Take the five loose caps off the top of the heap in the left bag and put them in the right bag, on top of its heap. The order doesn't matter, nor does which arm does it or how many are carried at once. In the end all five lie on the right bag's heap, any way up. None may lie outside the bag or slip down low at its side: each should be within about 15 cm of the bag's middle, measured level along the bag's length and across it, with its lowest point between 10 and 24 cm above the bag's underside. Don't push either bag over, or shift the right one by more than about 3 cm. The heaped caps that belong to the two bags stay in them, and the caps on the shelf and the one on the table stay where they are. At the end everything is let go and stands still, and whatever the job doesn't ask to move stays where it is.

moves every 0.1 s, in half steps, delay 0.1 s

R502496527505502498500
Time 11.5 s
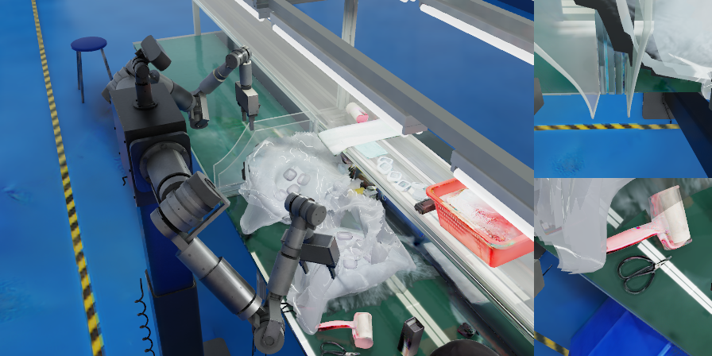C535 R541791543529595511587479455080e501782492 L483774743502600499537498407080e429754759

R505494558511502494500 L494504504
R506490599517502490493 L494504504
R507486628522502487493e508508561 L497504503
R506484642525502486493e503508564
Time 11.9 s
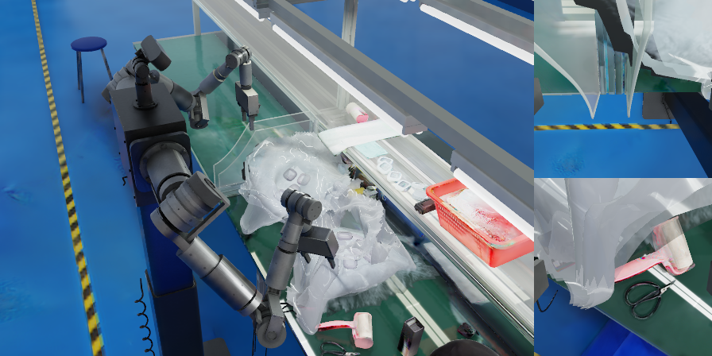C535 R543789557535592519583479448075e501784500 L483774743502600499537498407080e429754759

R508486643526502484494
R506486642525502486493
R502488634522502487495
R500490603517500490500
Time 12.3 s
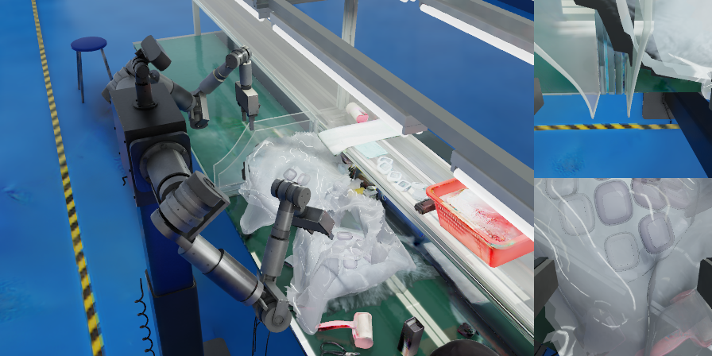C535 R546785586548581534578479441066e499786513 L483774743502600499537498407080e429754759

R495496571510500496500
R498498538
R494500515
R499502504
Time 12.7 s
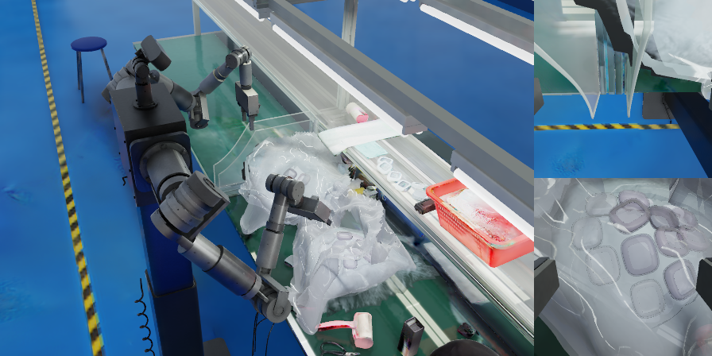C535 R546784598551577539576480438066e497788521 L483774743502600499537498407080e429754759

hold
R499502504
R499500504
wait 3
R490506526503500503500
R480510550507502505500
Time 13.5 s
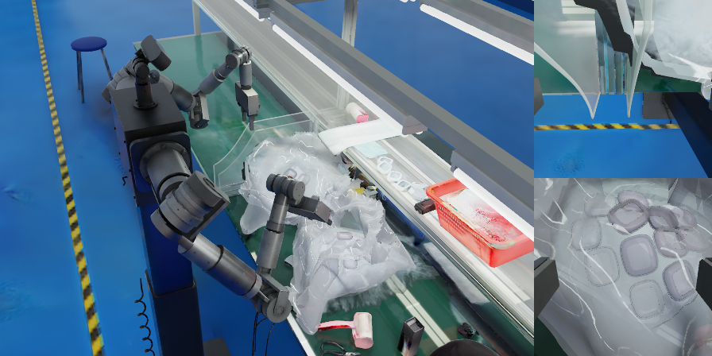C535 R546784599551577539576481438066e496788522 L483774743502600499537498407080e429754759

R463510587510502508500
R450510616510502513500
R441506632508502512500
R440502635509502510500
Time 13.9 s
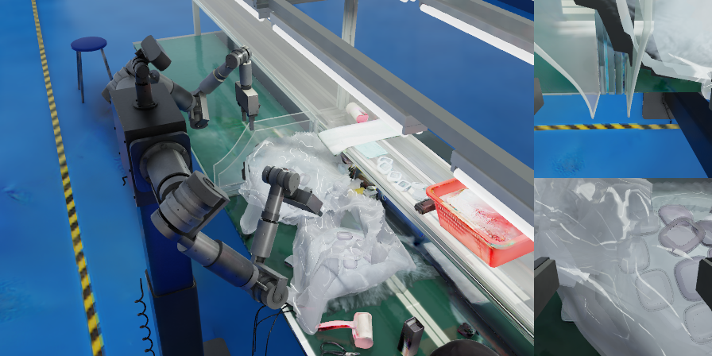C535 R539787618547578542575490435066e492788535 L483774743502600499537498407080e429754759

R442500634510500508500
R440500635510500508500
R441512632509502510500
R440522629507500509500e480474565
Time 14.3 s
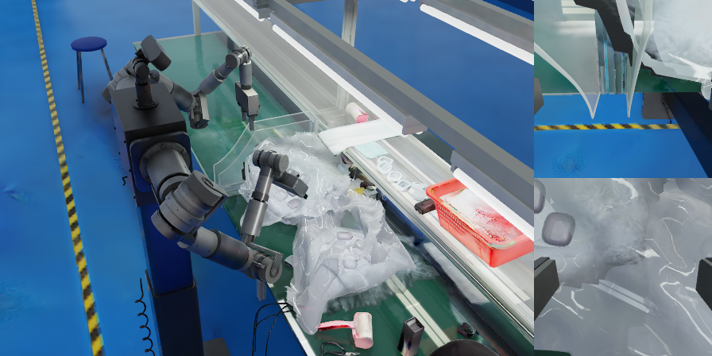C535 R528788645543577546574499432066e485784554 L483774743502600499537498407080e429754759

R442538623507500509500e488476551
R448548619508500507500
R451562606506502507500
R452570599505502509500e483480536
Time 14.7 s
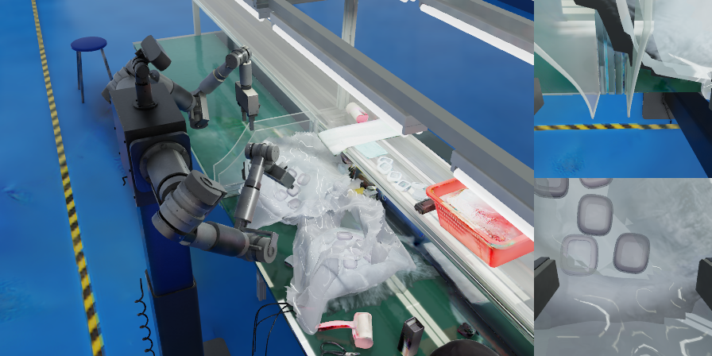C535 R518797671539577551572508431066e480780565 L483774743502600499537498407080e429754759

R463558571503500508500e503482525
R483540543
R491520522
R493504506
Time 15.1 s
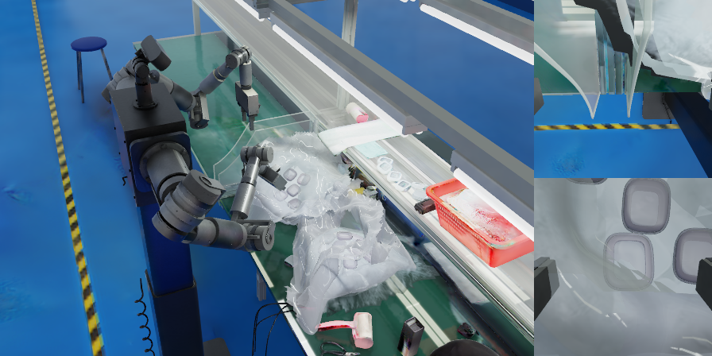C535 R512808685537577552572512431066e478777570 L483774743502600499537498407080e429754759

hold
Re510500497
Re510500497
hold
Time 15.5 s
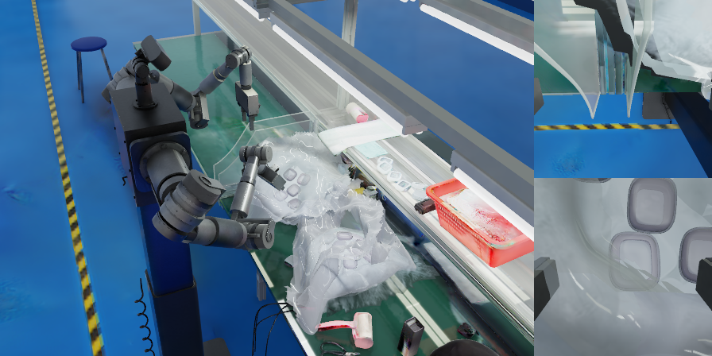C535 R511808685537577552572512431066e478777571 L483774743502600499537498407080e429754759

hold
hold
R510522506495496517500
R523544513489492532500
R531558519490494530500
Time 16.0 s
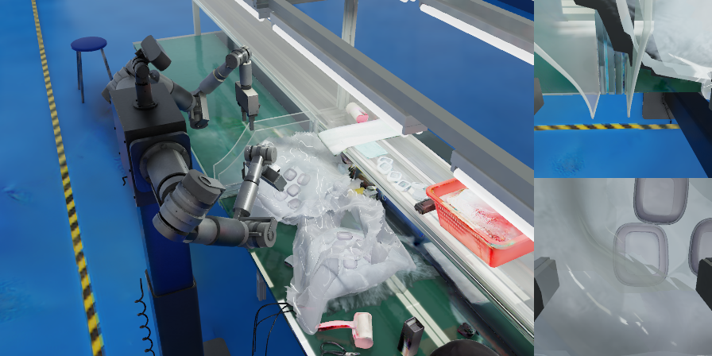C535 R512812686528582551572517433066e480775572 L483774743502600499537498407080e429754759

R528568526491494527500e542450530
R515556521494496515500e532462522
R512540513
R503520508
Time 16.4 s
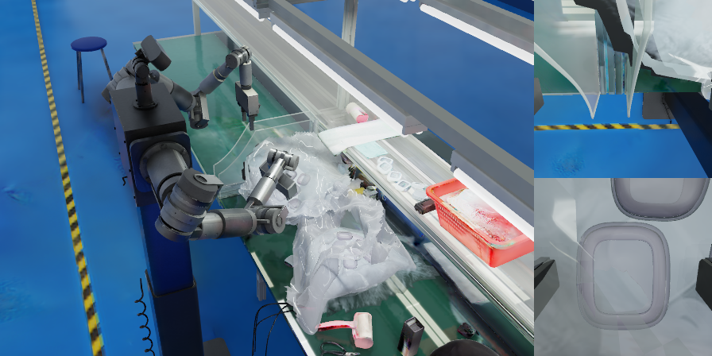C535 R516824691513587547571525435065e487767577 L483774743502600499537498407080e429754759

R504506500
R500500500500500500460
R503502499500500500460
R502500501500500500460
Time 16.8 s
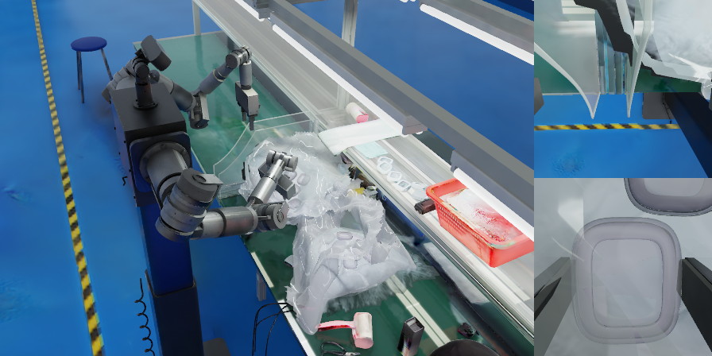C535 R516826692513587547572524435046e488766577 L483774743502600499537498407080e429754759

R500500500500502500460
R500500500500500500460
R500500500500500500460
hold
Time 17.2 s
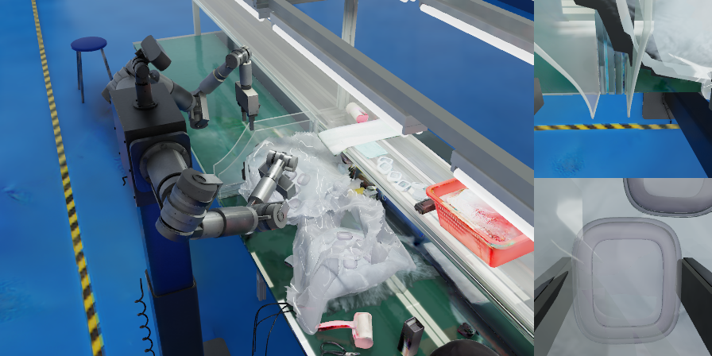C535 R516826692513587547572525435045e488766577 L483774743502600499537498407080e429754759

hold
R500474496
R501448492
R512418475501494496490 Le484474530
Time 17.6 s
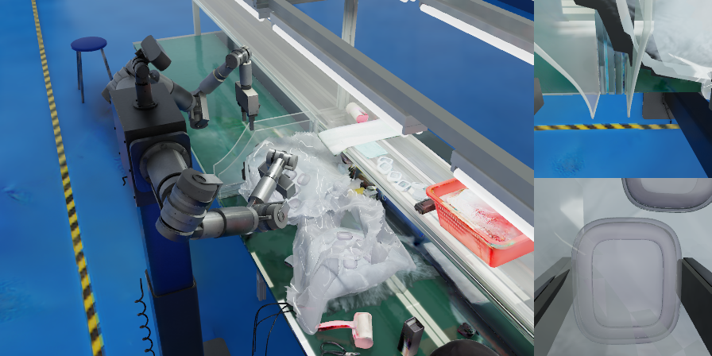C535 R515823691513588547572524434045e490766576 L483774743502600499537498407080e428753760

R522396455503490493490 Le479464541
R544400433504486489490 L496498509
R553408416503482488490
R563422402503480486490 L500500496e483468532
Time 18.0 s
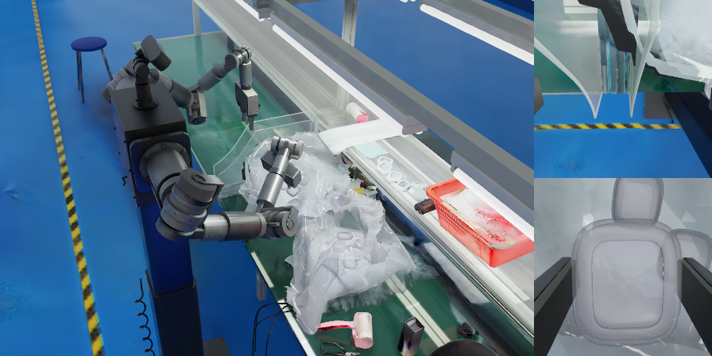C535 R520803680513586549579521442045e498767569 L482774743502600500537499407080e426750764

R565432397504480484490 Le478460539
R571450386503482486490 L496500505
R570462384503480486490
R572478378503482486490e525526405 Le486472525
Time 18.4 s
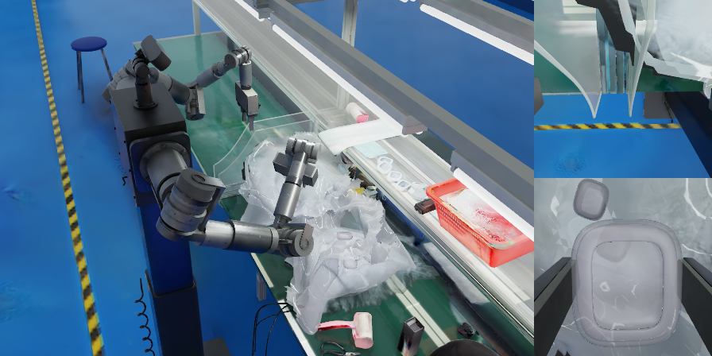C535 R532789658513583554589514457045e510769551 L482774743502600500537499407080e424747767

R574492374503482488490e515528403 Le484468528
R568504379502482490490 L498500506
R570512377501484487490
R572520374500484489490 L516494476501508496500
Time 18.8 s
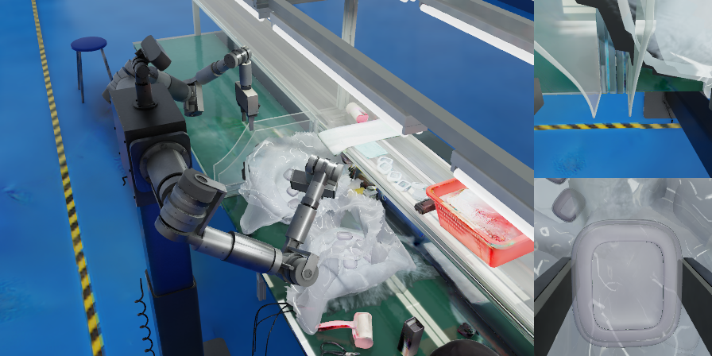C535 R546787633512581557596505473045e515773530 L482774743502600499537499407080e424744769

R570526373502484490490 L530488456502516494500e527476498
R569532375502486490490e487512393 L552478428504528489500e552472482
R568538374500486489490e482510400 L569468409508538486500
R563542379502484490490 L576472395509544484500
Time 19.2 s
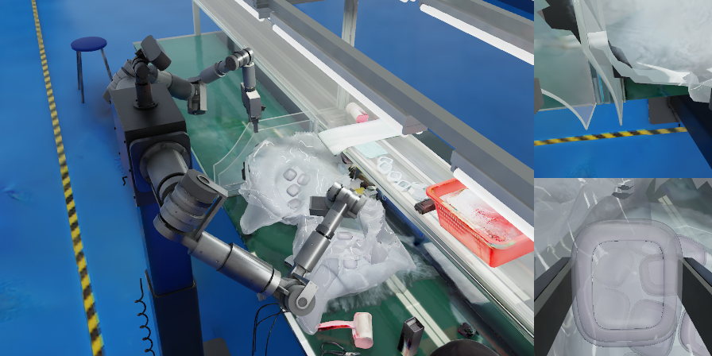C535 R559791609510579561599496488045e515775508 L490771733507600502523501403080e430741766

R563546379502484490490 L581478390509548482500
R549566414500490494490 L575514416510554480500
R535584451499494497490 L569544441510558480500
R510572485 L550576472511554483500
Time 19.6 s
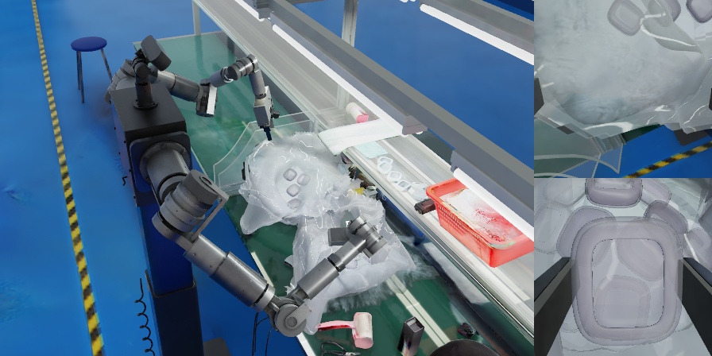C535 R571802589509577563599489499045e511776493 L508769713525597503484508402080e442740757

R501554503 L542594491512554481500e453566505
R498528506 L536602501511552483500e441574507
R497510501 L531606497509550484500
R500502500500500500515 L519580501506536490500
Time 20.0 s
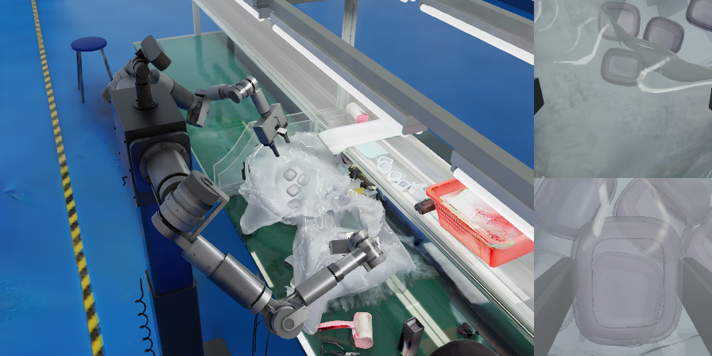C535 R572811588508577563599490500045e508778492 L520788710543590497445524420080e433752757

R500502500500500500515 L509558504504524495500e467538497
R499500502500500500510 L505532504503512497500e482528491
L497516497
L497506497
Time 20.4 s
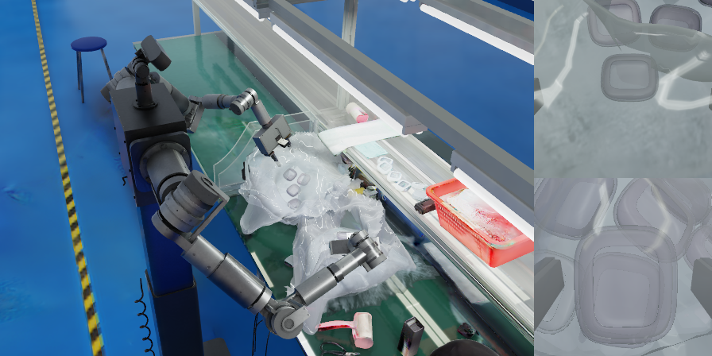C535 R572812589508577563599490500061e508778492 L521796712544590496438528427080e428758758

hold
hold
L499502497
hold
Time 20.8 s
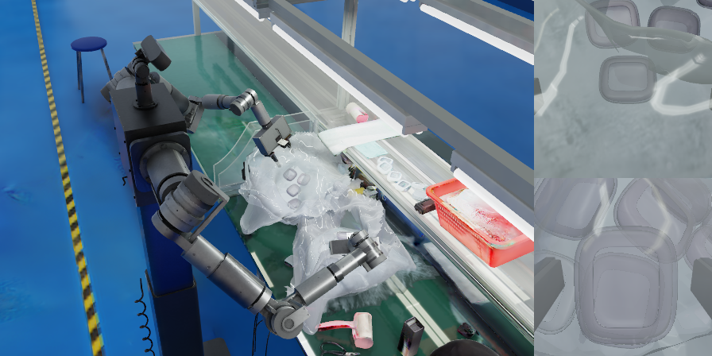C535 R572812589508577563599490500061e508778492 L521796711544590496437527427080e428758757

hold
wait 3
R500482494 L507514499506496511500
R499462487 L514528497513494520500
R496432479496504499500 L525542491519492529500e579502420
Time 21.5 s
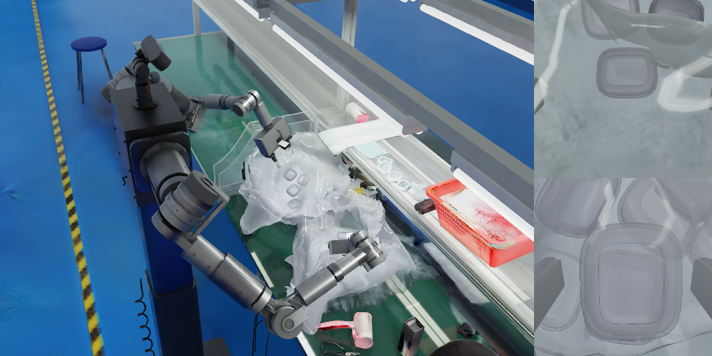C535 R571810588507578563600491500060e508777492 L522799712539592500437526427080e432757755

R492408471494506498500 L530554490523488535500e590504394
R478400457491512496500 L523554486512494520500
R464398445484520498500 L514552497504500506500
R450414431477524497507 L501544507e491532475
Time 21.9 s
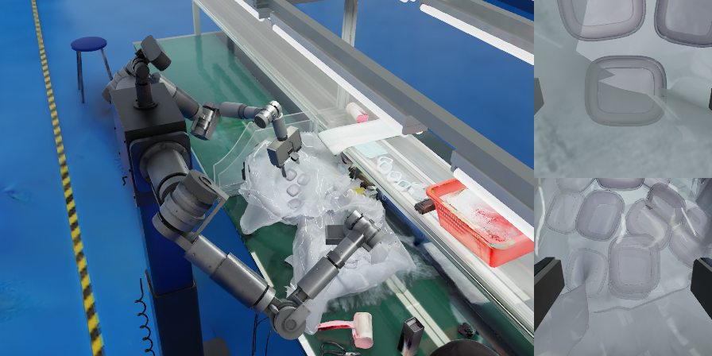C535 R565789579512583555599492490060e513771487 L527811712522597513438524426080e444758740

R441430422475528497507 L497534507e486536475
R438454417474530496511 L497522497497500501490
R436474418472530495509 L499508497499500502490
R451486439480522496506e507494505 L500502500499500502460
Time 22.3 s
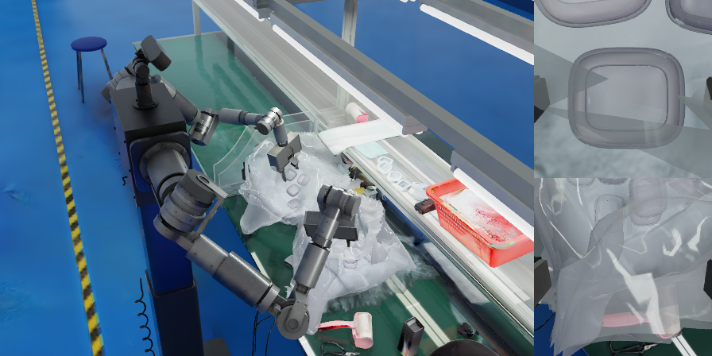C535 R552780563521591536595488472074e517766484 L526816713521597514437524426073e442762738

R468490461487514499500e506498507 L500500500500500500460e496516483
R483496483494506500500 L500500500500500500460e496518483
R497498497 L499504493498500499460
L500500500500500500460
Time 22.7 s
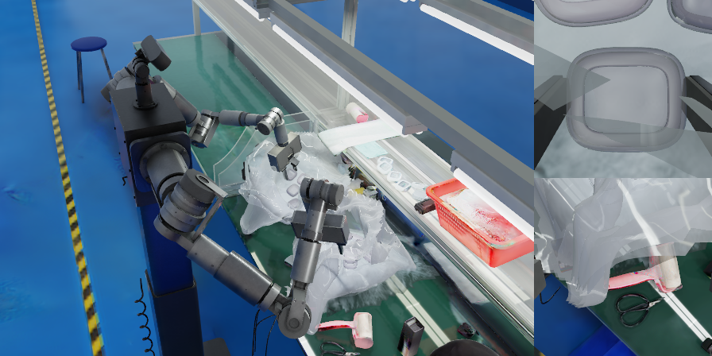C535 R547778555526593525592484464079e518765484 L527816713520597514437524426053e442763736

L499500502500500500460
hold
hold
hold
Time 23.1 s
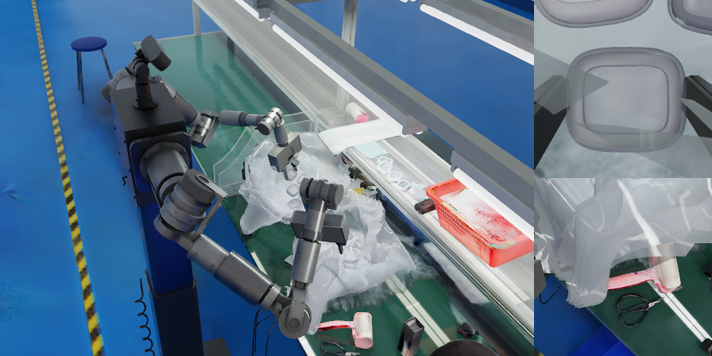C535 R547778555526593525592484464079e518765484 L527816714521597514437524426053e442764736

hold
hold
L501472498
L500446494
L519424458493502495490
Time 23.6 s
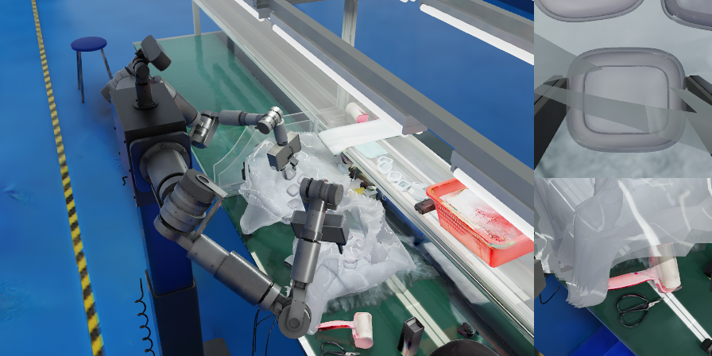C535 R547778555526593525592484464079e518765484 L526812713520597514437523426053e444762734

L533414427488504493490
L546426400482504491490
L556440382477506489490
L557450374477506489490
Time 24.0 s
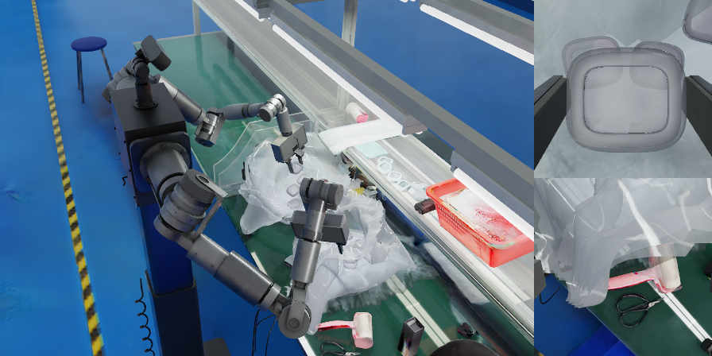C535 R547778555526593525592484464079e518765484 L533798697525597503436519426053e450758729

L556454376477506489490
L557460374475508488490
L557466374477506489490
L556474370477506489490e530470458
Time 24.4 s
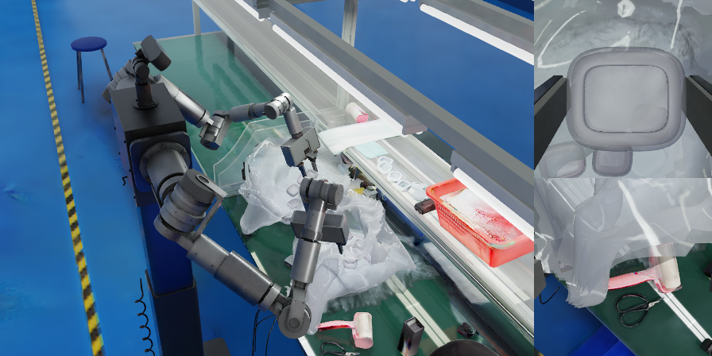C535 R547778555526593525592484464079e518765484 L545789671533593484434511426053e457754716

L555480369474508490490e527468464
L553492377477506489490
L554500375477506489490
L550510374472508489490e513484456
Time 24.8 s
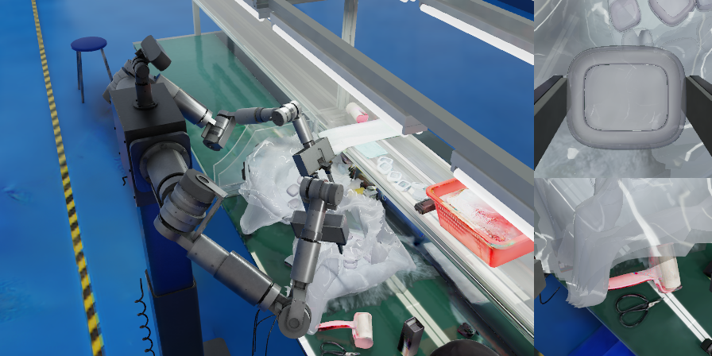C535 R547778555526593525592484464079e518765484 L558785643541585466431503427053e462750707

L550518380470508488490e512484464
L534526421478506489490
L518526449481504493490
L509518473490502498490
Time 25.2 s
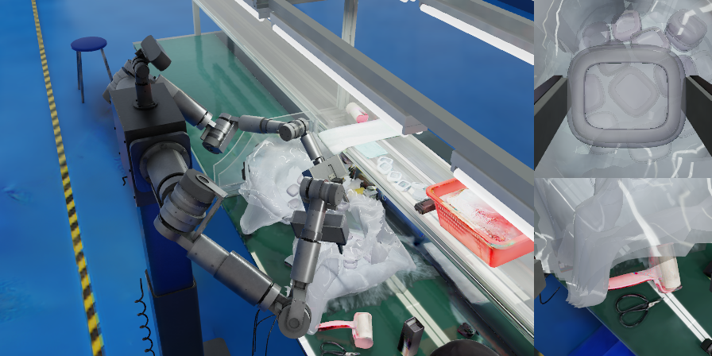C535 R547778555526593525592484464079e518765484 L567789622545572448427496432052e463749699

L500508494e502494505
Le504494510
hold
hold
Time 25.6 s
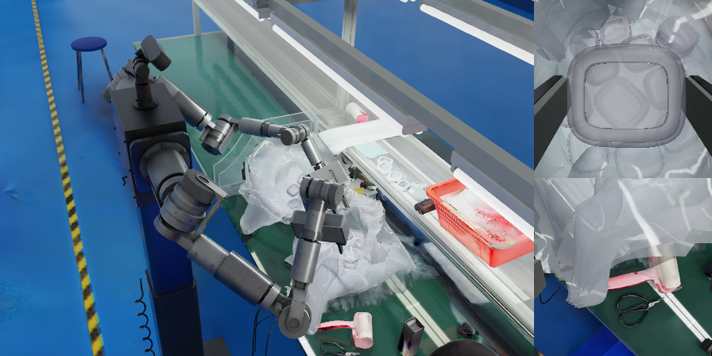C535 R547778555526593525592484464079e518765484 L567791619545571445427494432052e463749698

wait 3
L505520498
L511540494498502499490
L513560488
L515572484
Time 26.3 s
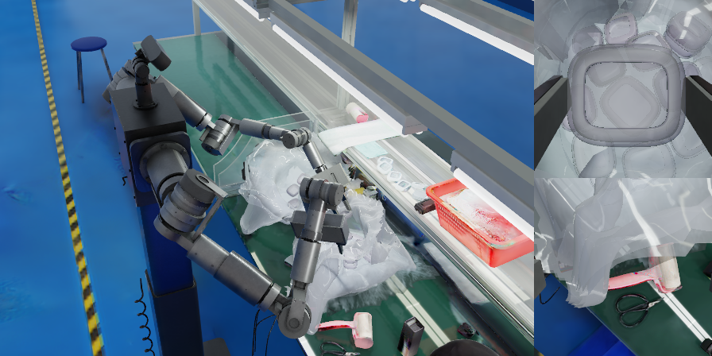C535 R547778555526593525592484464079e518765484 L570796620545570445426495433052e463749696

L510560485e508484480
L506542490
L505518498
L501504503
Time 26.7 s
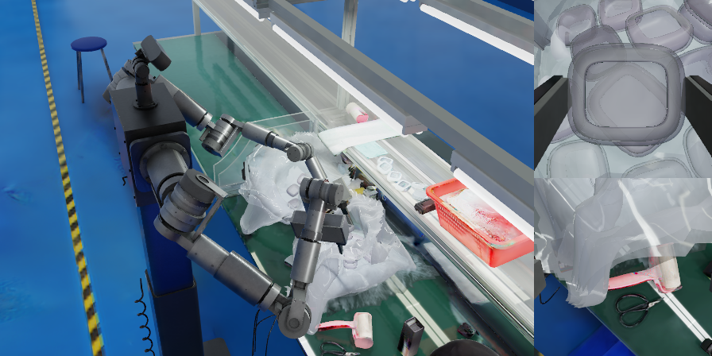C535 R547778555526593525592484464079e518765484 L571808617545570445427493432052e465746693

L500500500501500498515
L500502500501500498515
L500502500500500500509
hold
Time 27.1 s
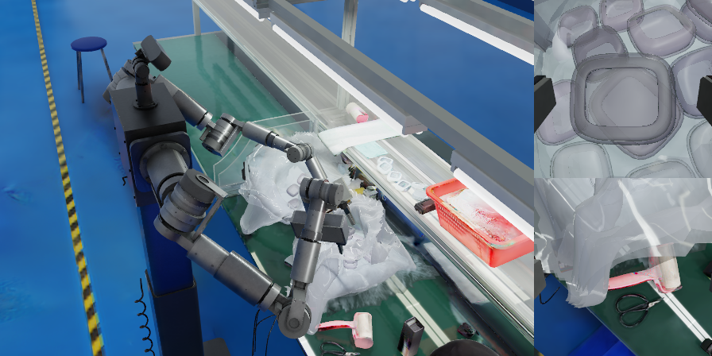C535 R547778555526593525592484464079e518765484 L572808616545570445426495433068e465746693

hold
hold
L496478505
L491454507
L484428524503490508500
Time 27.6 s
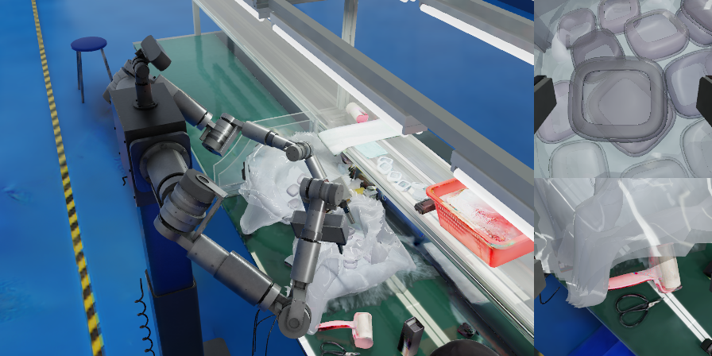C535 R547778555526593525592484464079e518765484 L570803616545570445426494433068e465746696

L477408536505480515500
L458416561509468521500e497498540
L441436584512456530500e495506535
R495506528504502501500 L426456593508456529500
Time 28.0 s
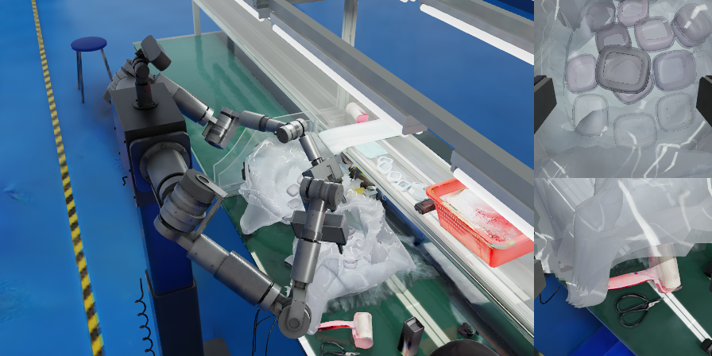C535 R547778555526593525592484464079e518765485 L562789627543580458443487418068e465745704

R491510555506506502500 L421466600507460525500
R484516593509508504494 L416476607507464525500
R478518625512508503494 L418482609508468523500
R472520640514508503494 L418480609507468520500e478520545
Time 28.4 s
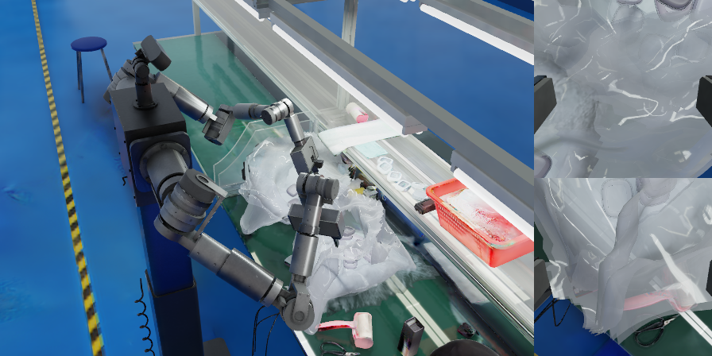C535 R545781573527592529590487457074e518769497 L542782651534591477477484404068e462747715

R471520642516508504495 L416480608507470520500e477520540
R471518643516508504495 L415478604504470521500
R471518642514508503500 L419472606504470521500
R470514641513508505496 L421470606505470519500
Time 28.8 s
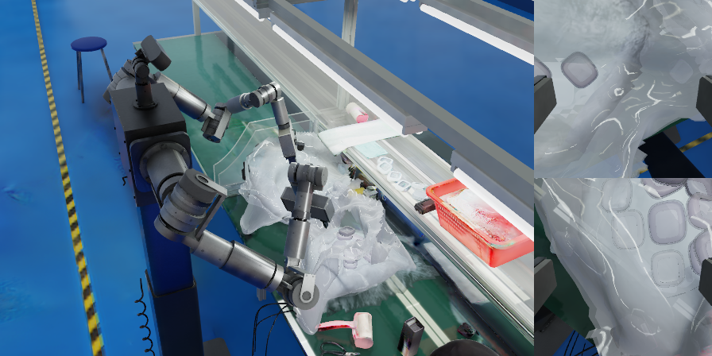C535 R541785599528589537586494450068e517773516 L526778671524596487500487401068e458749724

R471512643513510505500 L418468607506470517500
R471508643516510504500e457512608 L417466605506472517500
R468506640516508504500e450510605 L418466607507472520500
R464506643515508506500 L422468609506478517500
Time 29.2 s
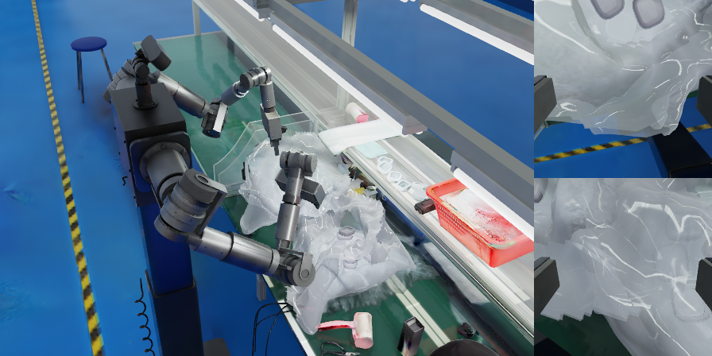C535 R537786628530585544581501442065e511775537 L507772694510599495523493403068e453749735

R466506644515510506500 L427472613504480512500e457472591
R470520641516510504500 L435482620501486507506e437466615
R469534636514510503500 L441488638505492504506
R470554628513510505500 L444496635503494503507
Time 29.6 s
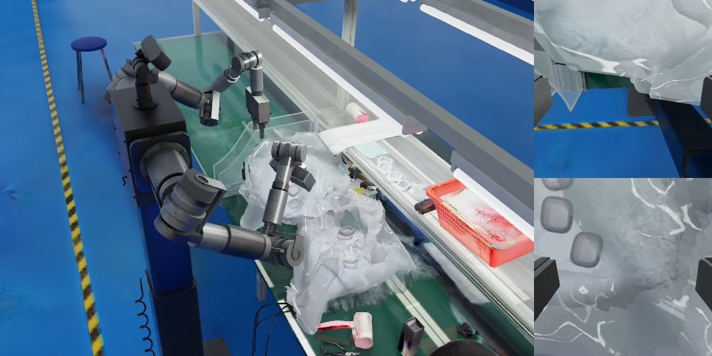C535 R533790658531580551576511436065e501775555 L493767718502600498535497406072e443744752

R468566623513510505500 L450500626502496501505e404466600
R470578608511510504500 L462500595e418458586
R471582598510508506500 L469498578
R481566570507506505500e482488529 L485500537
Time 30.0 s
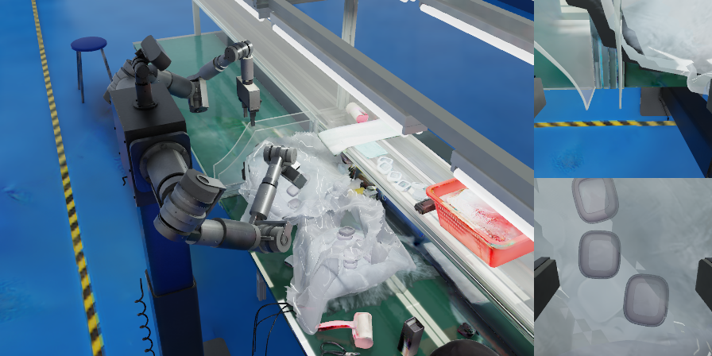C535 R529803683534575557570520431065e491774566 L484767740502600499537499407078e428739769

R483548547506504502500e494488519 L496500511
R496524522 Le490482513
R497506503 Le490482513
L498500506
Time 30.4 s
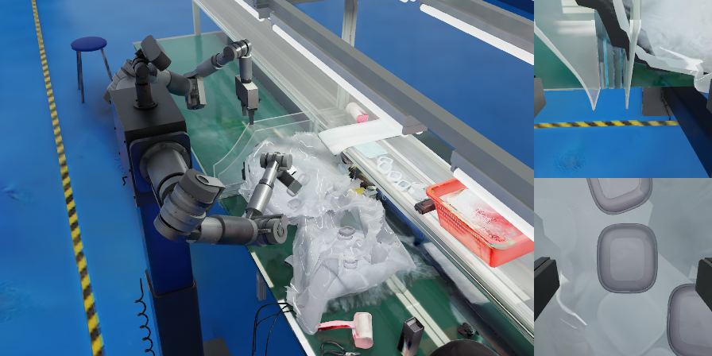C535 R526813691534574558567524430065e488773570 L483767742502600499536498407078e425737772

hold
hold
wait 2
R505516509495498502500
R510530519491496505500
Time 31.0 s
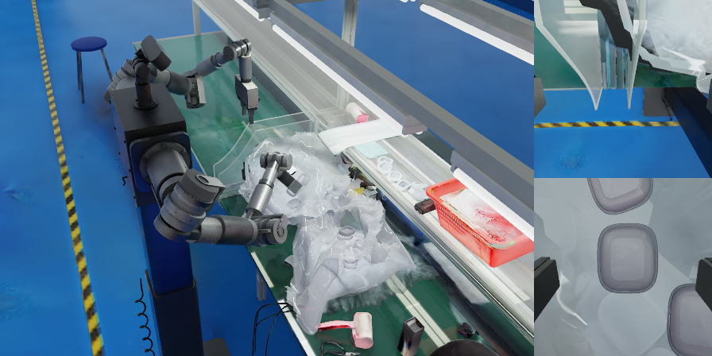C535 R527813692534575557567524430065e488772570 L483767743502600499537499407078e424736772

R513538527493496506500
R514544529494496504500
R511536522
R505524515
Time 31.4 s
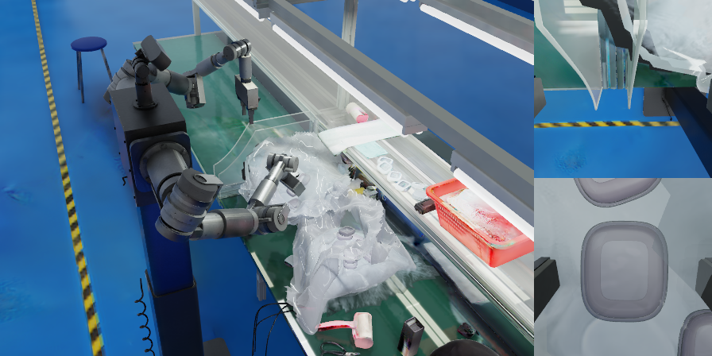C535 R529822697530578555569522431065e489766576 L482767743502600499537499407078e424736773

R503512508
R506502500
R504500501501500498460
R502502501500500500460
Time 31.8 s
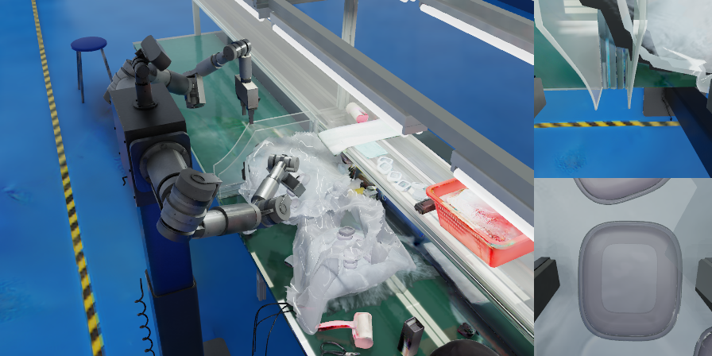C535 R530824698530578555569522431056e491764578 L482767743502600499537499407078e424736773

R500500500500500500460
R500500500500500500460
R500502500500500500460
R500500500500500500460
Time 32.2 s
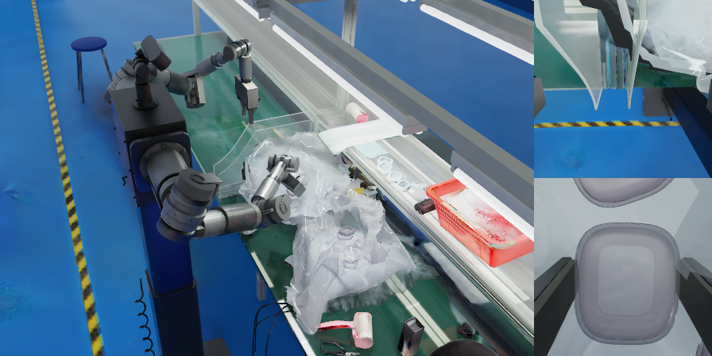C535 R530824699530578555569523431045e492763577 L482767743502600499537499407078e424736773

R498472495
R496446490
R511418468499498502490
R524398445496498505490 Le494484510
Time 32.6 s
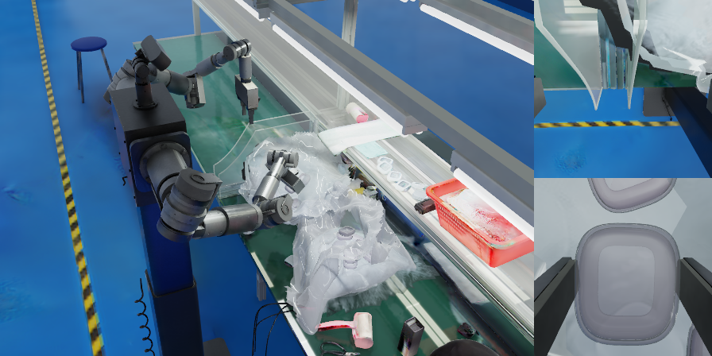C535 R528817696528579554569522431045e494763576 L482767743502600499537499407078e424736773

R545402425494498509490 Le493480512
R557408411494496510490 L499498504
R569424398492498510490e551494454
R573434393492498510490e544494455
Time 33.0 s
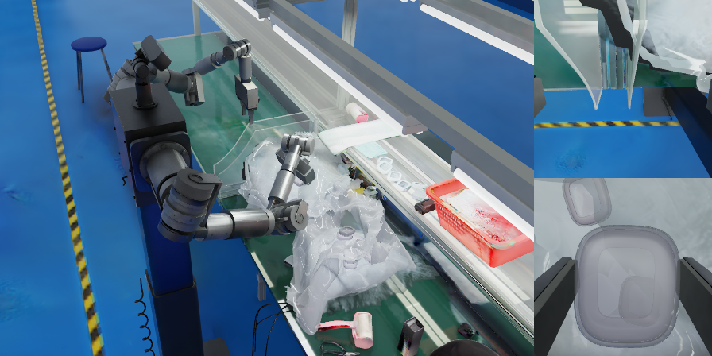C535 R536798679521584550569523432045e506761567 L482767743502600499536499407078e423734774

R568452389493496512490
R572462384493496512490
R577478378493498512490 L518498481499504497500e512488498
R578490376491500512490e530502447 L535496462500510496500e529490486
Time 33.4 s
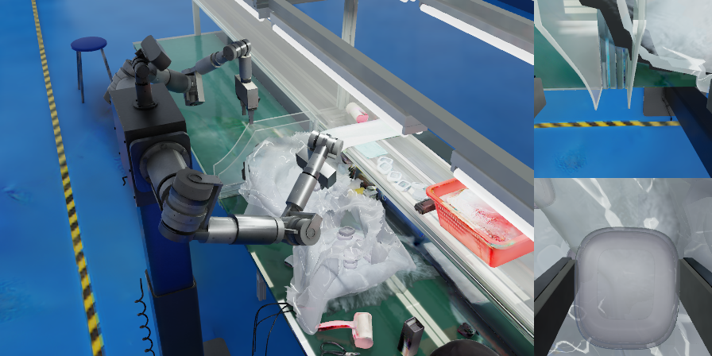C535 R550789655511589545570526433045e516759556 L483767742502600499536499407078e424734773

R575502377491498512490e521504452 L558494437502518490500
R570510379493498512490 L579494409503524488500
R570520377491498512490 L586492397503526486500
R571526376490498513490 L588490393501526486500
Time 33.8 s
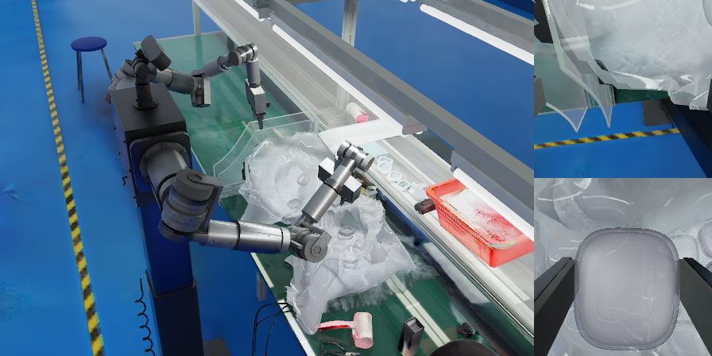C535 R564789630502592539570527434045e522759545 L496766728509600500524498403078e435733766

R570536377490498513490e521492452 L592510403502530484494
R569542381491498512490e516492459 L596528411503534482494e551530432
R545564419494500510490 L585566443503536482500e517556453
R528584451495502507490 L576598472501538481500
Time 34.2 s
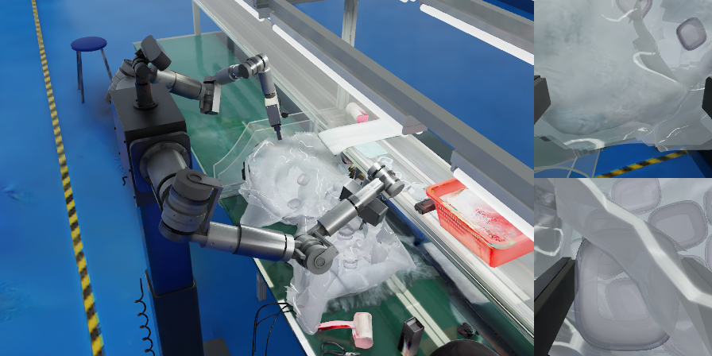C535 R578797606493594534570529434045e527757535 L517768710524597499500499400073e446736755

R508574480 L563620499505536483500
R497554497 L555624509505534483500
R497528501 L551620512504532484500e458574487
R497510501 L548614515503530486500e462572481
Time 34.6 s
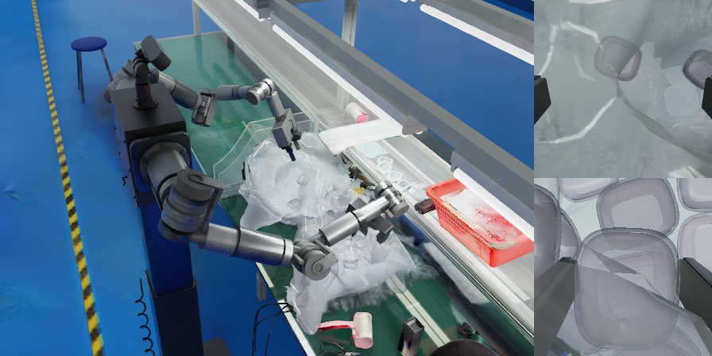C535 R580810602491594532569529433045e526760532 L532791709538592494471505404073e441749753

R499502502500498500515e492504514 L533588504499522491500
R500502500500500500515e492504514 L520560504500514494500
R496500505502500501510 L509532504501506496500
L499510502
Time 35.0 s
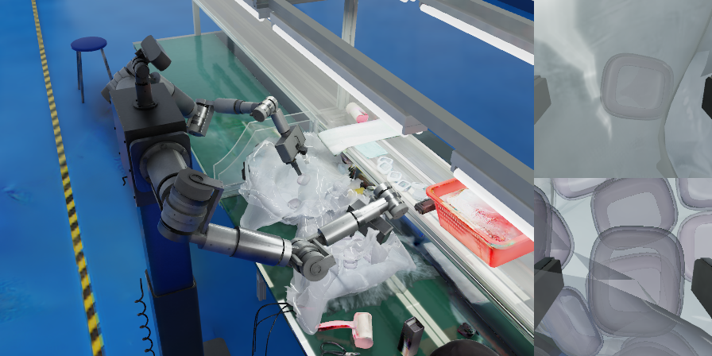C535 R580811602491594532569529433061e525761534 L540807710544589488458509410073e436758750

hold
hold
hold
hold
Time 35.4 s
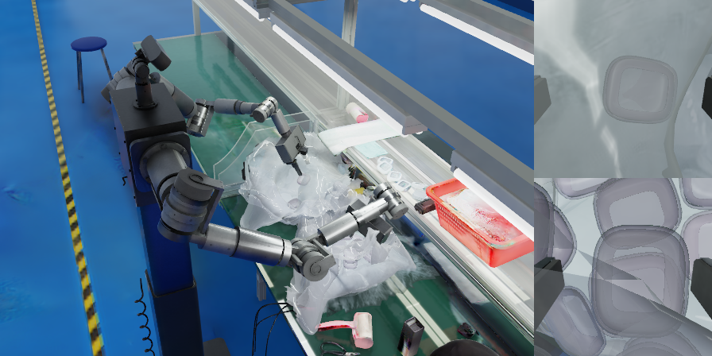C535 R580811602491594532569529434060e525761534 L540807710544589488458509410073e436758750

hold
hold
R501480498 L499500497503516503500
R502458494 L499500497505534504500
R498430484499500497500 L502496501507546503500
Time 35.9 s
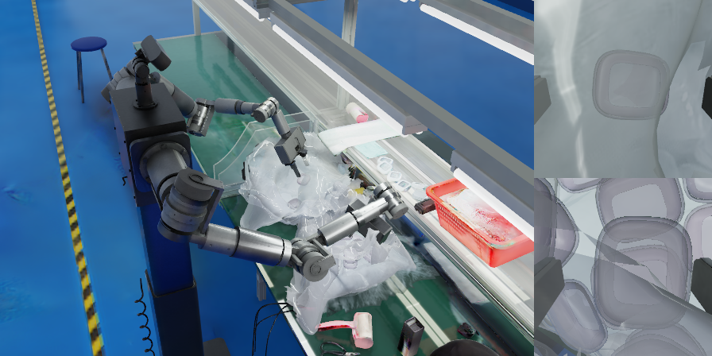C535 R579809601490594532569530434060e525760534 L539808709541590485449509414073e437757751

R491406473498498495500 L500498500509554504500e523474496
R474406451496494490500 L503496499510556506500e531474487
R457412431493492484500e494516472 L502496494510556508500
R445430418491490479504e485530462 L504494495509558506500
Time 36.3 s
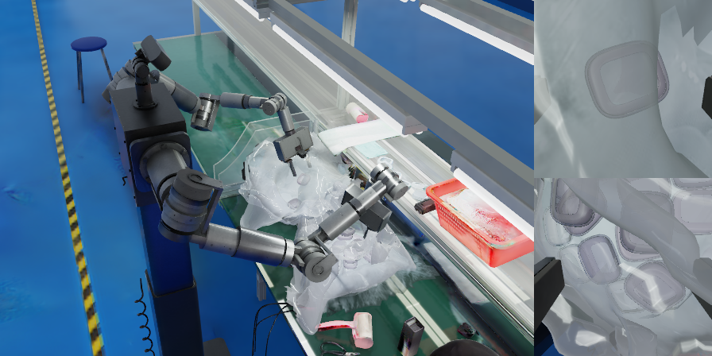C535 R575790593494596528572524435060e527759530 L538809709529593478418512444073e442750750

R435444414491488479500 L504496495509558504500
R433468402489490478508 L504496495511558504500e545470464
R430482399489490478507 L502496494510560506500e549472453
R430492399489488478509 L504496489509560506500
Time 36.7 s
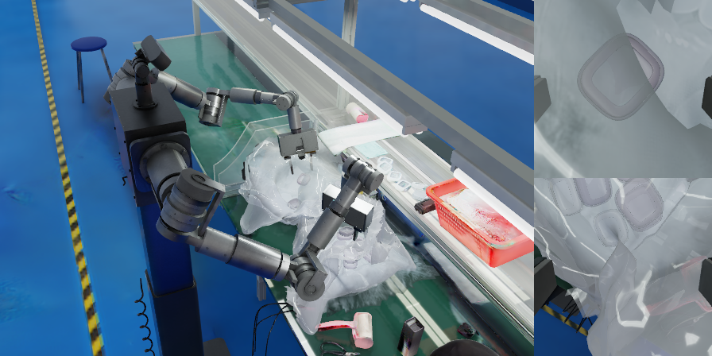C535 R560779574506598521580507441069e524765519 L538809709513596476401511488073e450742745

R436496406491488479507 L504498491509558506500
R453498429493492486500e487508424 L504502491510558506500
R469498453496496490500e498494435 L503506493510558506500e546470428
R488500471496498494500 L505522493509546506500e537486429
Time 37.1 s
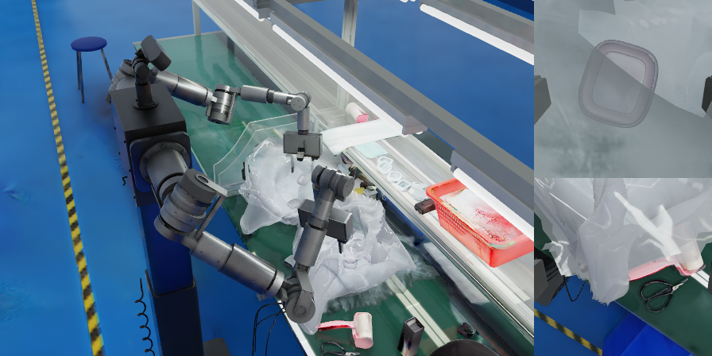C535 R548778558517597517585494448077e520769505 L538810709499598481406505534073e460735735

R498500488 L505540487505534504500
L504542491501518503500
Re510484474 L503538497
Re513480467 L501522498500500500490
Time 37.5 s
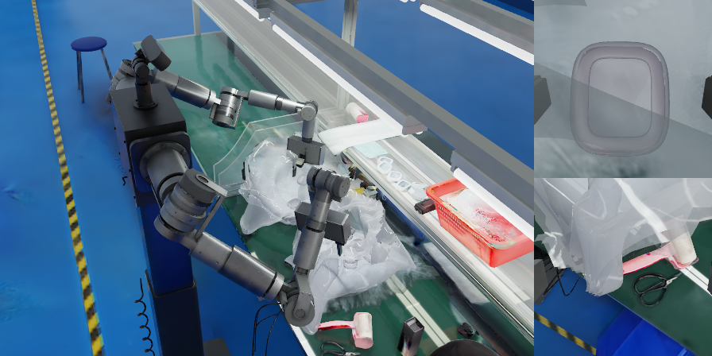C535 R546778556518597516585492448077e520768501 L539818708492599485415501553073e466732723

R505500493 L499506497500502500490
L498502499500502500460
L500502500500500500460
Re510484476 L500502500500500500460
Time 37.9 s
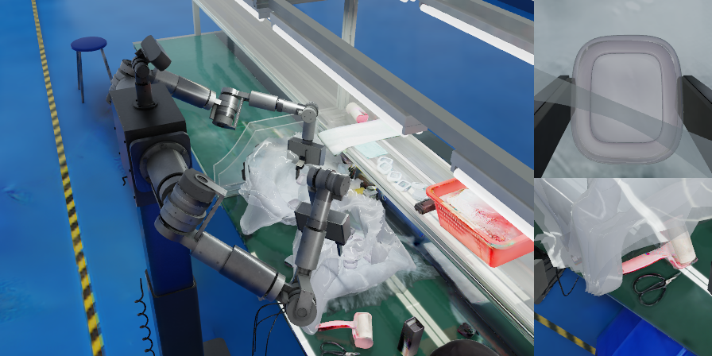C535 R547778555519597515585492448077e521766498 L539819708493599486415501553046e466732722

Re509484478 L500500500500500500460
R501500496 L500500500500500500460
L500500500500500500460
hold
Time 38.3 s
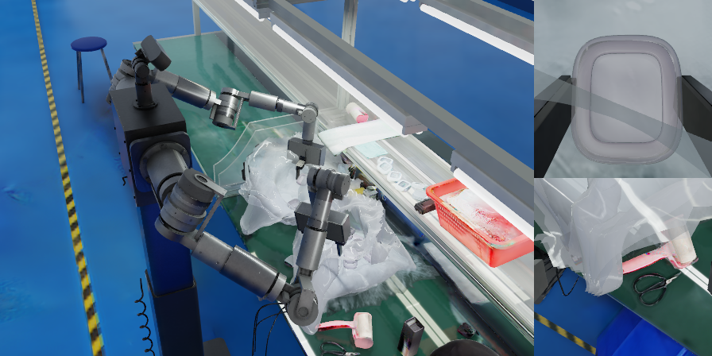C535 R547778555519597515585492448077e522765496 L539819708493599486415501553045e466732722

L500474500
L499446497
L512422470494488500490
L521406442487476499490
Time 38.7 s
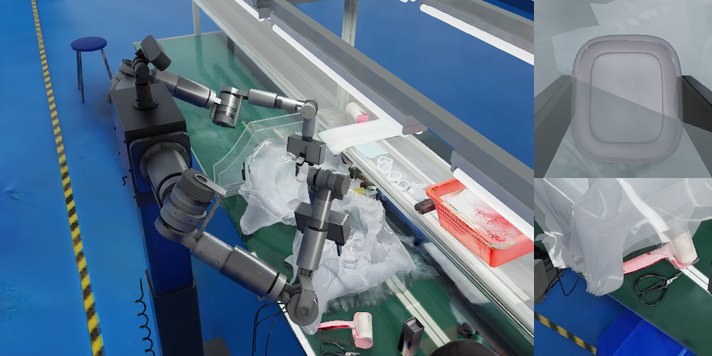C535 R547778555519597515585492448077e522765495 L539813706492598484414501552045e466731723

L532414414482466497490e509482482
L541428392477458497490
L542440379474456500490
L543446375477456499490
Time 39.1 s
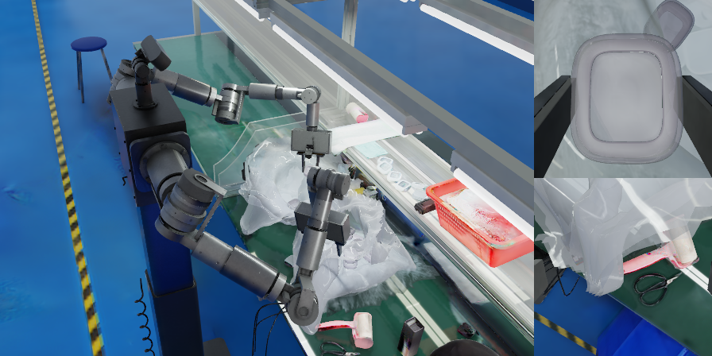C535 R546778555519597515585492448077e522765495 L545796687499595469403507524045e467728721

L542456373477456499490
L541466370475458499490
L542480368474456500490
L541490366474456500490
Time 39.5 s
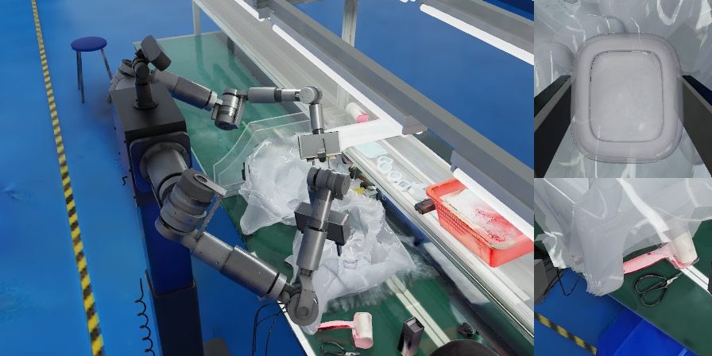C535 R546778556519597515585492448077e522765495 L556787661514588454401508487045e468731713

L539500365474454500490
L540506363472452500490e492540456
L531512379472454500490e488542470
L524520402476454501490
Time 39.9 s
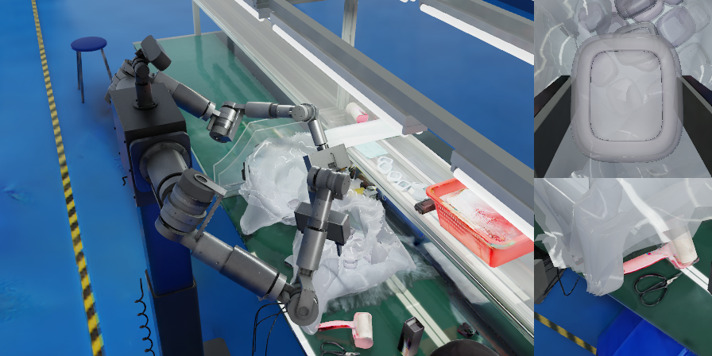C535 R546778556519597515585492448077e522765495 L566785633534577446414502449045e467740703

L514522432482466501490
L502520458487480501490
L500510483493490501490e496510505
L498504495e502496512
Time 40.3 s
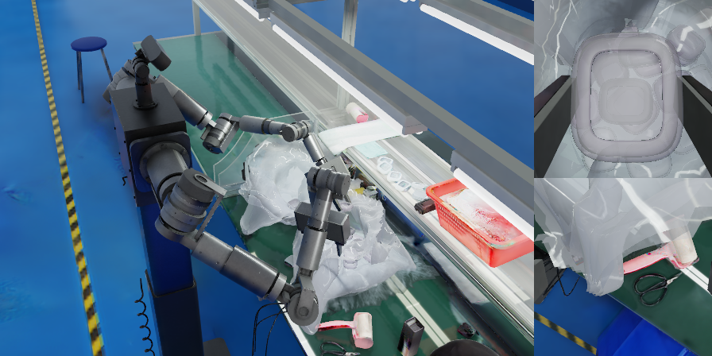C535 R546778556519597515585492448077e522765495 L569789620545570445427494432045e464748698

L500502504
hold
hold
L506520496
L511540494501498498490
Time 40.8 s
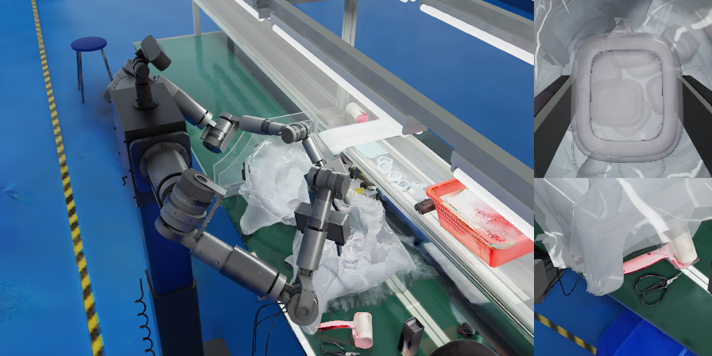C535 R546778556519597515585492448077e522765495 L569790620546570445427494431045e464748698

L513562488
L514574482
L509560484
L503540486e508482490
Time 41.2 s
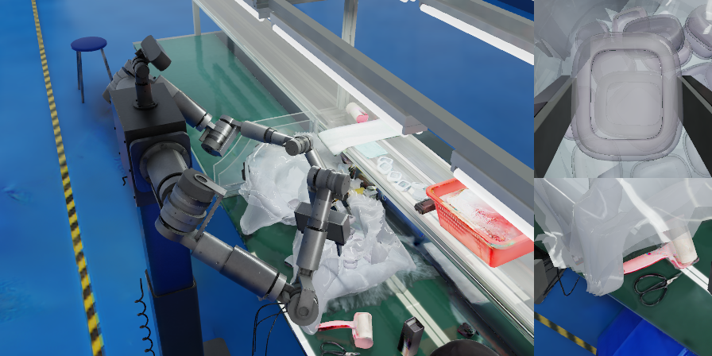C535 R546778556519597515585492448077e522765495 L572802618547570446428494431045e464748694

L502520494
L502506501
L500500500500500500516
L500500500500500500516
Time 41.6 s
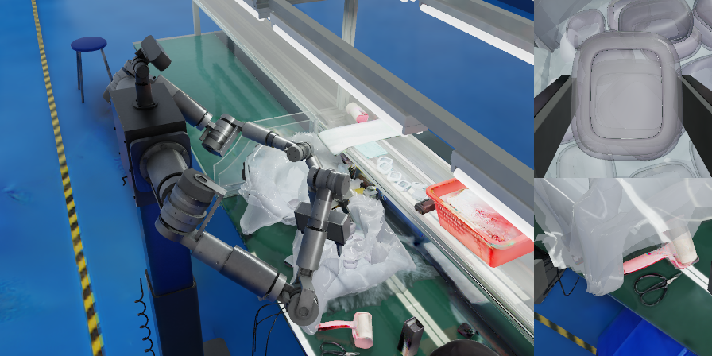C535 R546778556519597515585492448077e522765495 L573806617546570446428494430050e465746693

L500500500500500500510
hold
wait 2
L496478505
L492456510498502499500
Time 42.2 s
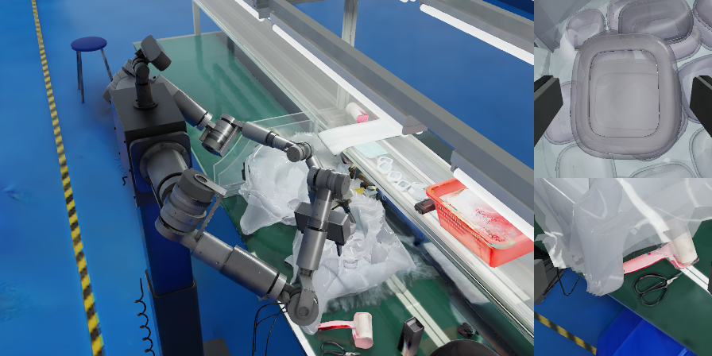C535 R546778556519597515585492448077e522764495 L572805617546570446428493431061e465746694

L484430524501490507500
Re507486483 L474412537505478515500
Re508484480 L456422562508468523500
R504500495 L437444587512456530500e494504536
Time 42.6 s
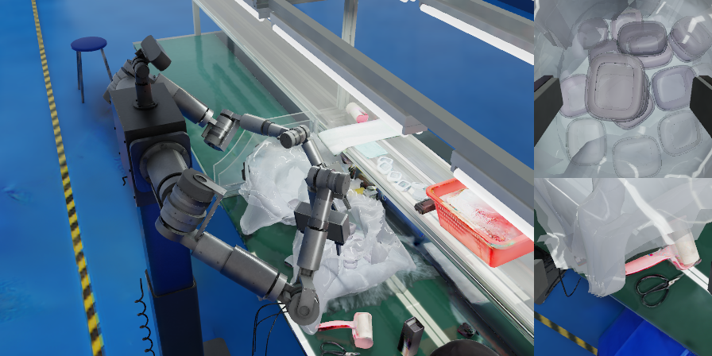C535 R546778556518597515585492448077e523764495 L565790624545577454442486420061e465745702

R496504526500494500500 L426462600512458529500e486518540
R491510555501488498500 L418468597507462526500
R484516595501478496500 L415478604506466524500
R479520623501470496500 L416482608506468522500
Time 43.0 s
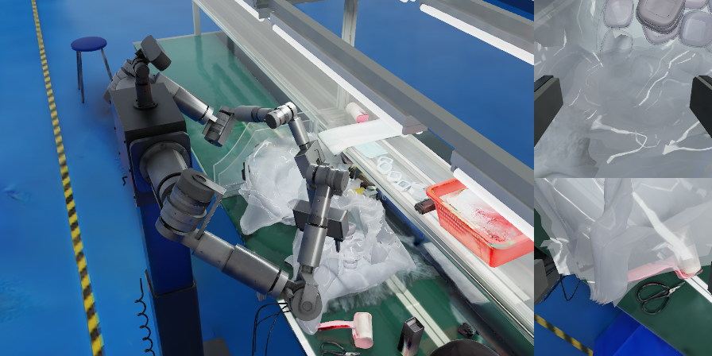C535 R546779563519597517588491454077e524764499 L550783643539588472468484406061e463746711

R476520635501466496500 L415484610508468523500
R475520639501466496500 L416480608507470520500
R474518640501466496500 L416474607507470520500e478512543
R472516640501466496500 L418474607507470520500e481510538
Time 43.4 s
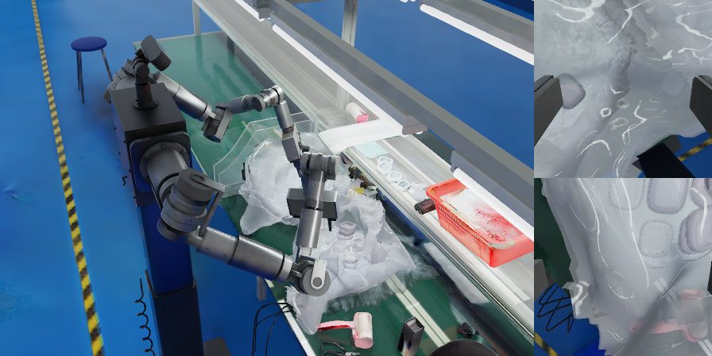C535 R542784591517596522596488476077e525764517 L531779666528595485495486401061e459748722

R471514642501466496495e482502605 L416472602505472519500
R472514640501466496495e472502607 L415470604505474519500
R466510644503466497500 L417468605505474519500
R472506640503466497500 L419466606505472519500
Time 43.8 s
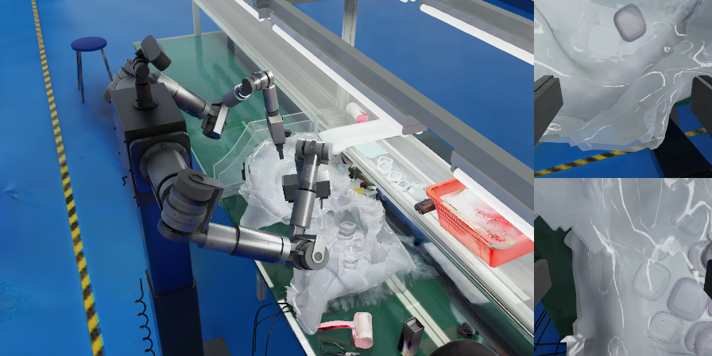C535 R537787621514595527599485501073e522763539 L512773688514599494518491402061e455749732

R474504640503466497500 L422470609505476515500
R477506637501466496500e461474603 L425474612504480512500e456472594
R476524635502464494500e450482598 L435484620503486508508e436464617
R466542635503462497500 L441490638505490504508
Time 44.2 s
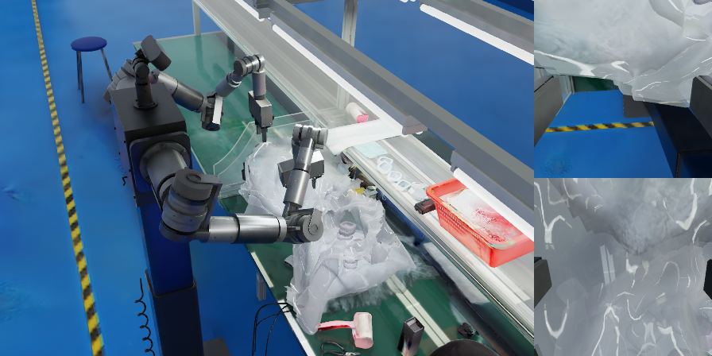C535 R533789650510594532594480528073e516758558 L495768711503600498534497406064e447746746

R477570607501464496500 L445496633503494503511
R487588587502468494500 L449500628502496501508e403466601
R494578552500480496500e465508529 L461500597500496500505e416460587
R497558525500488500500e472512517 L470500576
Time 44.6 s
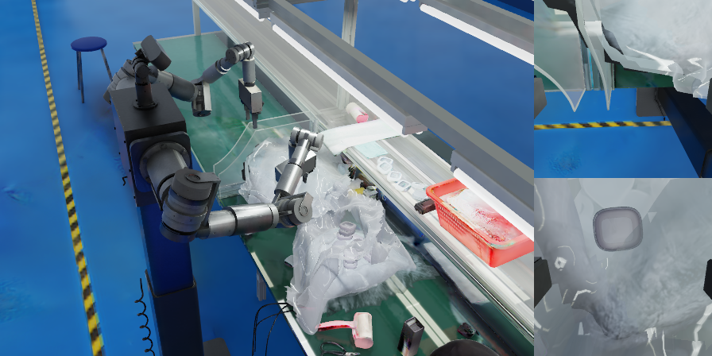C535 R529803671505594535583476551073e508756570 L485767736502600498536498407078e432741765

R500530511 L485500537
R506510500 L496500511
R509500499
R511498500 Le496492505
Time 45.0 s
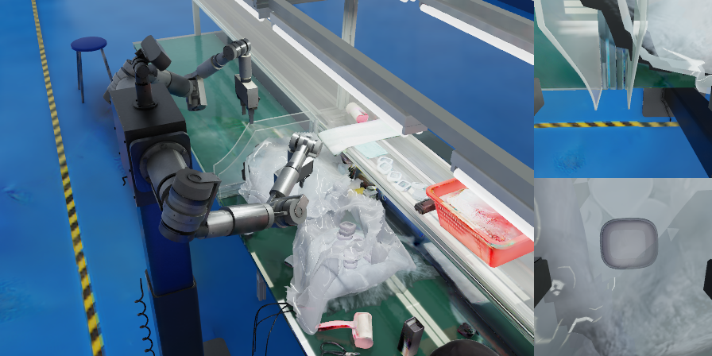C535 R527809674503594535580477555073e504758573 L483766743502600499537499407080e425738771

R506498500 Le495492507
hold
hold
hold
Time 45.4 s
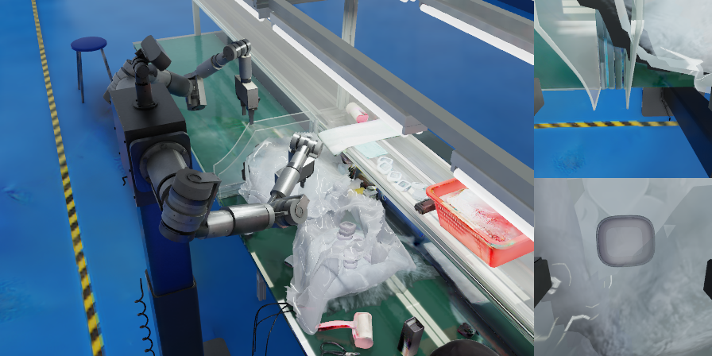C535 R528809674503593535580477555073e505757573 L483767742502600499537498407080e425738771

hold
R504524512500504504500
R506550524502508512500
R502570527503510514500
R502580529503510514500
R500566517499504508500
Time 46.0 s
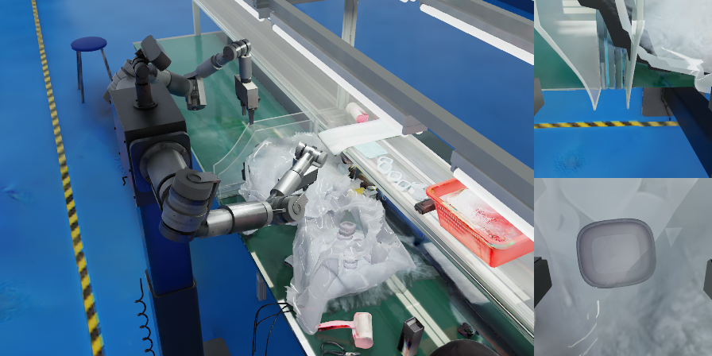C535 R530821678499593537585482549073e502756576 L483767742502600499537498407080e425738771

R496546509
R498522506
R497506501
R499500502500500500460
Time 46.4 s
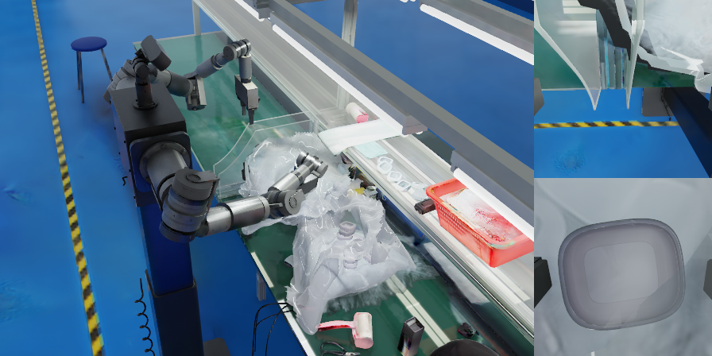C535 R530829680497593537586484548073e499754579 L483767742502600499537498407080e425738771

R500500500500500500460
R500500500500500500460
R499500502500500500460
R500500500500500500460
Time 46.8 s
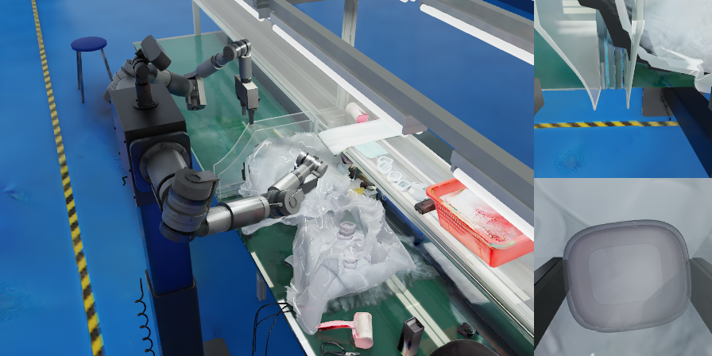C535 R530829680497593537586484548054e499754580 L483767742502600499537498407080e425738771

R500500500500500500460e492508499
R499474497
R494446498e517504485
R509408484501500496490e531500476
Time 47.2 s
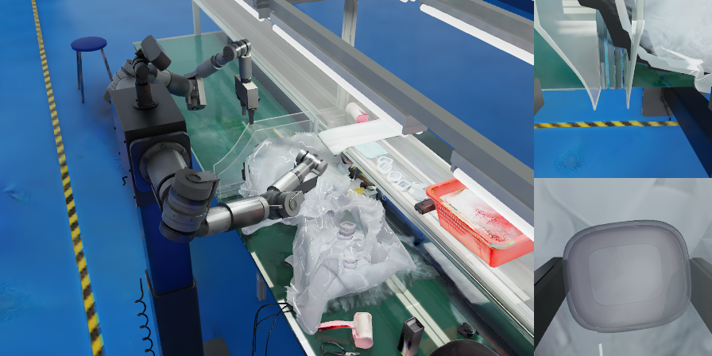C535 R529825680496593537586485548054e500754579 L483767742502600499537498407080e425738771

R518382471500498494490
R530380452499498491490
R539386434498498488490
R550406412501498487490
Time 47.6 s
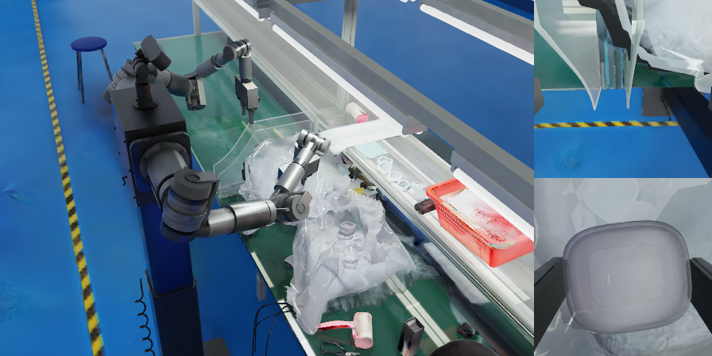C535 R530802672498593535585483550054e507754572 L483767742502600499537498407080e425738771

R558424394501498487490
R565452380498498488490e527532431
R568472372498500488490e518540428
R560494371499500491490
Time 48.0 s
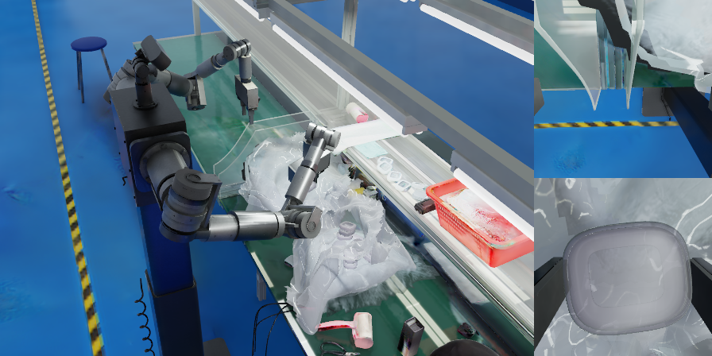C535 R541788650505594534581476553054e516757559 L483767742502600499537498407080e425738771

R566504367498500488490
R566516367498502488490
R566522367497500490490e500542403
R564536366497500490490e490544401
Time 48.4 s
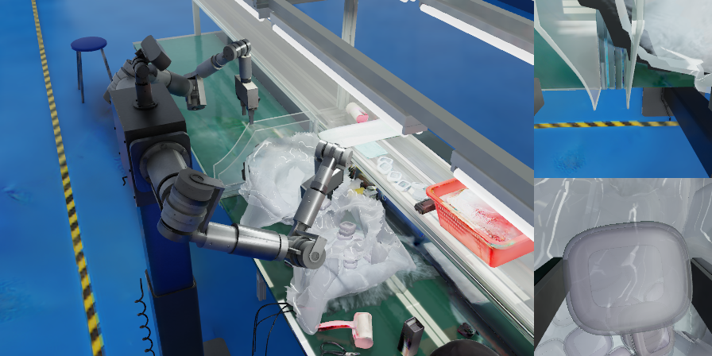C535 R552789623511594533577471556054e520765539 L483767742502600499537498407080e425738771

R561548369497502490490
R550570402497504492490
R536588441498504495490
R520576471
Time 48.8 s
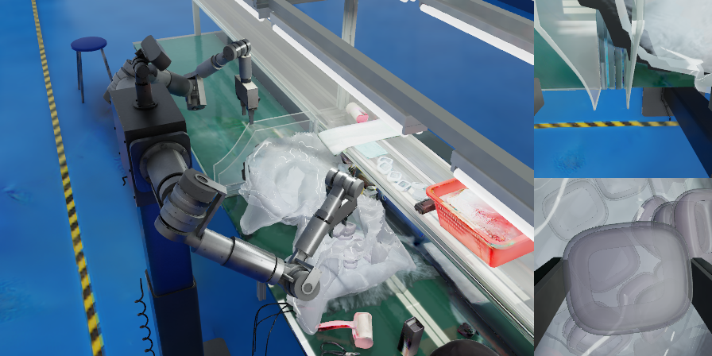C535 R562801602516593533575467558054e517773521 L483767742502600499537498407080e425738771

R512556487
R509528495
R509506495
R510500497501502498514
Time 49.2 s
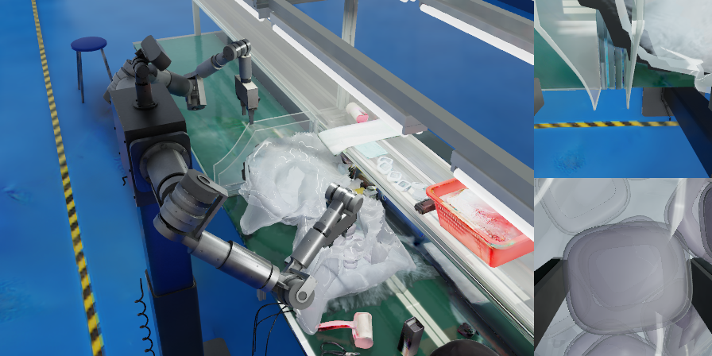C535 R562810601516593532575467558054e513777517 L483767742502600499537498407080e425738771

R510500496501502498514
R509498495499502497509
R509498495
R505498498
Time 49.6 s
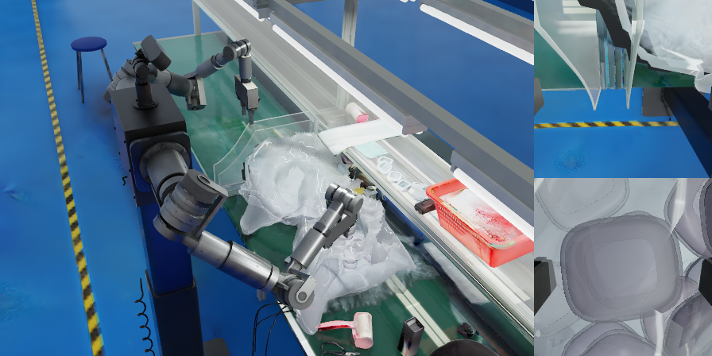C535 R563811600517593532575467558068e513777517 L483767742502600499537498407080e425738771

R505500498
hold
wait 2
R499476497
R498454495
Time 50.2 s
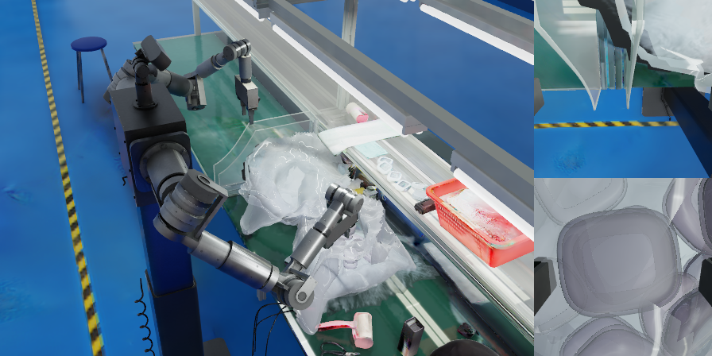C535 R563810599516594531575468558068e513777517 L483767742502600499537498407080e425738771

R492432493511516500500
R484420491520534497500
R480438490526546495500
R477462493529552497500
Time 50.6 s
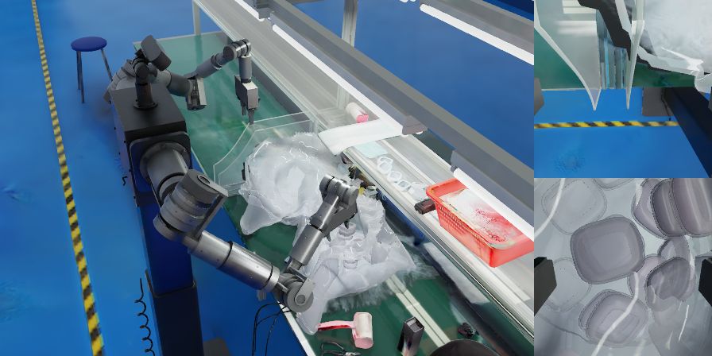C535 R561796598524590537584462539068e512777516 L483767742502600499537498407080e425738771

R473472491529552497506
R473474491529554497506
R473476493529552497505
R471476493529552497500
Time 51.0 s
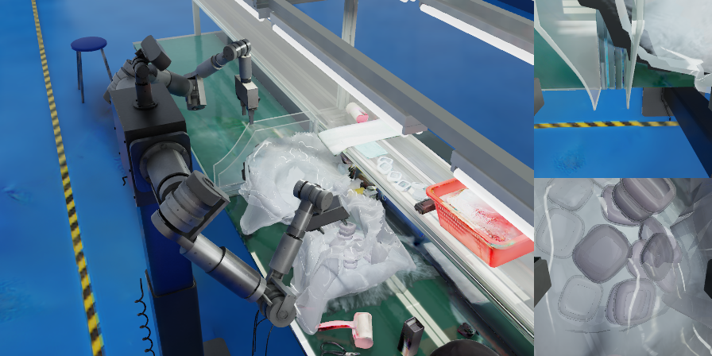C535 R557789596543580542589455493074e500786515 L483767742502600499537498407080e425738771

R471474493529552498500
R469476496529548498500
R476480501522534498500
R480488501513522499500
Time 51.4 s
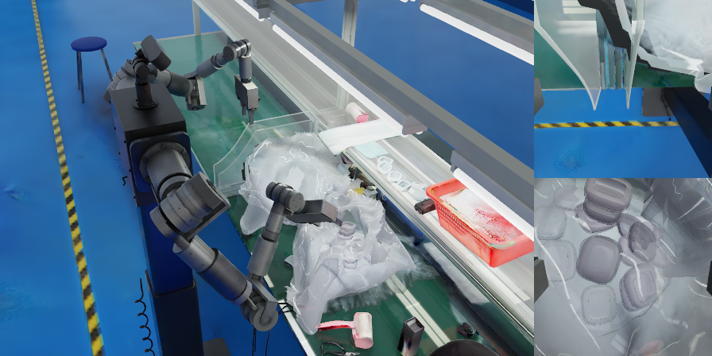C535 R552783594561570538577459451076e488792520 L483767742502600499537498407080e425738771

R491494501507512499500
R496500505
hold
hold
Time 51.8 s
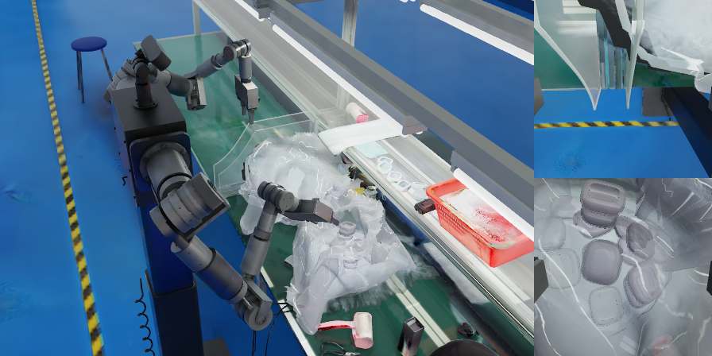C535 R551782594564568536573461444076e484794522 L483767742502600499537498407080e425738771

hold
hold
hold
hold
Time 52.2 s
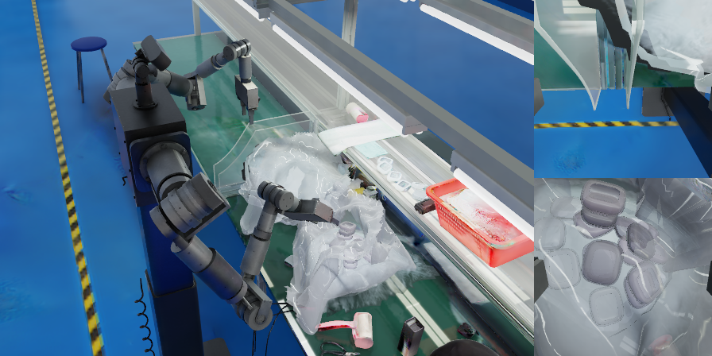C535 R551782594564568536573461444076e484794522 L483767742502600499537498407080e425738771

hold
hold
hold
hold
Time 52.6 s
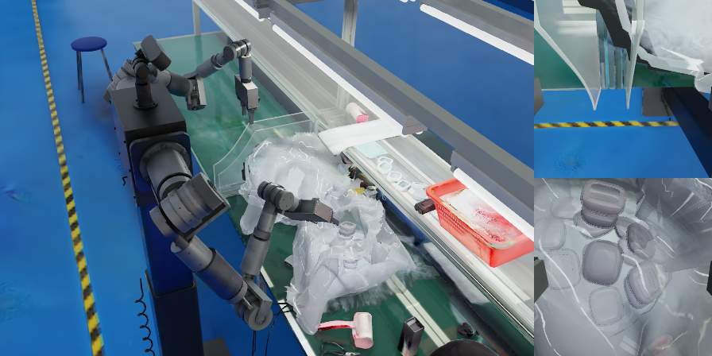C535 R551782594564568536573461444076e484794522 L483767742502600499537498407080e425738771

hold
hold
hold
hold
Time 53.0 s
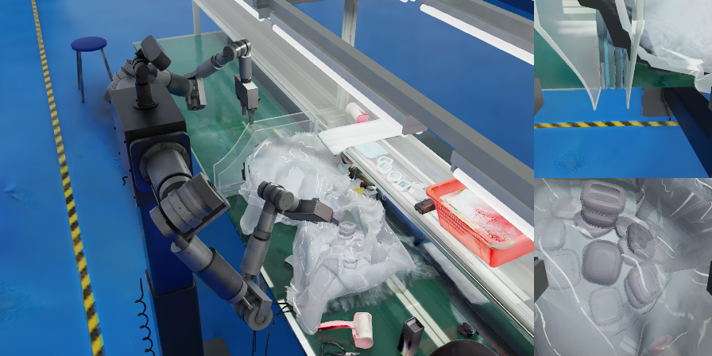C535 R551782594564568536573461443076e484794522 L483767742502600499537498407080e425738771

done
